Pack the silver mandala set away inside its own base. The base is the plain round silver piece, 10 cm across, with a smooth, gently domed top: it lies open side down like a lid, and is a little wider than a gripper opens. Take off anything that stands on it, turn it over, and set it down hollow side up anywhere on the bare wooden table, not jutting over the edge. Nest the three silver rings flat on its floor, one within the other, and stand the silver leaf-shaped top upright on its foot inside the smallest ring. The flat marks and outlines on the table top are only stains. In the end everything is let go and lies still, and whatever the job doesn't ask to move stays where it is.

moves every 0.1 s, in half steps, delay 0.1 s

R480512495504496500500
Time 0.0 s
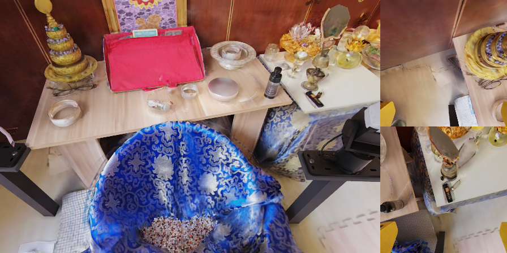C548 R612548392502588547600500497094 L357550402504589545600498494094

R459524490506492502500
R425538478514486501500
R402542469522482503500
R384550462524482505500
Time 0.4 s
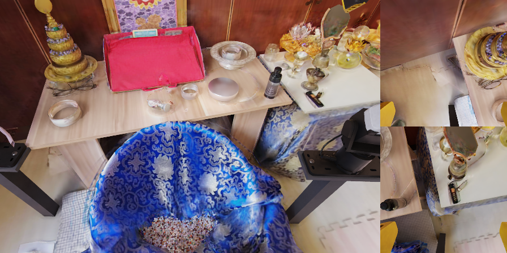C548 R601556390497586551600499507094 L357550402504589545600498494094

R380556462524482507500
R380562464522486509500
R386566463523488511500
R390564465523490511500
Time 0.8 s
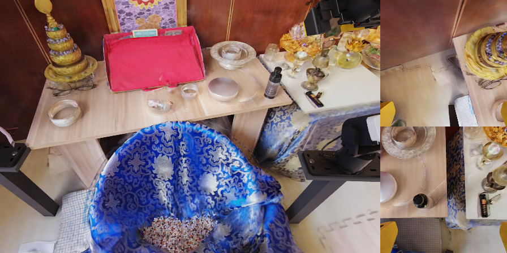C548 R580566385485579560597500525094 L357550402504589545600498494094

R392564467522492509500
R392568471522494507500
R395574475522496505500
R405578479522494505500
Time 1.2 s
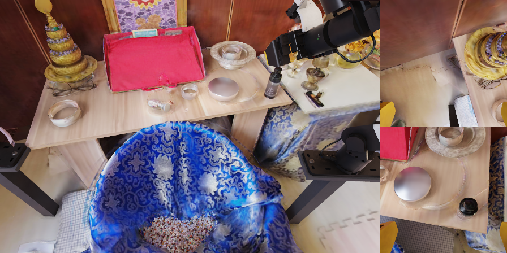C548 R557578378470569566591500541094 L357550402504589545600498494094

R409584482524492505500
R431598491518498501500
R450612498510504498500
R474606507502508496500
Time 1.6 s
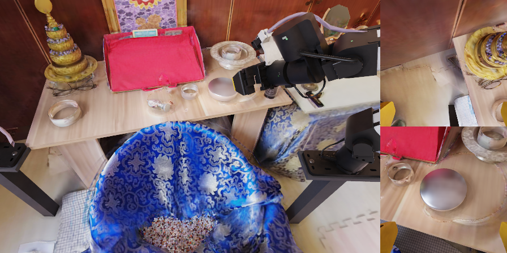C548 R540594376461559571587499549094 L357550402504589545600498494094

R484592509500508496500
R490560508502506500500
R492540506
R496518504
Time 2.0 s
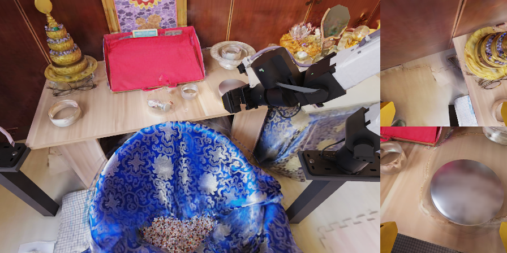C548 R536609377464560571588497547094 L357550402504589545600498494094

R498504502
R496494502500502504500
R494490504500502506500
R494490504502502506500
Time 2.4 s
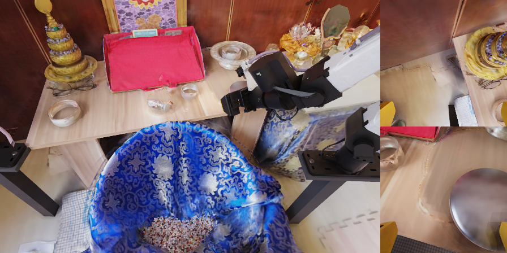C548 R536611377465560571588496547094 L357550402504589545600498494094

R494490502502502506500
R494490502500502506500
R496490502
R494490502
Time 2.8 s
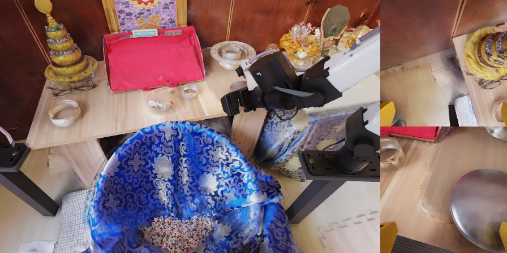C548 R536611377464560572588497547094 L357550402504589545600498494094

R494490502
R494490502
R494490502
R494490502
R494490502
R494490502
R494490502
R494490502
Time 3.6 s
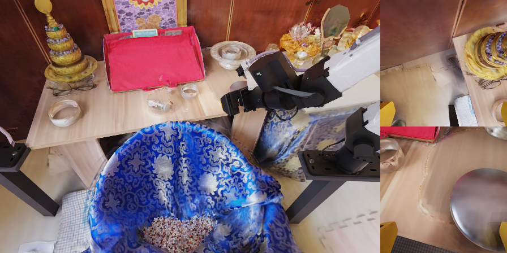C548 R536611377464560572589498546094 L357550402504589545600498494094

R492486502504510504500
R488480503504520504500
R496484498504540504500
R508492496504558504500
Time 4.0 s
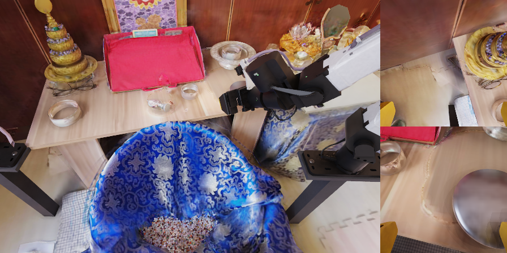C548 R535609376468560573591497542094 L357550402504589545600498494094

R518500495506574506500
R520496499511584513500
R514492507515584519500
R509492512519582525500
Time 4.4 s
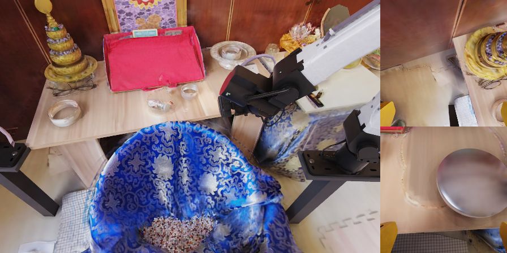C548 R538611373498564577598487512094 L357550402504589545600498494094

R517518527519562525500
R528546539517542523500
R534554542509522512500
R544556540500512496500
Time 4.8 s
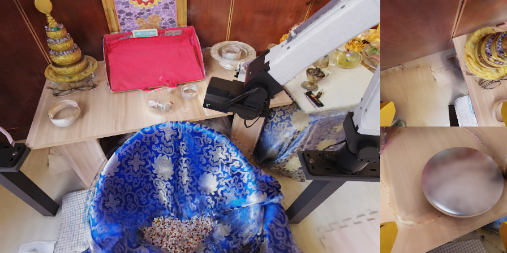C548 R538614377513560579598501482094 L357550402504589545600498494094

R538542536497502486500
R534534534495498482500
R532526531495496482500
R531526529495494482500
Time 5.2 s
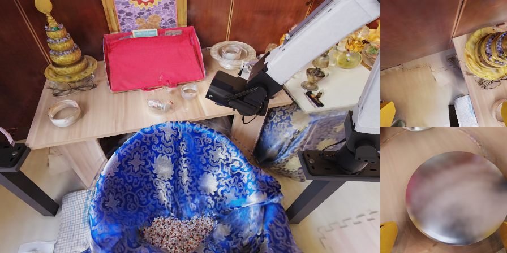C548 R540617384515559579597506478094 L357550402504589545600498494094

R529526515495494482500
R528524503495496480500
R520520495497496482500
R518514495499496486500
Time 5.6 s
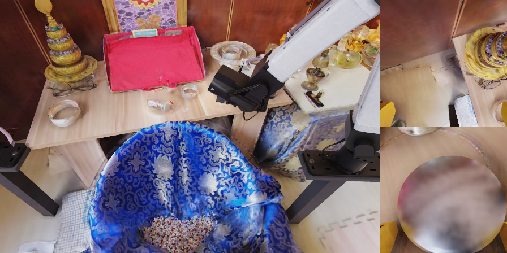C548 R541617387515559579598504479094 L357550402504589545600498494094

R518514497499498486500
R520516497499498486500
R520514497499500488500
R520516497499500488500
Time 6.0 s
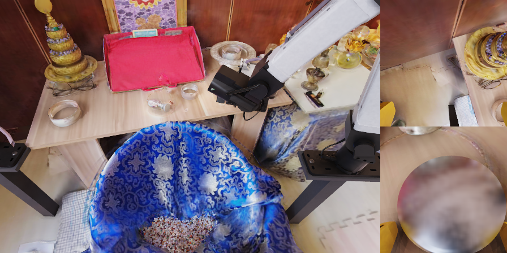C548 R541618387515559579598503479094 L357550402504589545600498494094

R520514499499500488500
R520514499499500488500
R520516499499500488500
R518516497499500488500
R518516497499500488500
R518514497499500488500
R520514499499500488500
R520514499499500488500
R520514499499500488500
R516524505497500486500
R513534513495500486500
R511530517495500488500
R507518522498500492500
R505516516496498494500
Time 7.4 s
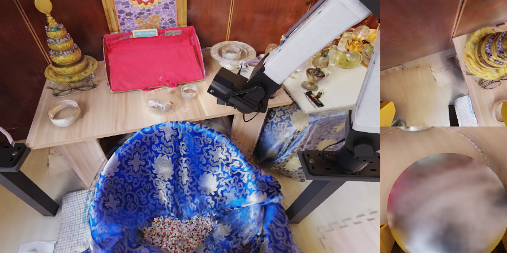C548 R542620388517558579598500479094 L357550402504589545600498494094

R502516508496498494500
R500510504498496494500
R498502502500496496500
hold
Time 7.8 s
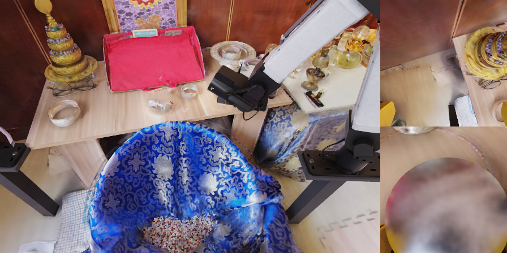C548 R542620390517558580598500479094 L357550402504589545600498494094

hold
hold
hold
hold
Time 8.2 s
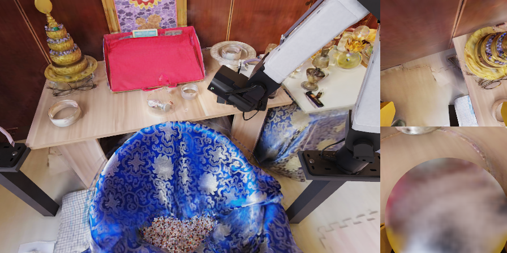C548 R542620390517558580598499480094 L357550402504589545600498494094

R502504500
R502504500
R502504500
R502504500
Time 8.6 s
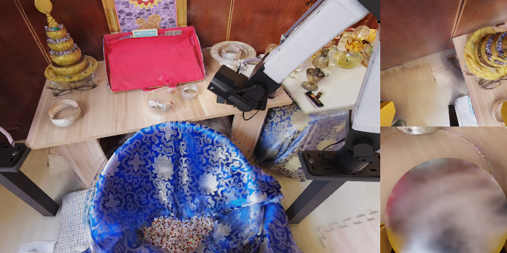C548 R542620390517558580598498481094 L357550402504589545600498494094

R502504500
R502504500
R502504500
R504504500
R502504500498502500495
R504504500498502500495
R502504500498502500495
R502504500498500498505
R502504500
R494474498500500500500 L526508493504506494500
R486446497500500502500 L549516486509510488500
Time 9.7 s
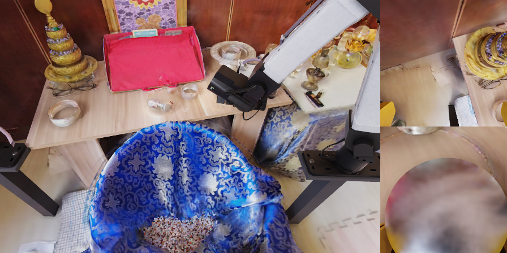C548 R542620390517558580598498481094 L358551402504589545600498494094

R472400491500498508500 L593524471519518477495
R457360490505500518500 L626520458528522467495
R419354488503498552500 L652524447532526458490
R395372485496498580500 L661528442530526453490
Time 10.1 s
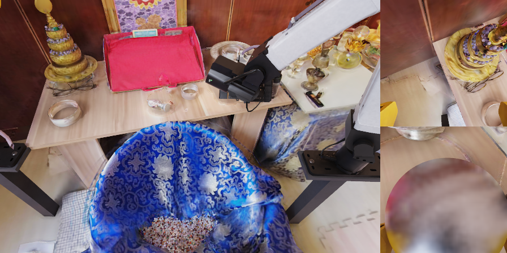C548 R541609388519561577598492482094 L372557399517583554598492481088

R391402473484496589500 L659536442528522453490
R386420465478494589500 L649542443524518453490
R378422460476494591500 L642546445522514455490
R376416458474492593500 L634548449520512457490
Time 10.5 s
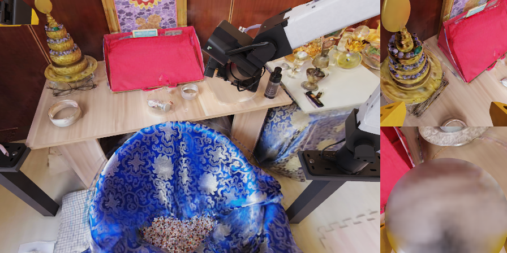C548 R526597385492568573594529483094 L402562390549561562586476456072

R376410456474492593500 L630556454516510461490
R378404456473492593500 L626566460514508465490
R378412454470492590500 L624566462518508467490
R378420452470490588500 L622566464521510469490
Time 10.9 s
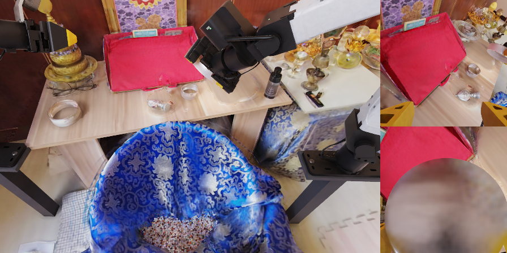C548 R508590381460566564574565479094 L429568380573533560568464436057

R387434449468490582500 L615570470519510477490
R399458445466490574500 L607566477519510481490
R415478448467490560500 L598538503513504489490
R428484451470490551500 L591516524508500498490
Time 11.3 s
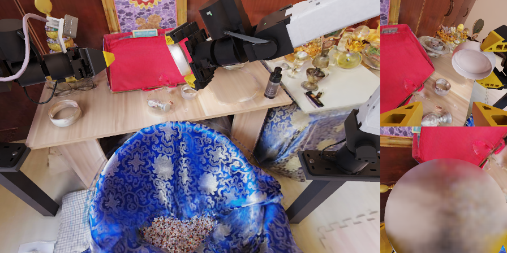C548 R489579376432547556539588473094 L452577375583510554553460425041

R448492460476492537500 L574486534506498498493
R462494468479492527500 L562456533507500488500
R481498475485494515500 L535464522506500492500
R489498479490494508500 L521474513504500494500
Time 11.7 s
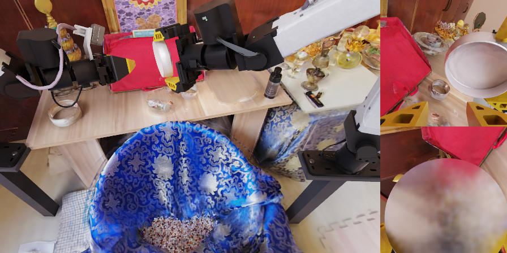C548 R481578373422538550521591465094 L462581378584511554554461425033

R495484486496496508500 L512474509504500496500
R498472494498500510500 L508478508
R500474494498498508500 L510476508504500496500
R500476494498498508500 L510476508504500496500
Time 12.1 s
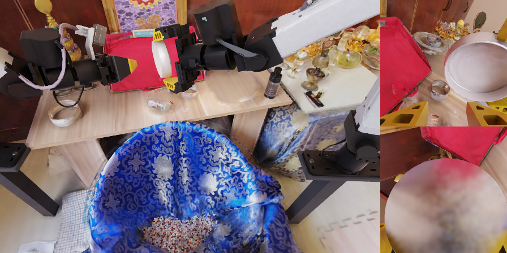C548 R481578373421537550519591463094 L462582378583512554554461425033

R500476492500498508500 L510476508504500496500
R500476492500498506500 L510476508504500496500
R500476492500498506500 L510476508504500496500
R500476492500498506500 L510476508504500496500
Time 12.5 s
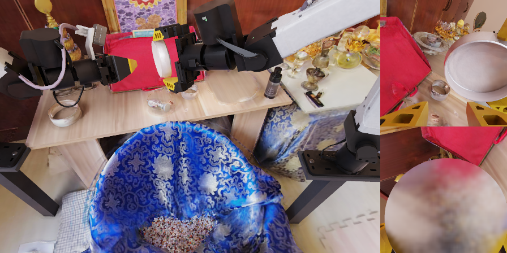C548 R481577373421537550519591463094 L463582378583512554554461425033

R500476492500498506500 L508476508504500494500
R500476492500498506500 L504482506
R500476494500498506500 L502490504
R500478494500498506500 L502492502
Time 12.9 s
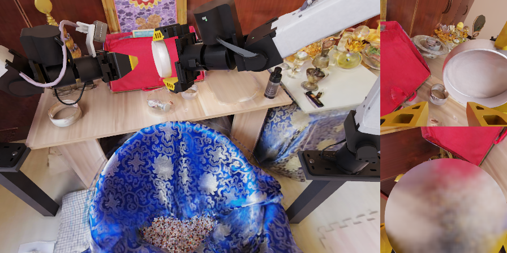C548 R481577373421537550519591463094 L463580379583510554554461425033

R500478494500498506500 L504492502
R500478494500498506500 L504492500
R500478494500498506500 L504492500
R500478494500498506500 L504492500
R500478494500498506500 L504492500
R500482494 L504492500
R500488494 L504492500
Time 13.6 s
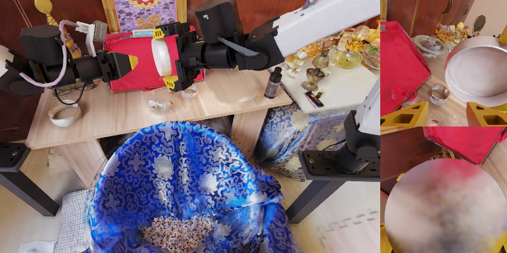C548 R481576373421535549517591463094 L463580379583510554554461425033

R498496496 L504492500
R498498496 L502492500
R498500496 L502496500
R498500496
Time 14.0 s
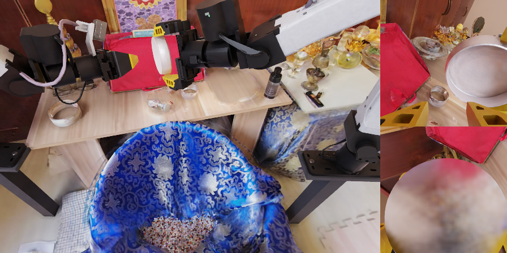C548 R481575373420535549517591463094 L464579379583509554553461425033

hold
R498500496
R498500496
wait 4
L519506513
L537512524
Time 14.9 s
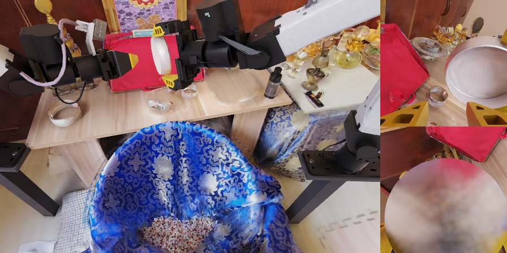C548 R481575372420534549517591463094 L464579379584508554553461424033

L556518533
L564520537
L554518531500500504500
L541516524
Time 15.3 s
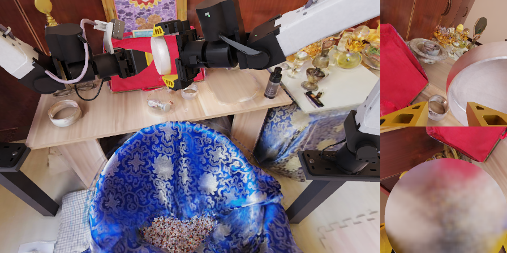C548 R481575372420534549517591463094 L473581385583509554553461425033

L521512513
L508512506
L502506500
L502500500500500500500
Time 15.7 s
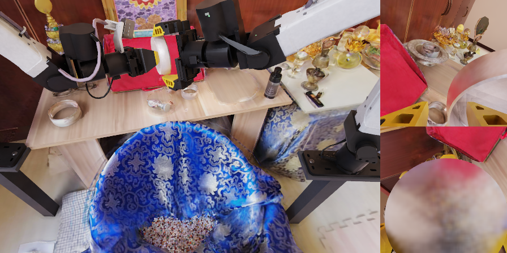C548 R481575372420534549517591463094 L477582387583509554553462424033

hold
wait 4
L500502500498500500495
L500502500498500500495
L500504500498500502490
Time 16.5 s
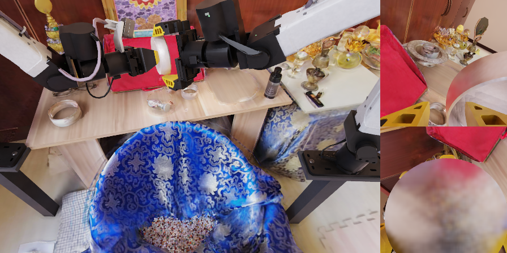C548 R481575372420534549517591463094 L477581387583508554553462424029

L500504500498500502490
L498504500498500502490
L498504498498500500490
L498504498498500500492
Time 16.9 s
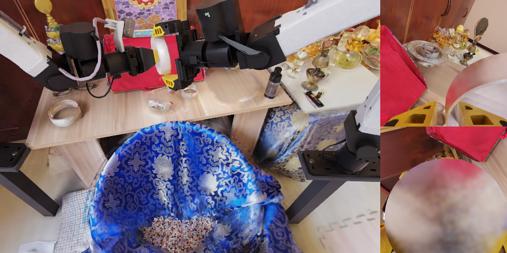C548 R481575372420534549517591463093 L478581388583508554553462424014

L498504498498500502494
L498506498498500502495
L498506500
L498506500
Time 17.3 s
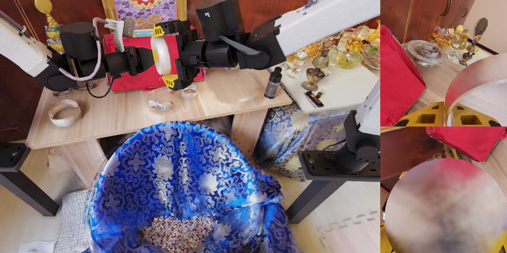C548 R481575372420534549517591463093 L478581387584508554553461425004

L498506500
L498506500500500502505
L498506500
R500500500500500500514 L498506500
L498506500
L498506500
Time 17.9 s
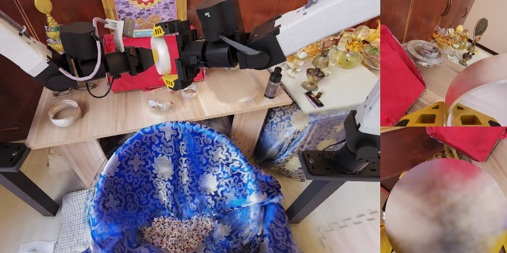C548 R481575372420534549517591463094 L478581387584508554553461425004

L498506500
L498506498
R520494491500502498500 L498506498
R541486482500504498500 L498506500
R577472468 L498504498
R604464463500506498500
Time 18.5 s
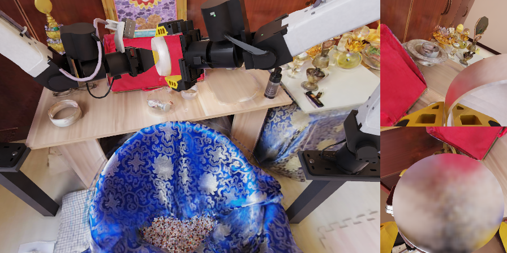C548 R484573369419534548517591463094 L478582387584509554553462424004

R608478499513504483500
R598494537528500467500
R580502580544498452500 L480512493495502512500
R571502607555494443500 L461526488491502524500
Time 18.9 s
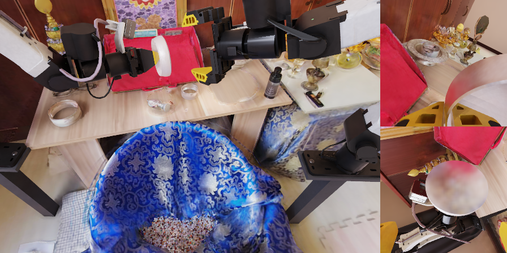C548 R501566369422536551523592469094 L478583387583511554554463425004

R566512615555488435500 L447504489492506534500
R564514617555480431500 L445464489496508534500
R562510619553476429500 L441456489496512540500
R562518619550474425500 L443458489496514542500
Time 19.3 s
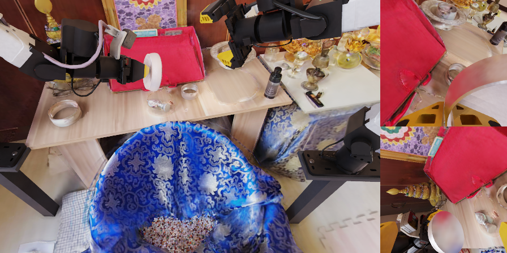C548 R514569387435546560552585491094 L468593386576542550563473427004

R564522621546470422500 L447462491496516546500
R568518625542466422500 L447466491496516546500
R572516629540464422500 L448476497496516550500
R572516631538462422500 L444488503497514554500
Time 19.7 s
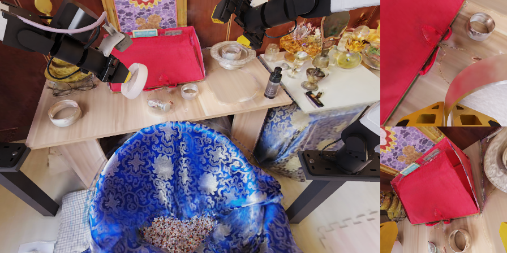C548 R527573408448556565579559513094 L454597382556573538565490424004

R574520631532460422495 L446490505499514556500
R574522631526458423495 L446500505497514558500
R566532619523460429490 L442510505495514562500
R553540608521462437490 L438512509497514562500
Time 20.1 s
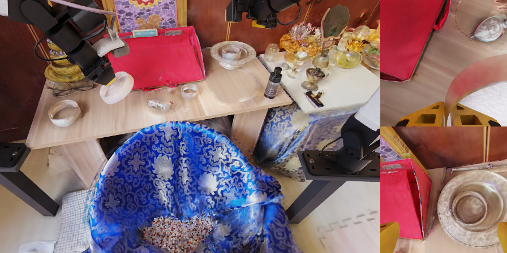C548 R541576428461564566592523532088 L442599379527593526558506419004

R530572573512470455490 L450510508499514558500
R512600545503480472490 L462512506501516554500
R501592526497488484490 L468532506502512540500
R502586510492494490490 L468550504505510528500
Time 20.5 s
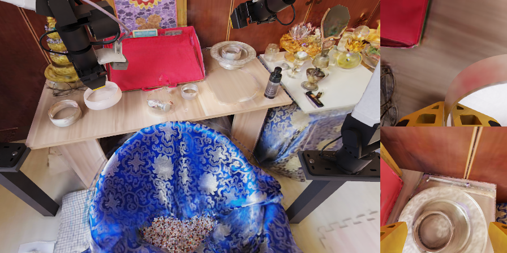C548 R544583440465565567589501545072 L433603378497598518549517414004

R506566504490496492490 L472562499505506518500
R506548502490498494490 L472574495505504514500
R506538500492498496490 L476568493503504514500
R504534498492500496490 L476556493503502512500
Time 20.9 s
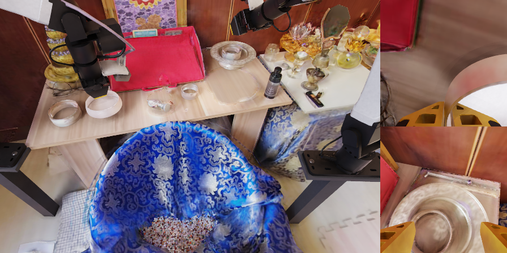C548 R544588441465566566588499547057 L431612379491598519545520413004

R504534498492500496490 L482534495502502510500
R506534500492500496490 L482520495502502510500
R508534500492500496490 L492506500502500504500
R508536500492500496490 L502496506502498498500
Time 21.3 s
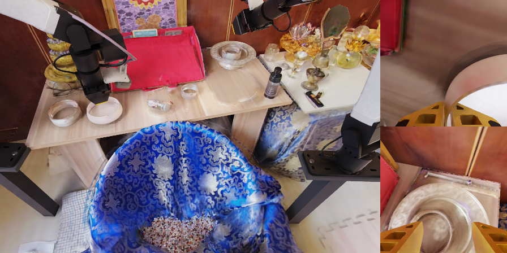C548 R544588441465566566588499547042 L430617379490598518545521413004

R508534500492500496490 L504496506
R508536500492500496490 L504496502
R508534500492502496492 L504496504
R508534500492500496495 L504496504
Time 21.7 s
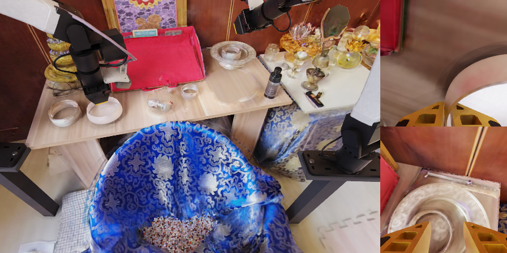C548 R544588441465566566588499547027 L430617379490598518545521413004

R510536502492502496500 L504496504
R508534502492502496500 L504496504
R508536500492502496500 L504496504
R508534502492502496500 L504496504
R510534502492502496500 L504496502
R508536500492502496500 L504496502
R508534500492502496500 L504496502
R510536500492502496500 L504496502
R508536502492500496500 L504498502
R510536502492500496500 L504498502502500500525
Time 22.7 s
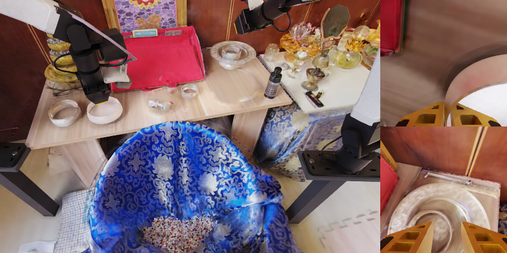C548 R544588441465566567588499547024 L431617379490598518545521413004

R508534502492502496500 L502498502502500500525
R508534500492500496500 L500498500502500500514
R508534500492502496500
R508534500492502496500
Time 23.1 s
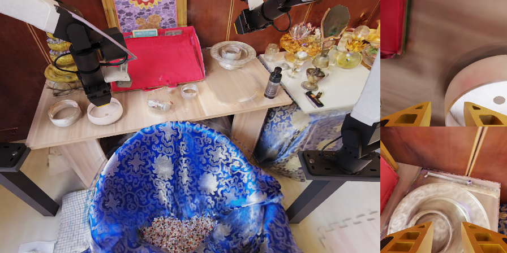C548 R544588441465566567588499547024 L431616379491598519545521413028

R508534502492502496500
R510534502492502496500 L506466504502500498500
R508534502492502496500 L512432507506500494500
R508534502492502496500 L512404507506500492500
R508534502492502496500 L506390504506500492500
R508534502492502496500 L472410461494492490500
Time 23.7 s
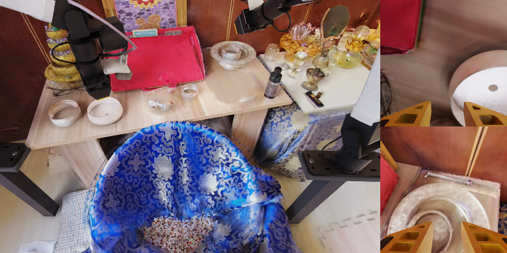C548 R544588441465566567588499547024 L432608380491598519545521413028

R510534502492502496500 L438438419481484487500
R508532500492500496500 L415464390471474485500
R506522500494500498500 L404486375467470486500
R504518498 L423508392469470485496
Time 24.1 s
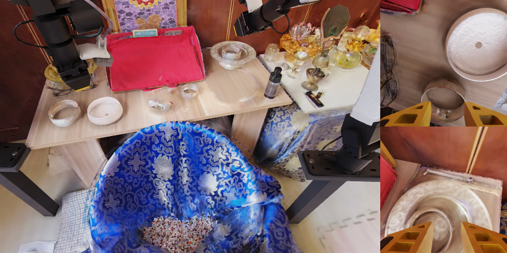C548 R544590441466567565588499547024 L421596368498599511554510417028

R504516498 L438524409473474487500
R504516498 L461538442482482497500
R504516498 L474548465488490505500
R504516498 L485538481492494506500
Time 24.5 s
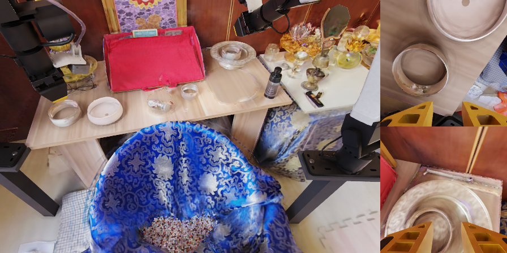C548 R544590441466567565588499547024 L415598360503600503562501422025

R504516498 L483528483494496506500
R504516498 L485522485494498506500
R504512498 L485520483494498506500
R504508498 L485518483494500506500
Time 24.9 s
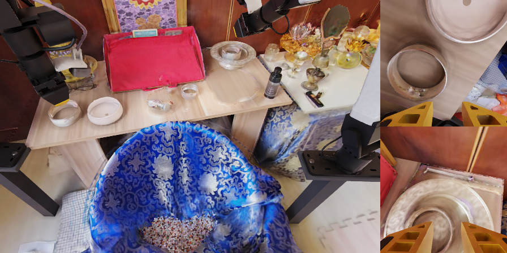C548 R544591441466568565588500547024 L415600359503600503563501423025

R504506500 L483518485494500506500
R504506500 L483518485494500506500
R504506500 L483518485494500506500
R504504498 L485518485494500506500
R504504500 L485518485494500506500
R504504498 L485518485494500506500
R502504498 L485518485494500506500
R502504498 L485518485494500506500
R502504500 L487512489494498504500
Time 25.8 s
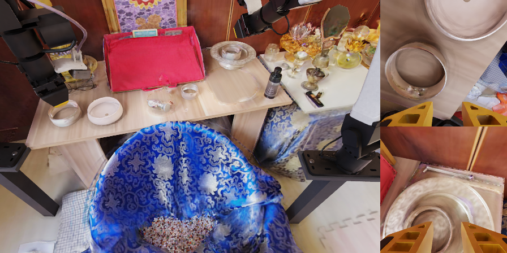C548 R544592441466568564588500547024 L414601359501600502563501422025

L494508492
L496504496
L496502496
L496502498
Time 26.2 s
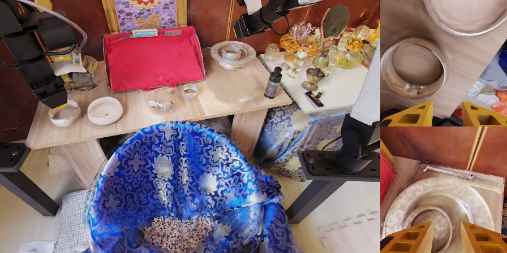C548 R544592441466569564588500547024 L413602358501600501563500423025

L496502498
L496502498
L496502498
L496502498
L496502498
L496502498
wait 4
L498522504
L494542510500498500500
L494560510
L492566510
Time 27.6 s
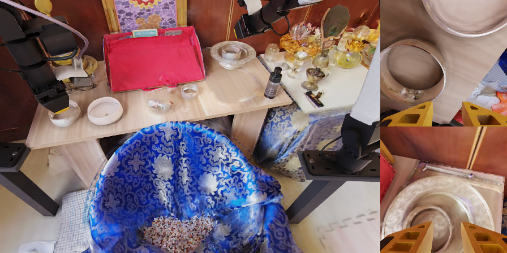C548 R544592441466569564588500547024 L413606358501600501564500423025

L494556506
L494546502
L498526504
L498512504
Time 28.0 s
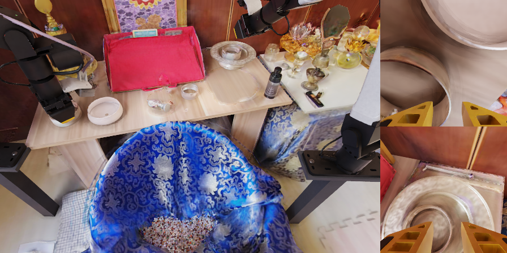C548 R544592441466569564588500547024 L412616358500600500565500424025

L502502502
L506502500502504500500
L506502500
L504502502
L504502502
L504502502
L504502504
L504502504
L504502504
L504500504
L504500504
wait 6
L502498502500502498495
L502498502500502498495
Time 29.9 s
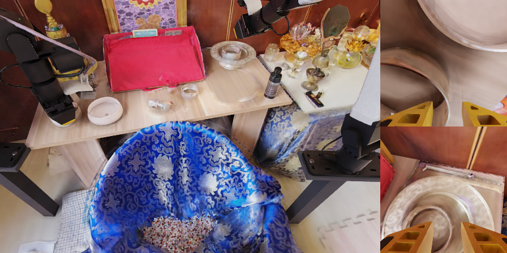C548 R544592441466569564588500547024 L412617358500600500564500423023

L502498502500502500490
L500498502500500500490
L500498502500500500492
L502498502500500498495
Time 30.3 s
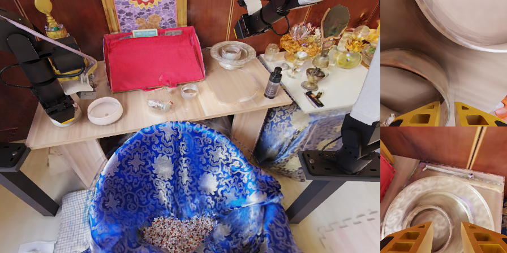C548 R544592441466569564588500547024 L412617358500600500564500423010

L502498502500500498495
hold
hold
hold
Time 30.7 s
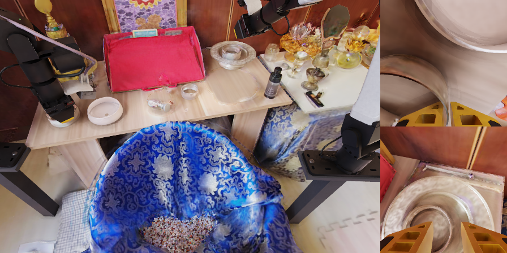C548 R544592441466569564588500547024 L412617358500600500564500423004

L508464506504500496505
L514430509506500492500
L519400511506500490500
L525382515509500486500
L561400509506510490500
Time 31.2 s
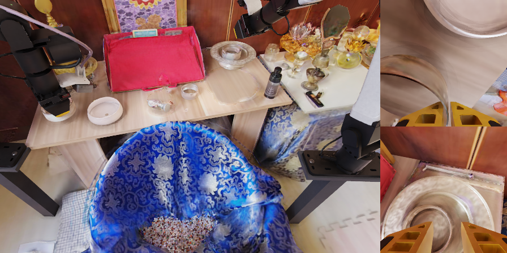C548 R544592441466569564588500547024 L412608358499600499563500423004

L596422505504518492500
L630452506502526496500
L638476503500528500500
L614508504502522498500
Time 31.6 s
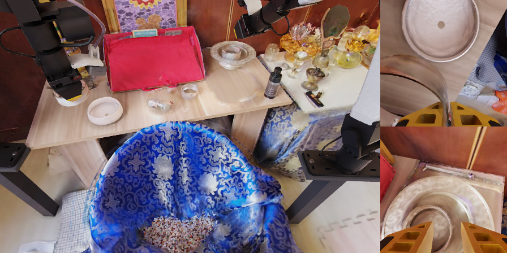C548 R544592441466569564588500547024 L431597359501600501553500415004

L588530504502518496500
L540542502500508500500
L512542501498504502500
L498524500
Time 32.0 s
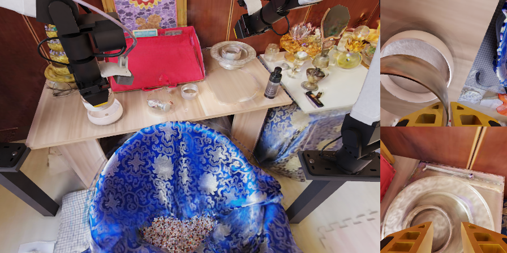C548 R544592441466569564588500547024 L440603359501600501547500412004

L490518496
L490512496
L492508498
L492508498
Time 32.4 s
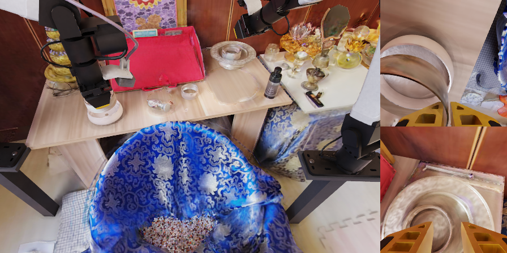C548 R544592441466569564588500547024 L440605359501600501547500412004

L494508498
L494508496
L494508498
L494508498
L494508498
L494508496
L494508496
L494508498
L494508498
R508530506498502498500 L494518498
R519560511496504498500 L498528498
R518582509 L496534498
R516594497494502496500 L494536498
R506576492 L492536496
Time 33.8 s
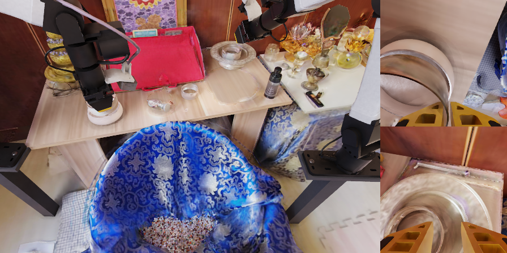C548 R546600443467569565589500545024 L441608360502600501547500412004

R502556492 L492538496
R502532494 L492528496
R504524492 L490518496
R495512488498498498500 L494508498
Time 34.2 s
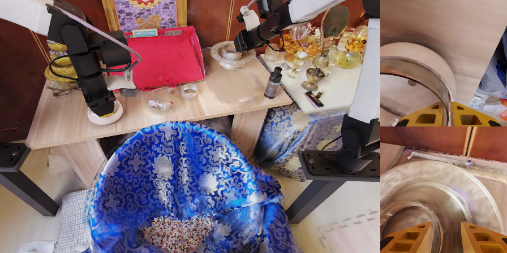C548 R546606443467569564589500545024 L441613359501600501547500412004

R487502485500496500500 L494506498
R489502487 L496506498
R493502488 L496506498
R493502488 L496506498
R493502488 L496506498
R495502488 L496506498
R496502490 L496504498
R496500490 L496504498
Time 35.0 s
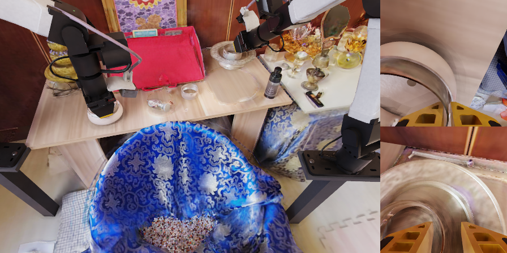C548 R546606443467569564589500546024 L440613359501600500547500412004

R496500490 L496502498
R496500490 L496502498
R496500490
R498500490
R498498492
R500496498
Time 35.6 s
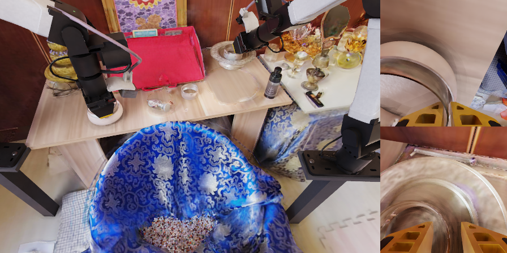C548 R546607442466569564589500546024 L440613359500600500547500412004

R500494498
R500494498
R500494498
R500496498
R500496498
R500496498
R500494498
R500494498
R500494498
R496460504504500500500 L500500500500500500515
R494424510508500502500 L500500500500500500515
R480416505512500501540 L508466502502500496510
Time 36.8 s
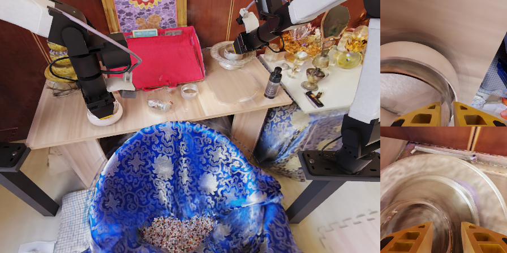C548 R546607441467571562589501546024 L440614359500600500547500412014

R464410508518502501540 L516432505504500492500
R460436496514504501540 L518398507506500490500
R463464490510506502527 L529372513507500482500
R482496499506508502518 L491374522520494467500
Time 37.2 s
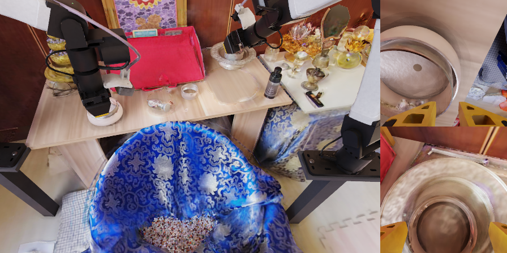C548 R539602436466571562587498550087 L438606358495600498547501412019

R494524502502508502505 L453388530534490452500
R504530508502508502500 L413396528541486444500
R504536510500508500500 L395402529543482442500
R504532510500506500500 L395408525543484444500
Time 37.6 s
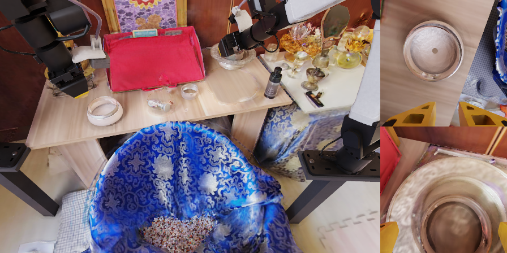C548 R538603436466569564587498549092 L430591360520597512550500414019

R502526508498506498500 L399412523543484446500
R502514508498504502500 L417426516536488454500
R500506510 L432438511530492460500
R500506510 L454456508523496473500
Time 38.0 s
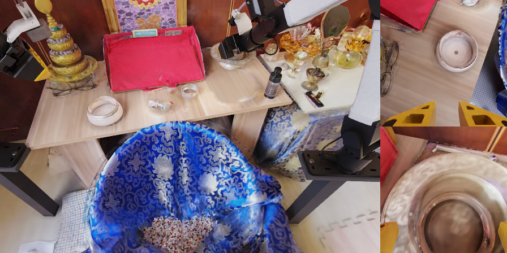C548 R539605435467569564588498548092 L413578361547582533558499419019

R500506510 L468468506517500479500
R500506510 L486478503509502488500
R502506510 L496488500506504494500
R500506510 L504494498502506498500
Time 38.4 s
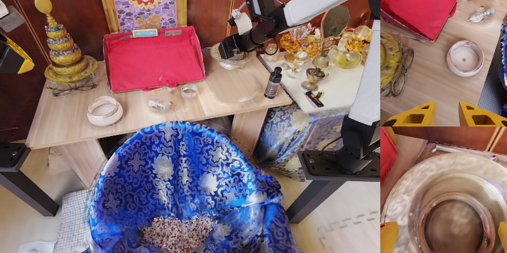C548 R539605435467569564588498548092 L408573362554574540560500420019

R500504510 L508498498500506500500
R500502510 L506498500
R500500510 L504496500
R500500510 L504494500
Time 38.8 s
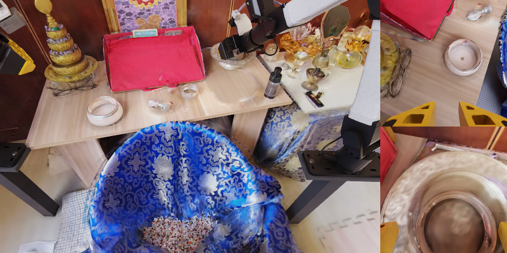C548 R539606435467570564588499547092 L408574362554575538558500419019

R500498510 L502492500
R500496510 L502492500
R500496510 L502492502
R498494510 L502492502
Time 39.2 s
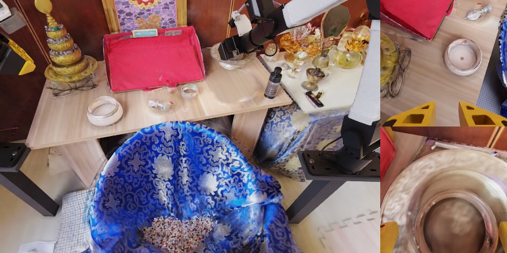C548 R539607435467570563588499547092 L408574362554575538558500419019

R498494510 L502492502
R498492510 L502492502
R498492510 L502492502
R498492510 L502492502
R498492510 L502492502
R498492510 L502492502
R498492510502500504495 L502492502
R498492508502500504495 L502492502
R496492506502500502490 L502492502
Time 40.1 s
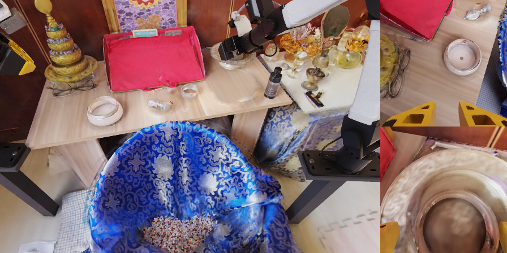C548 R539607436467570563588499547089 L408574362554575538558500418019

R498494506502500502490 L502494502
R498492506502500502490 L502494502
R498494506502500502490 L500494502
R498494506502500502490 L500494500
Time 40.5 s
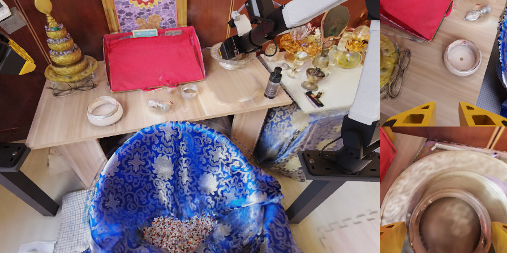C548 R538607436467569564588499547074 L408574362555575538558500418019

R498494504500500502490 L500494500
R498494504500500502490 L500494502
R498494504500500502495 L500494502
R498496504500500500495 L500494500
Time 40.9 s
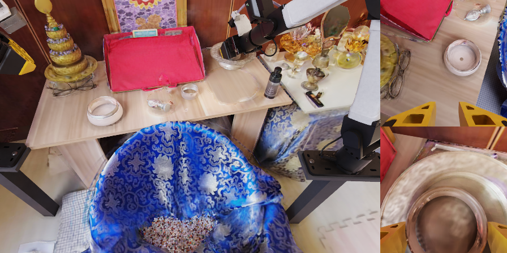C548 R538607436467569564588499547069 L408574362555575538557500418019

R494456510504500502495 L500494500
R493418516506500504505 L500494502
R491384514510500504500 L500494502
R489352513514502505500 L500494500
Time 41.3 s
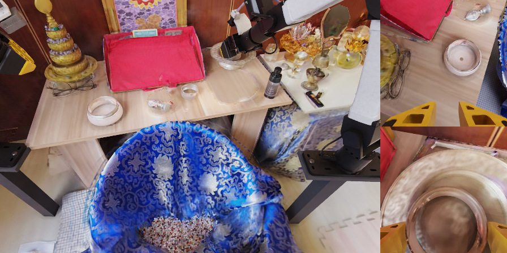C548 R539605436468572561588499547069 L408574362555575538557500418019

R447362481518492507500 L500494500
R406384453518480509500 L500494502
R372436422510472506500 L500494502
R366472412504470502500 L500494500
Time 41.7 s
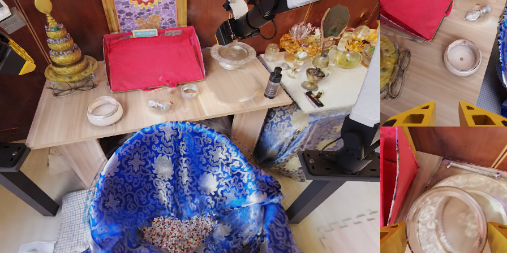C548 R529592431463570562585498553069 L408574362555575538557500418019

R370476414504472502500 L500494500
R374476418504474502500 L500494502
R374480420504474502500 L500494502
R374488418504474502500 L500494500
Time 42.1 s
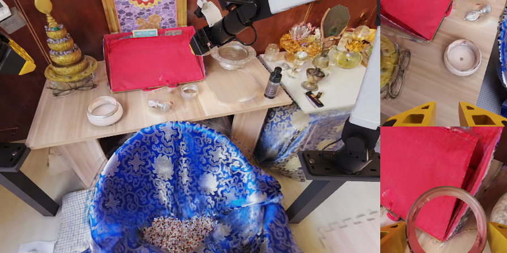C548 R507591415451569554573499568069 L408574362555575538557500418019

R374492418502474502500 L500494502
R374490416502474502500 L500494502
R374488418502474502500 L500494500
R372486416504474502500 L500494500
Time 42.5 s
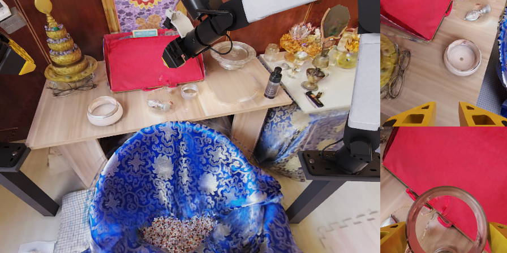C548 R485592400443569544560499580069 L408574362555575538557500418019

R369486410502470504500 L500494502
R369488404500468504500 L500494502
R371490404498468502500 L500494500
R369488406500468502500 L500494500
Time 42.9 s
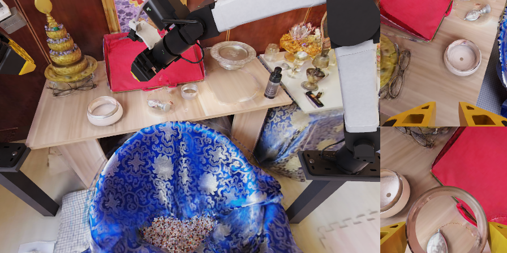C548 R464593385436569534546499589069 L408574362555575538557500418019

R373490410500468504500 L500494502
R380492412502468504500 L500494502
R405512439502476504500 L500494500
R424530464504482506500 L500494500
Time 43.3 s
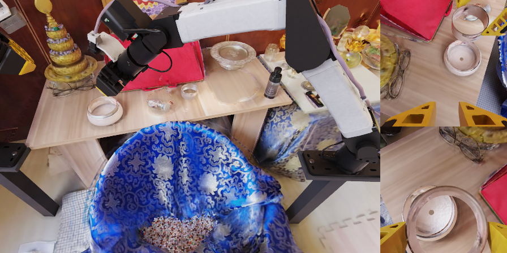C548 R443594371432569523532500595069 L408574362555575538557500418019

R455540486502490502500 L500494502
R474538501502494500500 L500494502
R484514501502496502500 L500494502
R486490499504496506500 L500494500
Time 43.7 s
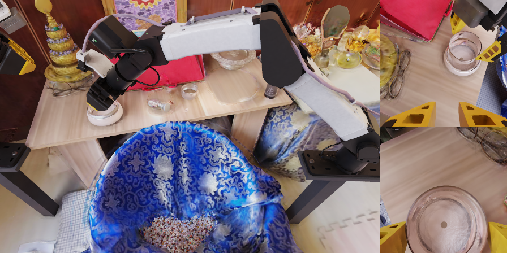C548 R437603368432571520529500596069 L408574362555575538557500418019

R490482502504496506500 L500494500
R496486502 L500494502
R498488502 L500494502
R500490502 L500494500
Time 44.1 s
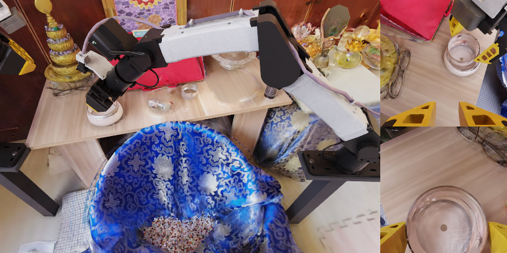C548 R436603369431569520528500596069 L408574362555575538557500418019

R502494500 L500494500
R502494498 L500494500
R502494498 L500494500
R502494498 L500494500
R502494498 L500494500
R502494498 L500494500
R502494500 L500494500
R502494500 L500494500
R502494498 L500494500
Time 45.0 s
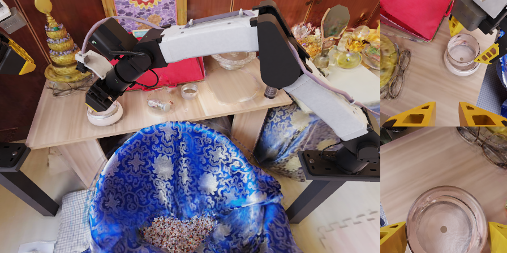C548 R436603369431569520527499596069 L408574362555575538557500418019

R502494498 L500494500
R502494498 L500496500
R502492500 L500496502
R502490500 L500496502
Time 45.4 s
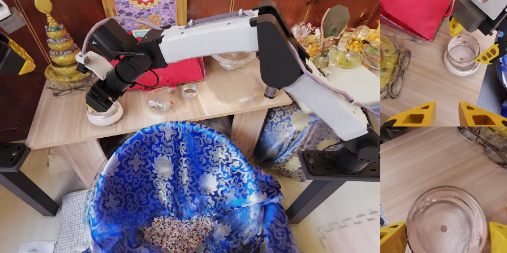C548 R436604368431569520527499596069 L408574362555574538557500418019

R502490498
R500490498
R500490500
R500488500
R508492498502502498500
R516496495502504496500
R516496497
R512484497
R496464496502500506500
R488458495500498510500
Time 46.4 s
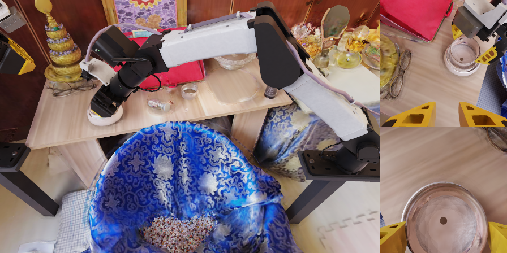C548 R438608368434572520527499596069 L408574362555574538558500418019

R488456495500498510500
R488456495502498510500
R490458496502500510500
R490458496502500510500
R492460494502500508500
R494462494500500506500
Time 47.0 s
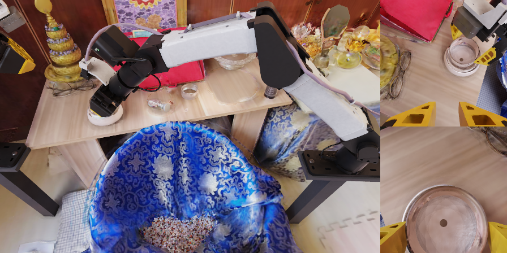C548 R437608368433571520527499596069 L408573362555574538558500418019

R494462494500500506500
R492462494500500508500
R492462494500500508500
R494462494500500506500
R494462494500500506500
R494462494500500506500
R492462494500500508500
R492462494500500508500
R502478506502502508500
R509496518502502508500
R515502515
R510486508
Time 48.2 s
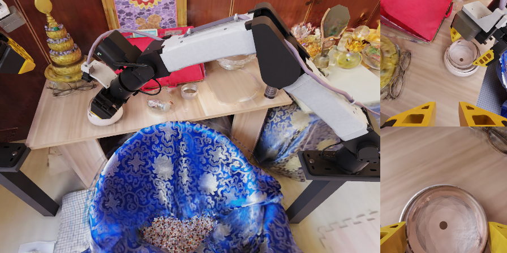C548 R437610368431569520527499596069 L408573362555574538557500418019

R512486507
R510486508
R506492498
R499498488498498498500
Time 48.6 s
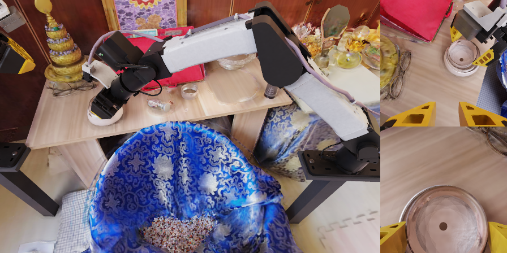C548 R437610368430568520527499596069 L408573362555574538557500418019

R501498488
R502496494
R502496496
R502496496
R502496496
R502496496
R502496496
R502496496
R500496498
R500496498
R500496498
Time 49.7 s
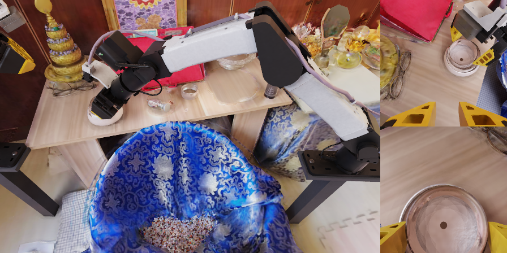C548 R437610368431569520527499596069 L408573362555574538557500418019

R500496498
R500496498
R500496498500500500518
R500496498500500500518
R500496498500500500510
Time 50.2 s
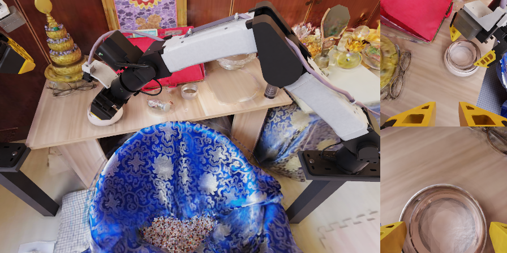C548 R438610368431570520527499596086 L408573362555574538557500418019

R498494498
R498494498
R498494498
R494462500500500504500
R490432500502500506500
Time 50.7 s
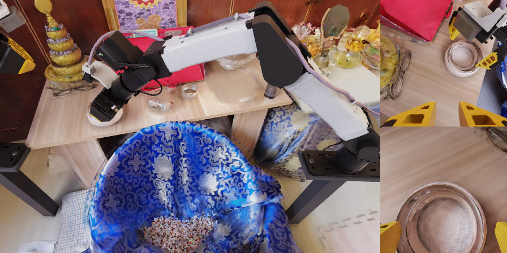C548 R438610368432570520527499596086 L408573362555574538557500418019

R488398501502500508500
R486374503503500512500
R532388502505502514500 L516504509502498502500
R578410502505504514500 L533508518504498504500
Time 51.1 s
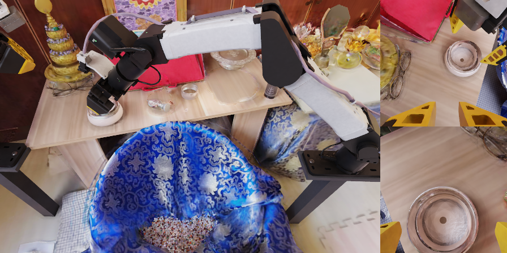C548 R439600368432571520527499596086 L409573363556573539557500418019

R624428500502504510500 L574506534502500504511
R636428501503504512500 L604500543502500504511
R643434511503506512500 L626508548500502506513
R645442515503508512500 L628520546498502508508
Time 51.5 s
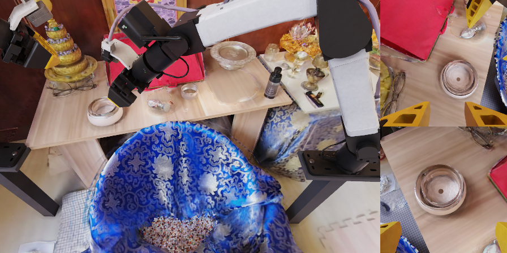C548 R457593365431569520528500596086 L424573368557573537554500416032

R645448513505508512500 L628532546496502508513
R643450509505506512500 L630528544498502508509
R645456507504506510500 L634528538496506506512
R646460505504506508500 L640528533494508506509
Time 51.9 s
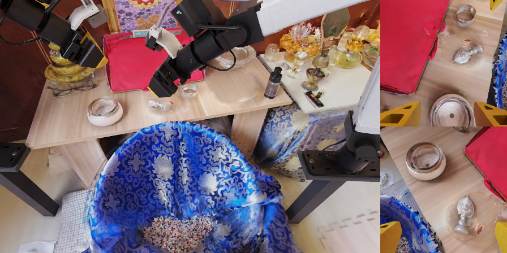C548 R482587367430567524533501594086 L448578377556576533551501414048

R644460505504506508500 L636532531494510506513
R642464505504506508500 L636534531494510508509
R636468503504504508500 L636534529494510508512
R632472502504502508500 L636534529494512508508
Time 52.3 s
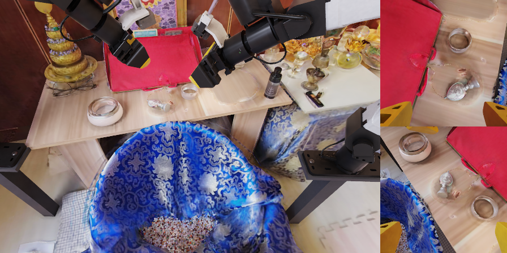C548 R507580368429564528538501593086 L471582385554579530548500412065

R610478501504500506500 L627542524494512508512
R592482498504500506500 L621548522496512508508
R562490495 L593566514496510506500
R546498496 L566580507498508504500
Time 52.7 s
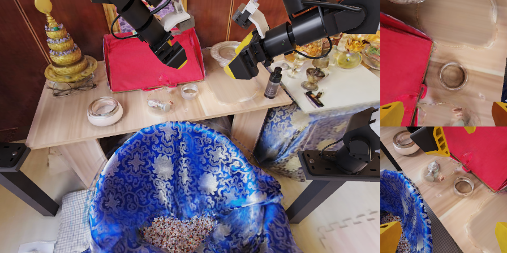C548 R526575369428561532541501591086 L493588392553581526545500410078

R524504497 L532584494496506506500
R512510495 L513578489496504508500
R506508500502498502500 L503554484496504508500
R504504504504502502500 L497544482496504508500
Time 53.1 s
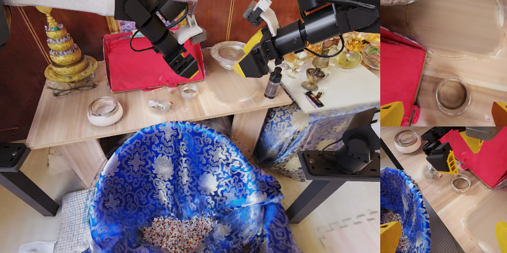C548 R529574368427560531540501592086 L499597395553581525543500410078

R504504506 L495544480496504510500
R504502506 L493544480496504510500
R504504504 L493544480496504510500
R504504504 L493544480494502510500
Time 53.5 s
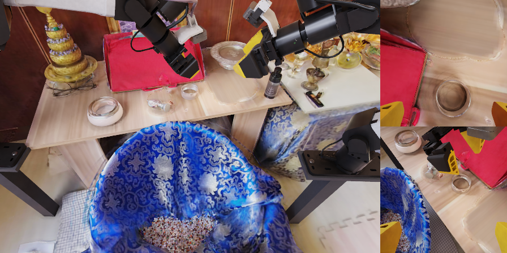C548 R529574368426560531540501592086 L499596395554580525543500410078

R504504504 L491546480494502510500
R504504506 L493544480494502510500
R504504506 L493546480494502510500
R504504504 L493544480494502510500
R504502504 L493544480494502510500
R504502506 L493544480494502510500
R504502506 L493544480494502510500
R504502506 L493544480494502510500
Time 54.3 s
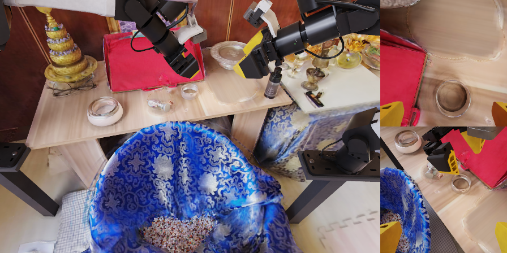C548 R529574368426560532540501592086 L499597395554580525543500410078

R504502506 L491542482496502510500
R504502506 L491532486496502508500
R504502504 L494518494
R502502504 L496506498
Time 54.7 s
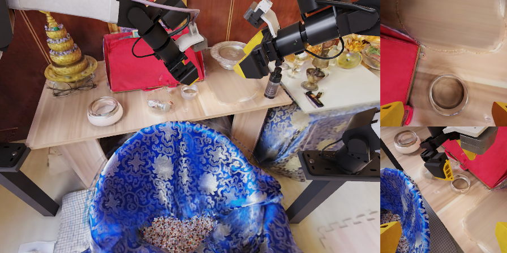C548 R530574369426559532541501591086 L499601392551583523542500409078

L496506498
L496506498
L496506498
L496506498
L496506498
L496506498
L496504500
hold
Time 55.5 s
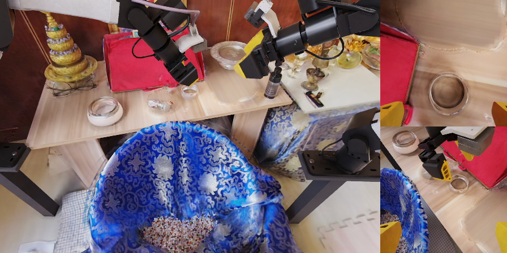C548 R530574369426559533541500591086 L499602392551583523542500409078

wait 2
L502520500
L506542502
L508562502
L508574500
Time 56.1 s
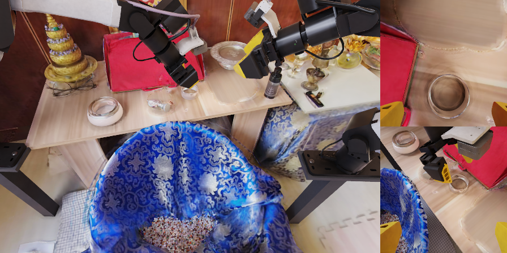C548 R530574369426559533541500591086 L499605393551583523542500409078

L504564500
L504550498
L504524498
L504506500
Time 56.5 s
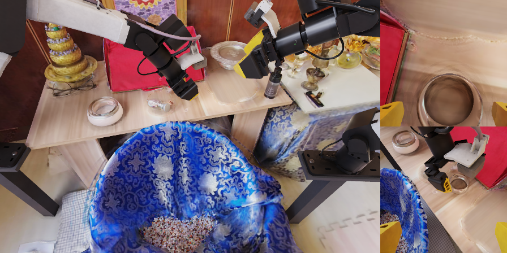C548 R530574369427559533541500591086 L499616393549584523542500409078

L506498500
L506496500
L506496500
L506496500
L506496500
L506496500
L504496500
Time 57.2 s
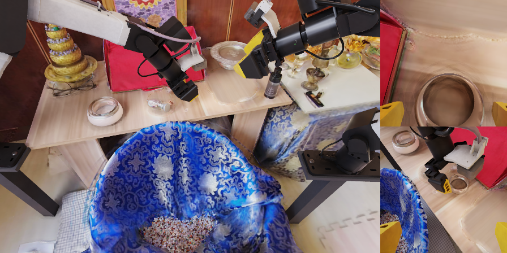C548 R530574369427559533541500591086 L499617392550584523542500409078

hold
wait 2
L502498502500500500495
L500498502500500500495
L502498502500500500490
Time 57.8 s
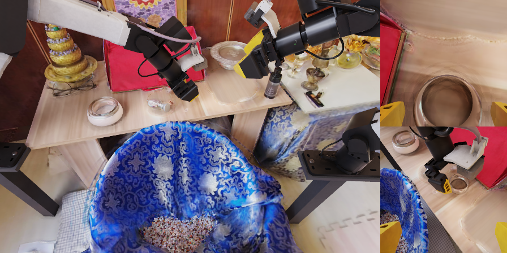C548 R530574369427559533541500591086 L500617392550584523541500409075

L502498502500500500490
L500498502500500500490
L502498502500500500490
L500498502500500500490
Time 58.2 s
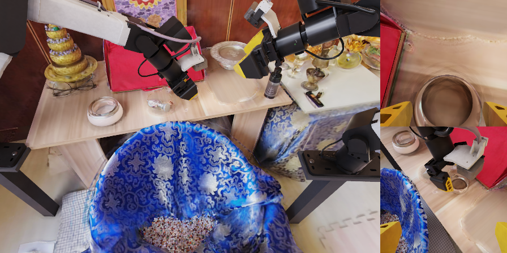C548 R530574369427559533541500591086 L500617392550584523541500409060

L502498502500500500490
L502498502500500500490
L502498502500500500495
L502498502500500500495
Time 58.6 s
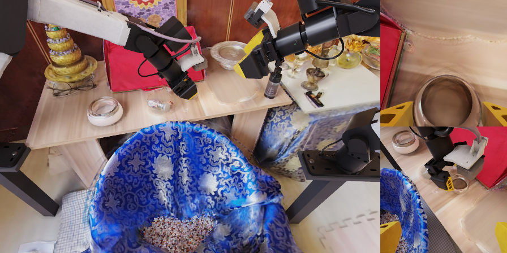C548 R530574369427559533541500591086 L500617392550584523541500409057

L506454504502500496495
L512410507504500492505
L514378507506500490500
L520352509507500484500
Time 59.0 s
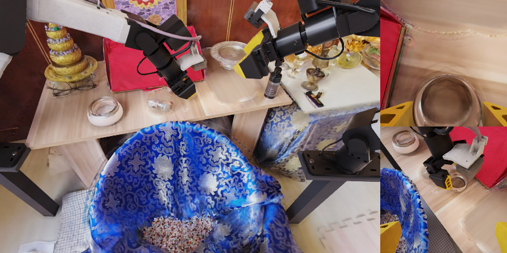C548 R530574369427559533541500591086 L498615392547586521541500409057

L474364503507496486500
L428378496507494486500
L383400478505494488500
L364420467505494488500
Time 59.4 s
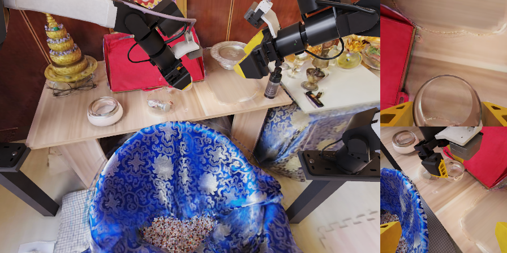C548 R530574369427559533541500591086 L492604389548585522542500409057

L352440463506492490500
L350454461504492492500
L354458459504492492500
L356460461506492492500
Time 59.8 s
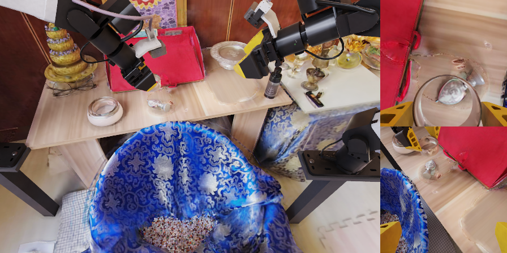C548 R530574369427559533541500591086 L468599381548585523543500410057

L358464461504492492500
L358470459504494494500
L386492467504496494500
L419514474504498494500
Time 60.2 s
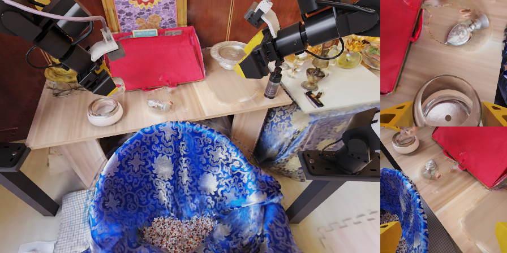C548 R530574369427559533541500591086 L444597373548584525546500411057

L455530486
L474532491
L486512499
L492496502
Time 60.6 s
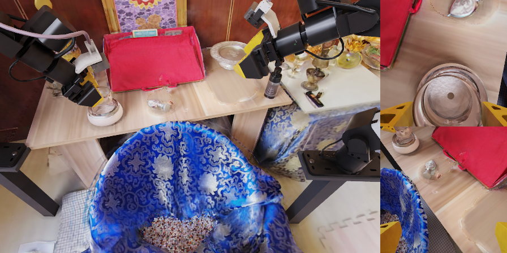C548 R530574369427559533541500591086 L436603369548584525547500412057

L498490502504502496500
L500490500
L498490500
L498490500
L498492500
L498492502
L496492502
L496492502
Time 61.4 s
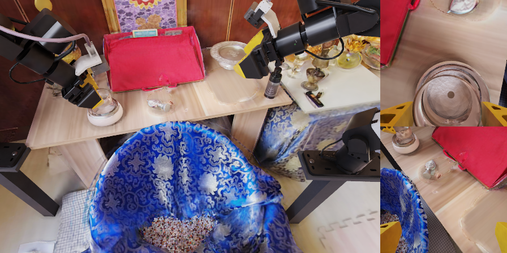C548 R530574369427559533541500591086 L436604369548584525547500412057

L496492500
L496490500
L496490500
L496490502
L496490502
L498490500
L498490500
L500492496506502496500
L504494494508502494500
L500508494508500498500
L496518496504498500500
L492520500
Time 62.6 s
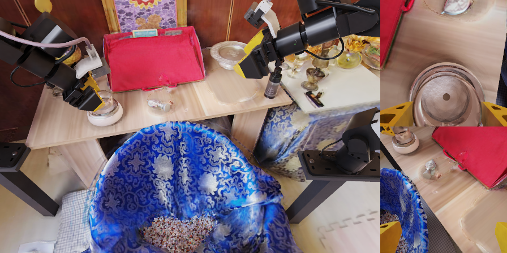C548 R530574369427559533541500591086 L437605367550583525545500410057

L492522504
L492524504
L492524504
L490516504
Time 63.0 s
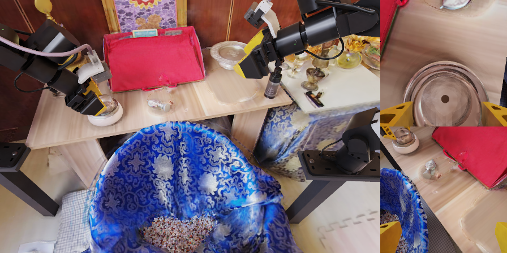C548 R530574369427559533541500591086 L437609367550583525545500411057

L490508504
L494500506
L494500506500496498500
L494500506
L494500504
L494498504
L494498504
L494498504
L494498504
L494498504
L496498504
L496498504
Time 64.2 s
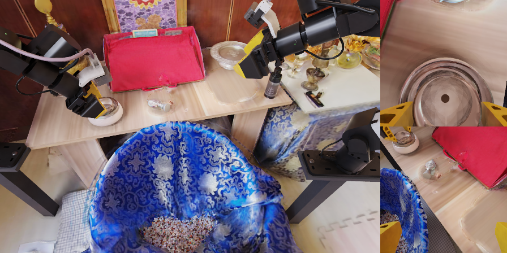C548 R530574369427559533541500591086 L437611367549583525545500411057

L496498502
L496498502
L496498502
L496498502
L496498502502500500514
L496498502502500500514
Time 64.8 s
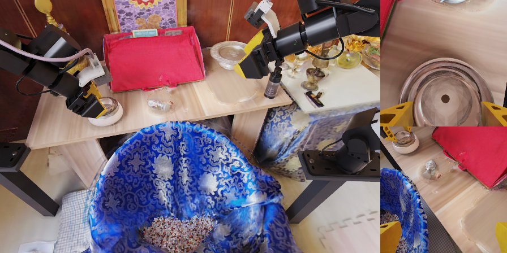C548 R530574369427559533541500591086 L437611367550583525546499411059

L496498502500500500509
L494502500
L496502500
L496502500
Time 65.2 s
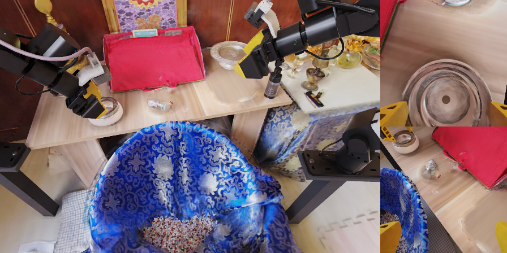C548 R530574369427559533541500591086 L437610368550583525546499411070

L502464504502500498500
L508426506506500494500
L518390505504504490500
L539358510505506484500
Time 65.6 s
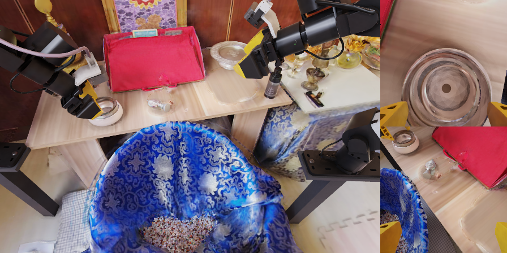C548 R530574369427559533541500591086 L434606366547585524546499411070

L553390525502528490500
L558434537498552498500
L566474539496572502500
L571490529496588500500
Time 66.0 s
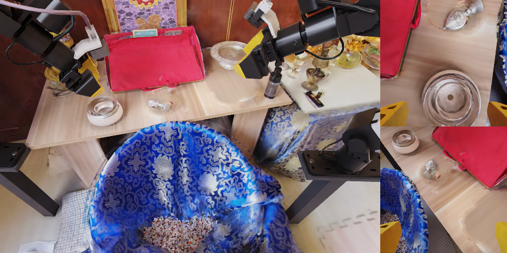C548 R530574369427559533541500591086 L440596373548586515534497406070

L581482524497596486500
L587474526499598476500
L587474526498596466500
L587474526498596458500
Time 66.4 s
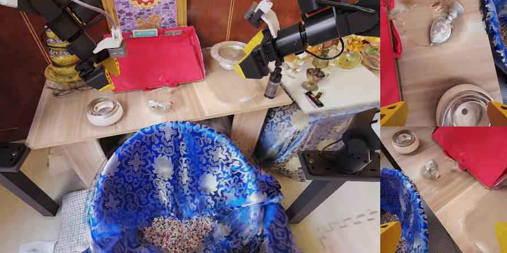C548 R530574369427559533541500591086 L448597378550586492499492400070

L583476522499590448495
L583478522501584440495
L570508499500564450490
L563540479498548462490
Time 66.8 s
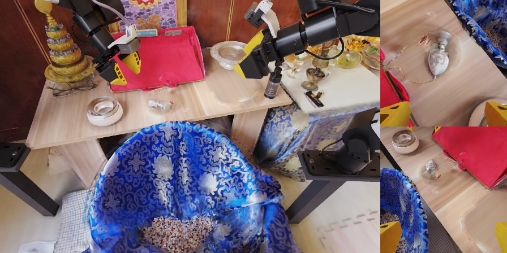C548 R530574369427559533541500591086 L460600384557575466456493410062

L545544474499530478491
L529542477499518488500
L517526477498512494500
L511516479494508496500
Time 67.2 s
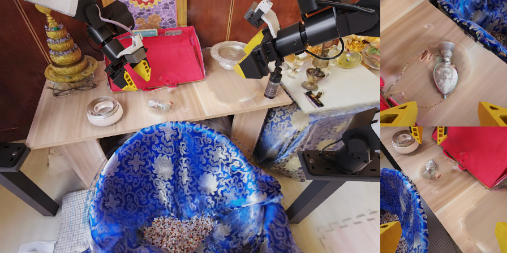C548 R530574369427559533541500591086 L464605384560571464448500415053

L507512482494508496500
L507510482494508496500
L507508484494508496500
L509508484494506496500
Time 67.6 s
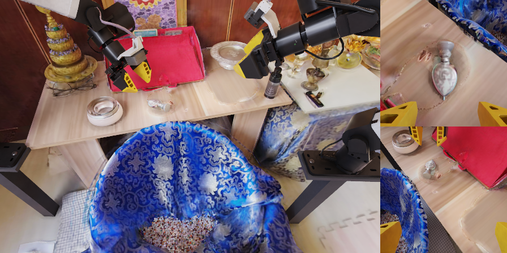C548 R530574369427559533541500591086 L464606383560571463448500415053

L509508484494506496500
L509508484494506498500
L509506484494506498500
L509506484494506498500
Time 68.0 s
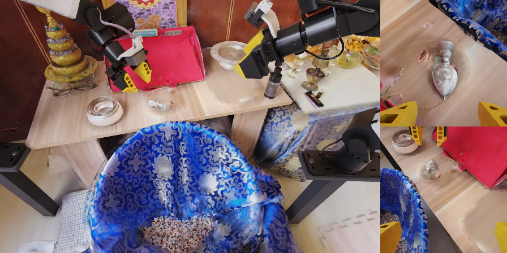C548 R530574369427559533541500591086 L464606383560571463447501415053

L509506484494506498500
L509506484494506498500
L509506484494506498500
L509506484494506498500
L507504486494506496500
L506500492496504496500
L504496498
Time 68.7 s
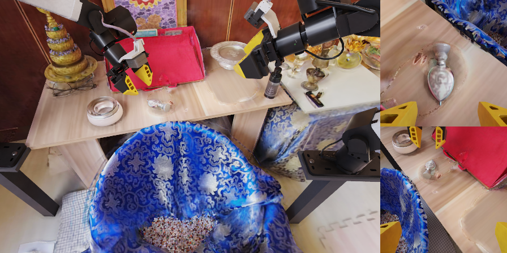C548 R530574369427559533541500591086 L465608382559570461446499416053

L502496500
hold
hold
hold
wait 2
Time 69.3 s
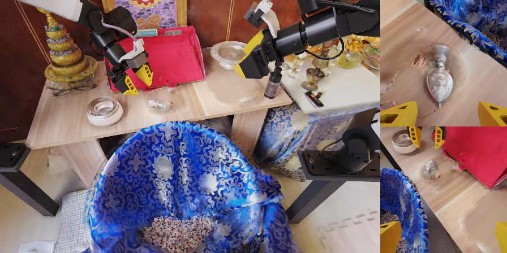C548 R530574369427559533541500591086 L465607381560570460445499416053

hold
L502498502
L502496502
L502496502
L521508511506500500500
L541518522510498498500
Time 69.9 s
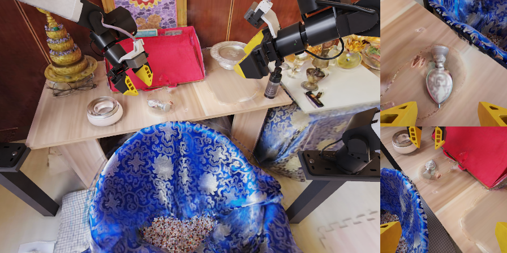C548 R530574369427559533541500591086 L465608381560569459445498417053

L539548510508498502500
L528570493502496506500
L515568487500496508500
L503564486498494510500
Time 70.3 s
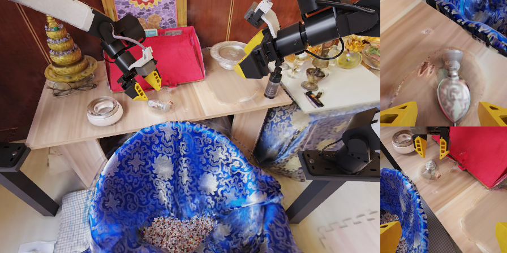C548 R530574369427559533541500591086 L472614382561569460443503418053

L496544492498494510500
L492528496498494510500
L494514496498496506500
L496508494496496504500
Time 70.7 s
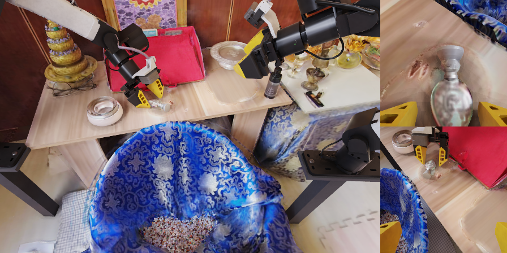C548 R530574369427559533541500591086 L472619380560569460444501417053

L496510494
L496510494
L496510494
L496510494
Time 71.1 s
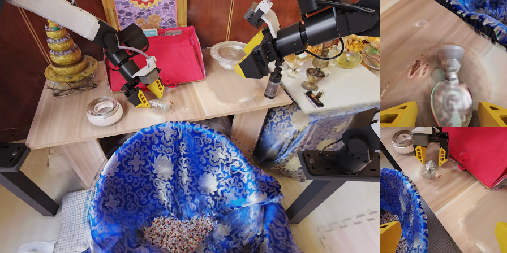C548 R530574369427559533541500591086 L472619380560569460444500417053

L496510494
L496508494
L496506496
L498504498
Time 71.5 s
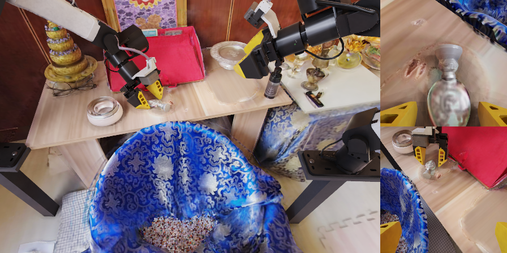C548 R530574369427559533541500591086 L472620380560569460445499417053

L498504498
L498504498
L498504498
L498504498
L498504498
L498504498
L498504498
L498504498
L496504498
L508492504504500498500
L521482511506500496500
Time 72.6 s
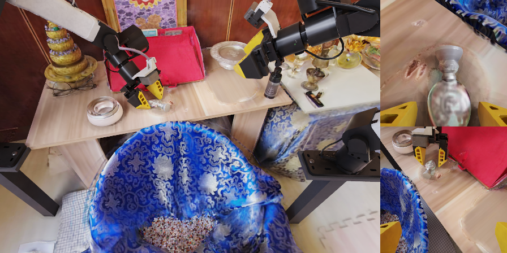C548 R530574369427559533541500591086 L472620380560569460445499416053

L522482509506500496500
L521484511506500496500
L519484515506500496500
L517484517506500496500
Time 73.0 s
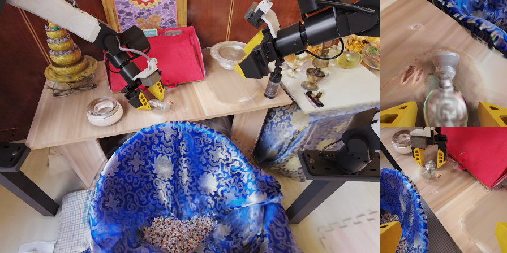C548 R530574369427559533541500591086 L473620378560569459445498417053

L509494512504498498500
L500504504502498502500
L498504504
L498502504
L498502504
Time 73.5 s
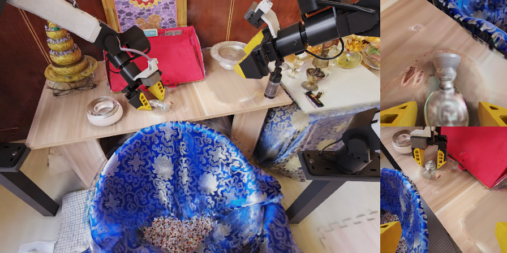C548 R530574369427559533541500591086 L474620378560569459445498417053

L498504504
L498502504
L498502504
L498504504
L498502504
L498504504
L498502504
L498502504
L498502504
L498504504
L498504504502500502495
L498502504502500502495
L498502504502500502490
L498502504502500502490
L498502504502500502490
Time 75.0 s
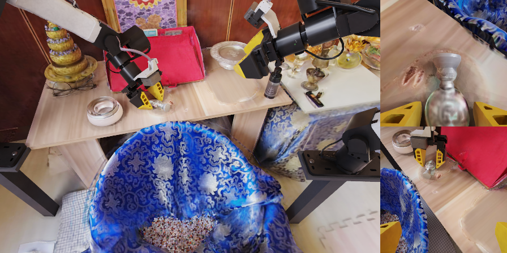C548 R530574369427559533541500591086 L474620378560569459445499417040

L498502504502500502490
L498502504502500500490
L500502504502500500495
L498502504500500500495
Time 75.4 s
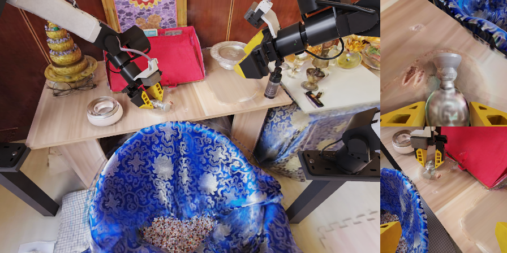C548 R530574369427559533541500591086 L474620378560569459445499417037

L496472502500500500495
L496440502502500500505
L498390504
L507342512508500492500
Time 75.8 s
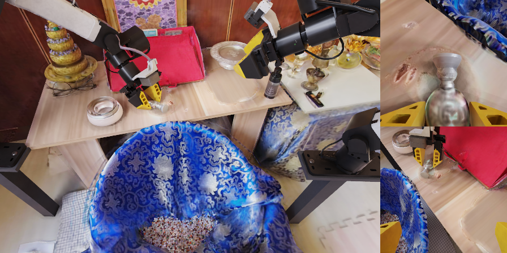C548 R530574369427559533541500591086 L471620376556571456445492417037

L509328520530506493500
L503330522550514498500
L485374513565522511500
L470416509573528520500
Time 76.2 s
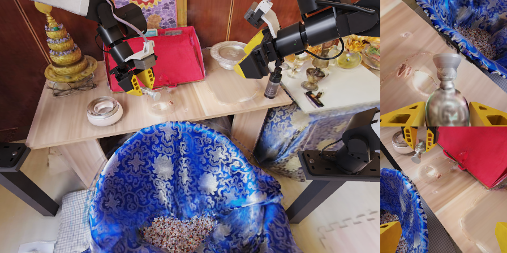C548 R530574369427559533541500591086 L467603375546579459444491418037

L461440512579530526500
L457446518581534528500
L449450519582536530500
L441454519580538532500
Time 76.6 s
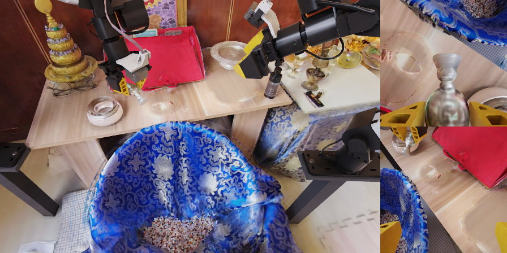C548 R530574369427559533541500591086 L459601371520596480430500429037

L439454519580538532500
L435456517578540534500
L439456519578540532500
L441452521578540530500
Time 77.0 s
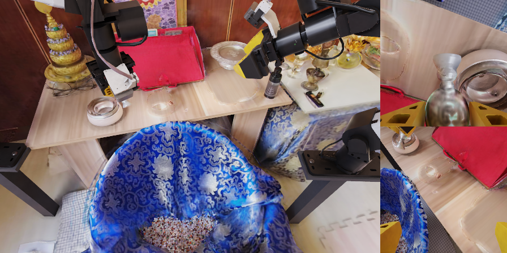C548 R530574369427559533541500591086 L451600368499599512415505448037

L445448523579540526500
L451446524579542522500
L457444522579542520500
L459444522579542520500
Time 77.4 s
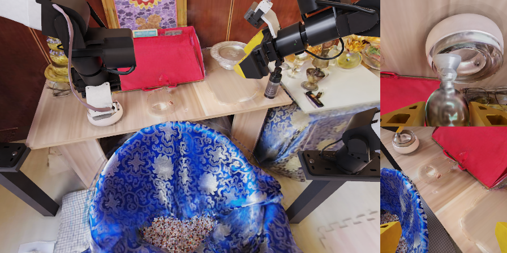C548 R530574369427559533541500591086 L441599367488588546404502472037

L467452522569534517500
L475460521557528511500
L491476520540516502500
L501490518526508497500
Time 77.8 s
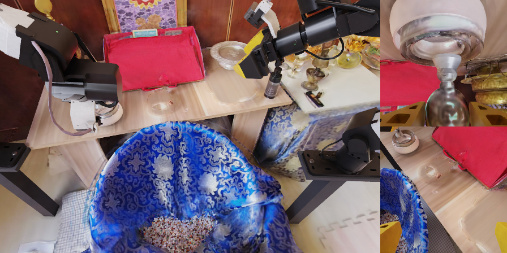C548 R530574369427559533541500591086 L435599366489569571401495490037

L507486516516504493500
L505482512512502495500
L508478510508502494500
L512476507508502492500
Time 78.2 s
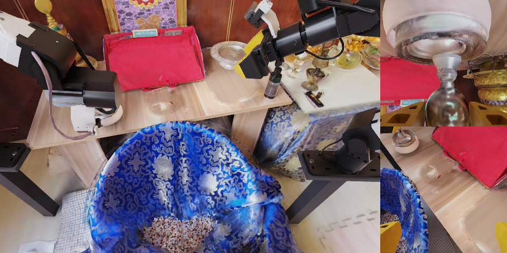C548 R530574369427559533541500591086 L435599367491565575400496492037

L512476507506502492500
L512478507506502492500
L512478507506502492500
L510476508506502494500
L510476508506502494500
L510476508506502492500
L512476507506500492500
L510478508506500494500
L510478508506500492500
L512478507506500492500
L512476507506500492500
L512476507506500492500
L512478507506500492500
L508490508510502492500
L504502510512502491500
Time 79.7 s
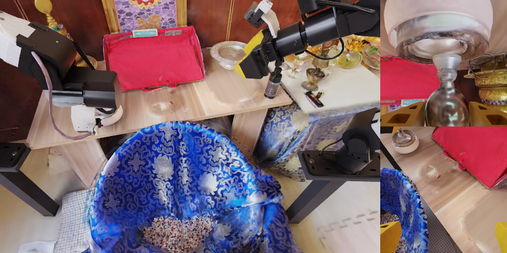C548 R530574369427559533541500591086 L436599367492565575400496492037

L500520508512502495500
L496532508510500498500
L500532508510500500500
L500528508508500500500
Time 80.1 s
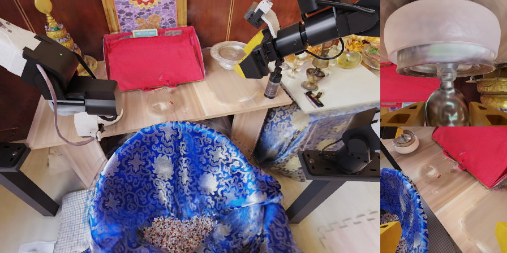C548 R530574369427559533541500591086 L436605368493564577400498493037

L502510508508500496500
L502496508508500496500
L500500502500498498500
L502504498496498496500
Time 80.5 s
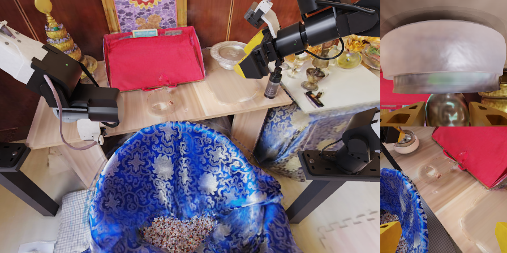C548 R530574369427559533541500591086 L436607368494562578400498494037

L504504498
L502502498
hold
L502502498
L502502498
L502504498
L502502498
hold
hold
L502504498
L502504498
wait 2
L502502498498498498530
L502502498498498498530
L502500500500500498516
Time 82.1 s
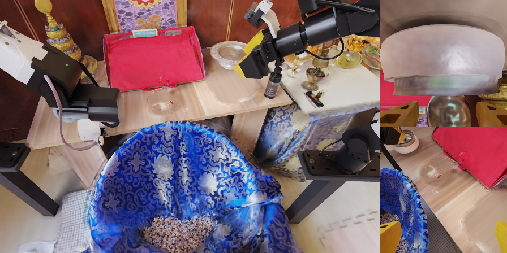C548 R530574369427559533541500591086 L436608368493564577400498493066

L502496502
L502494504
L502492504
L510462496504500494500
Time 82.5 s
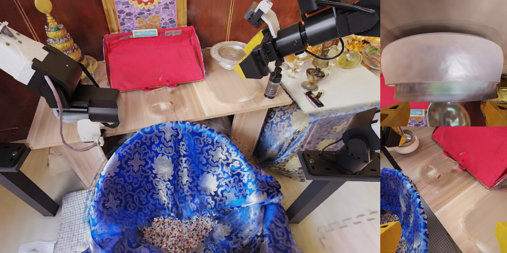C548 R530574369427559533541500591086 L436609367493564576400498493066

L519432489504500490500
L523398469499500486500
L532370454497498478500
L528376461475496473511
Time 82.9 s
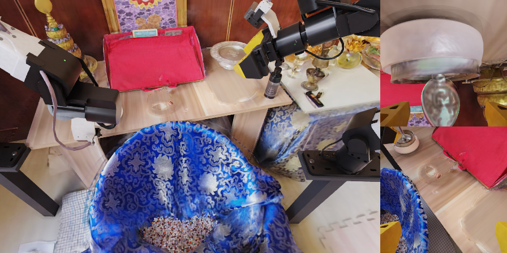C548 R530574369427559533541500591086 L434603364490565576401492493066

L525396475454492468511
L517416483441496473514
L511426485435500481510
L511442481441506487511
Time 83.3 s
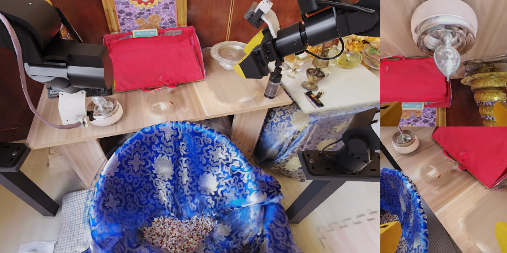C548 R530574369427559533541500591086 L436589360494580560401500489083

L511454477447510491506
L509466480462510492505
L509470486472510491500
L508470492484508491500
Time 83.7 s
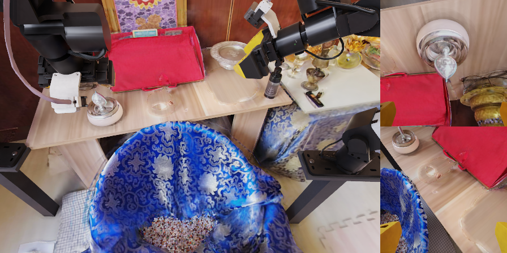C548 R530574369427559533541500591086 L437586357494592538401498490093

L508470498492506490500
L508472502498504492500
L506474506502504494500
L506474508504502494500
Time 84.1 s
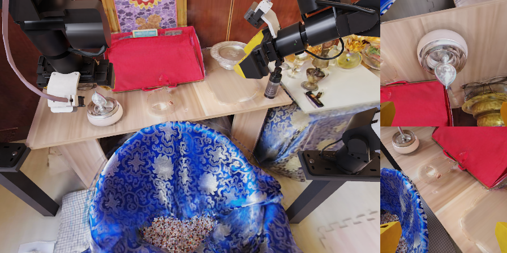C548 R530574369427559533541500591086 L437586356494594532400497492094

L506474508504502494500
L506474508504502494500
L506474508504502494500
L506474508504502494500
L508476508502502492500
L504482506502502494500
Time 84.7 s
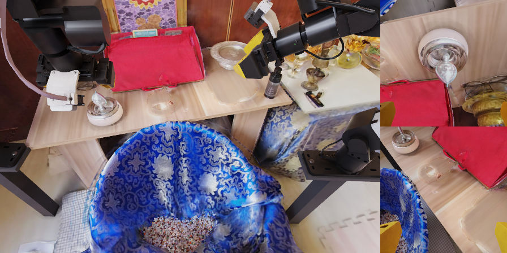C548 R530574369427559533541500591086 L437585356496594533400498493094

L500488506
L500488504
L500488504
L500488504
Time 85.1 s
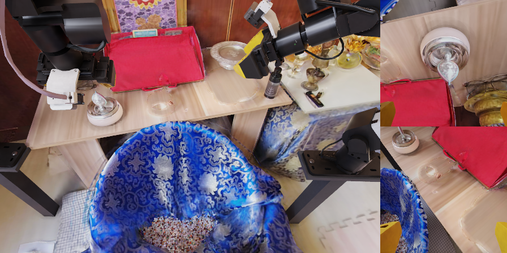C548 R530574369427559533541500591086 L437585356496594533400498494094

L500488504
L500488504
L500488504
L500490504
L500494502
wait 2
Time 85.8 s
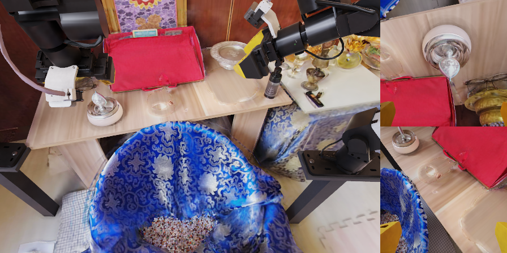C548 R530574369427559533541500591086 L438583356498594533400500494094

hold
hold
hold
hold
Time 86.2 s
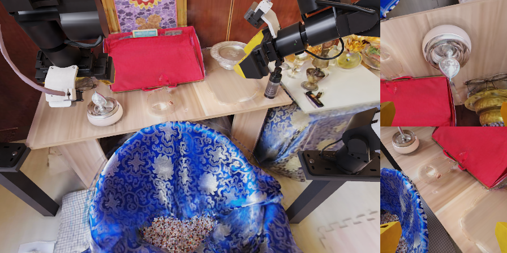C548 R530574369427559533541500591086 L438583356498594533400500494094

hold
hold
hold
hold
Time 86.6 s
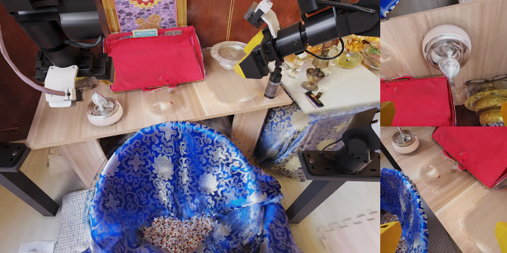C548 R530574369427559533541500591086 L438583356498594533400500494094

hold
hold
hold
hold
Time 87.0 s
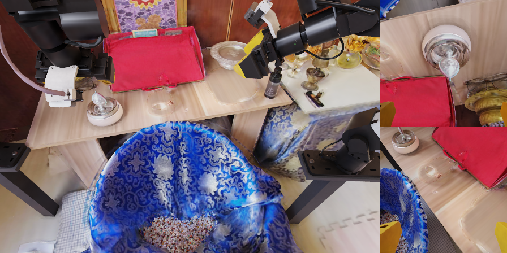C548 R530574369427559533541500591086 L438583356498594533400500494094

done
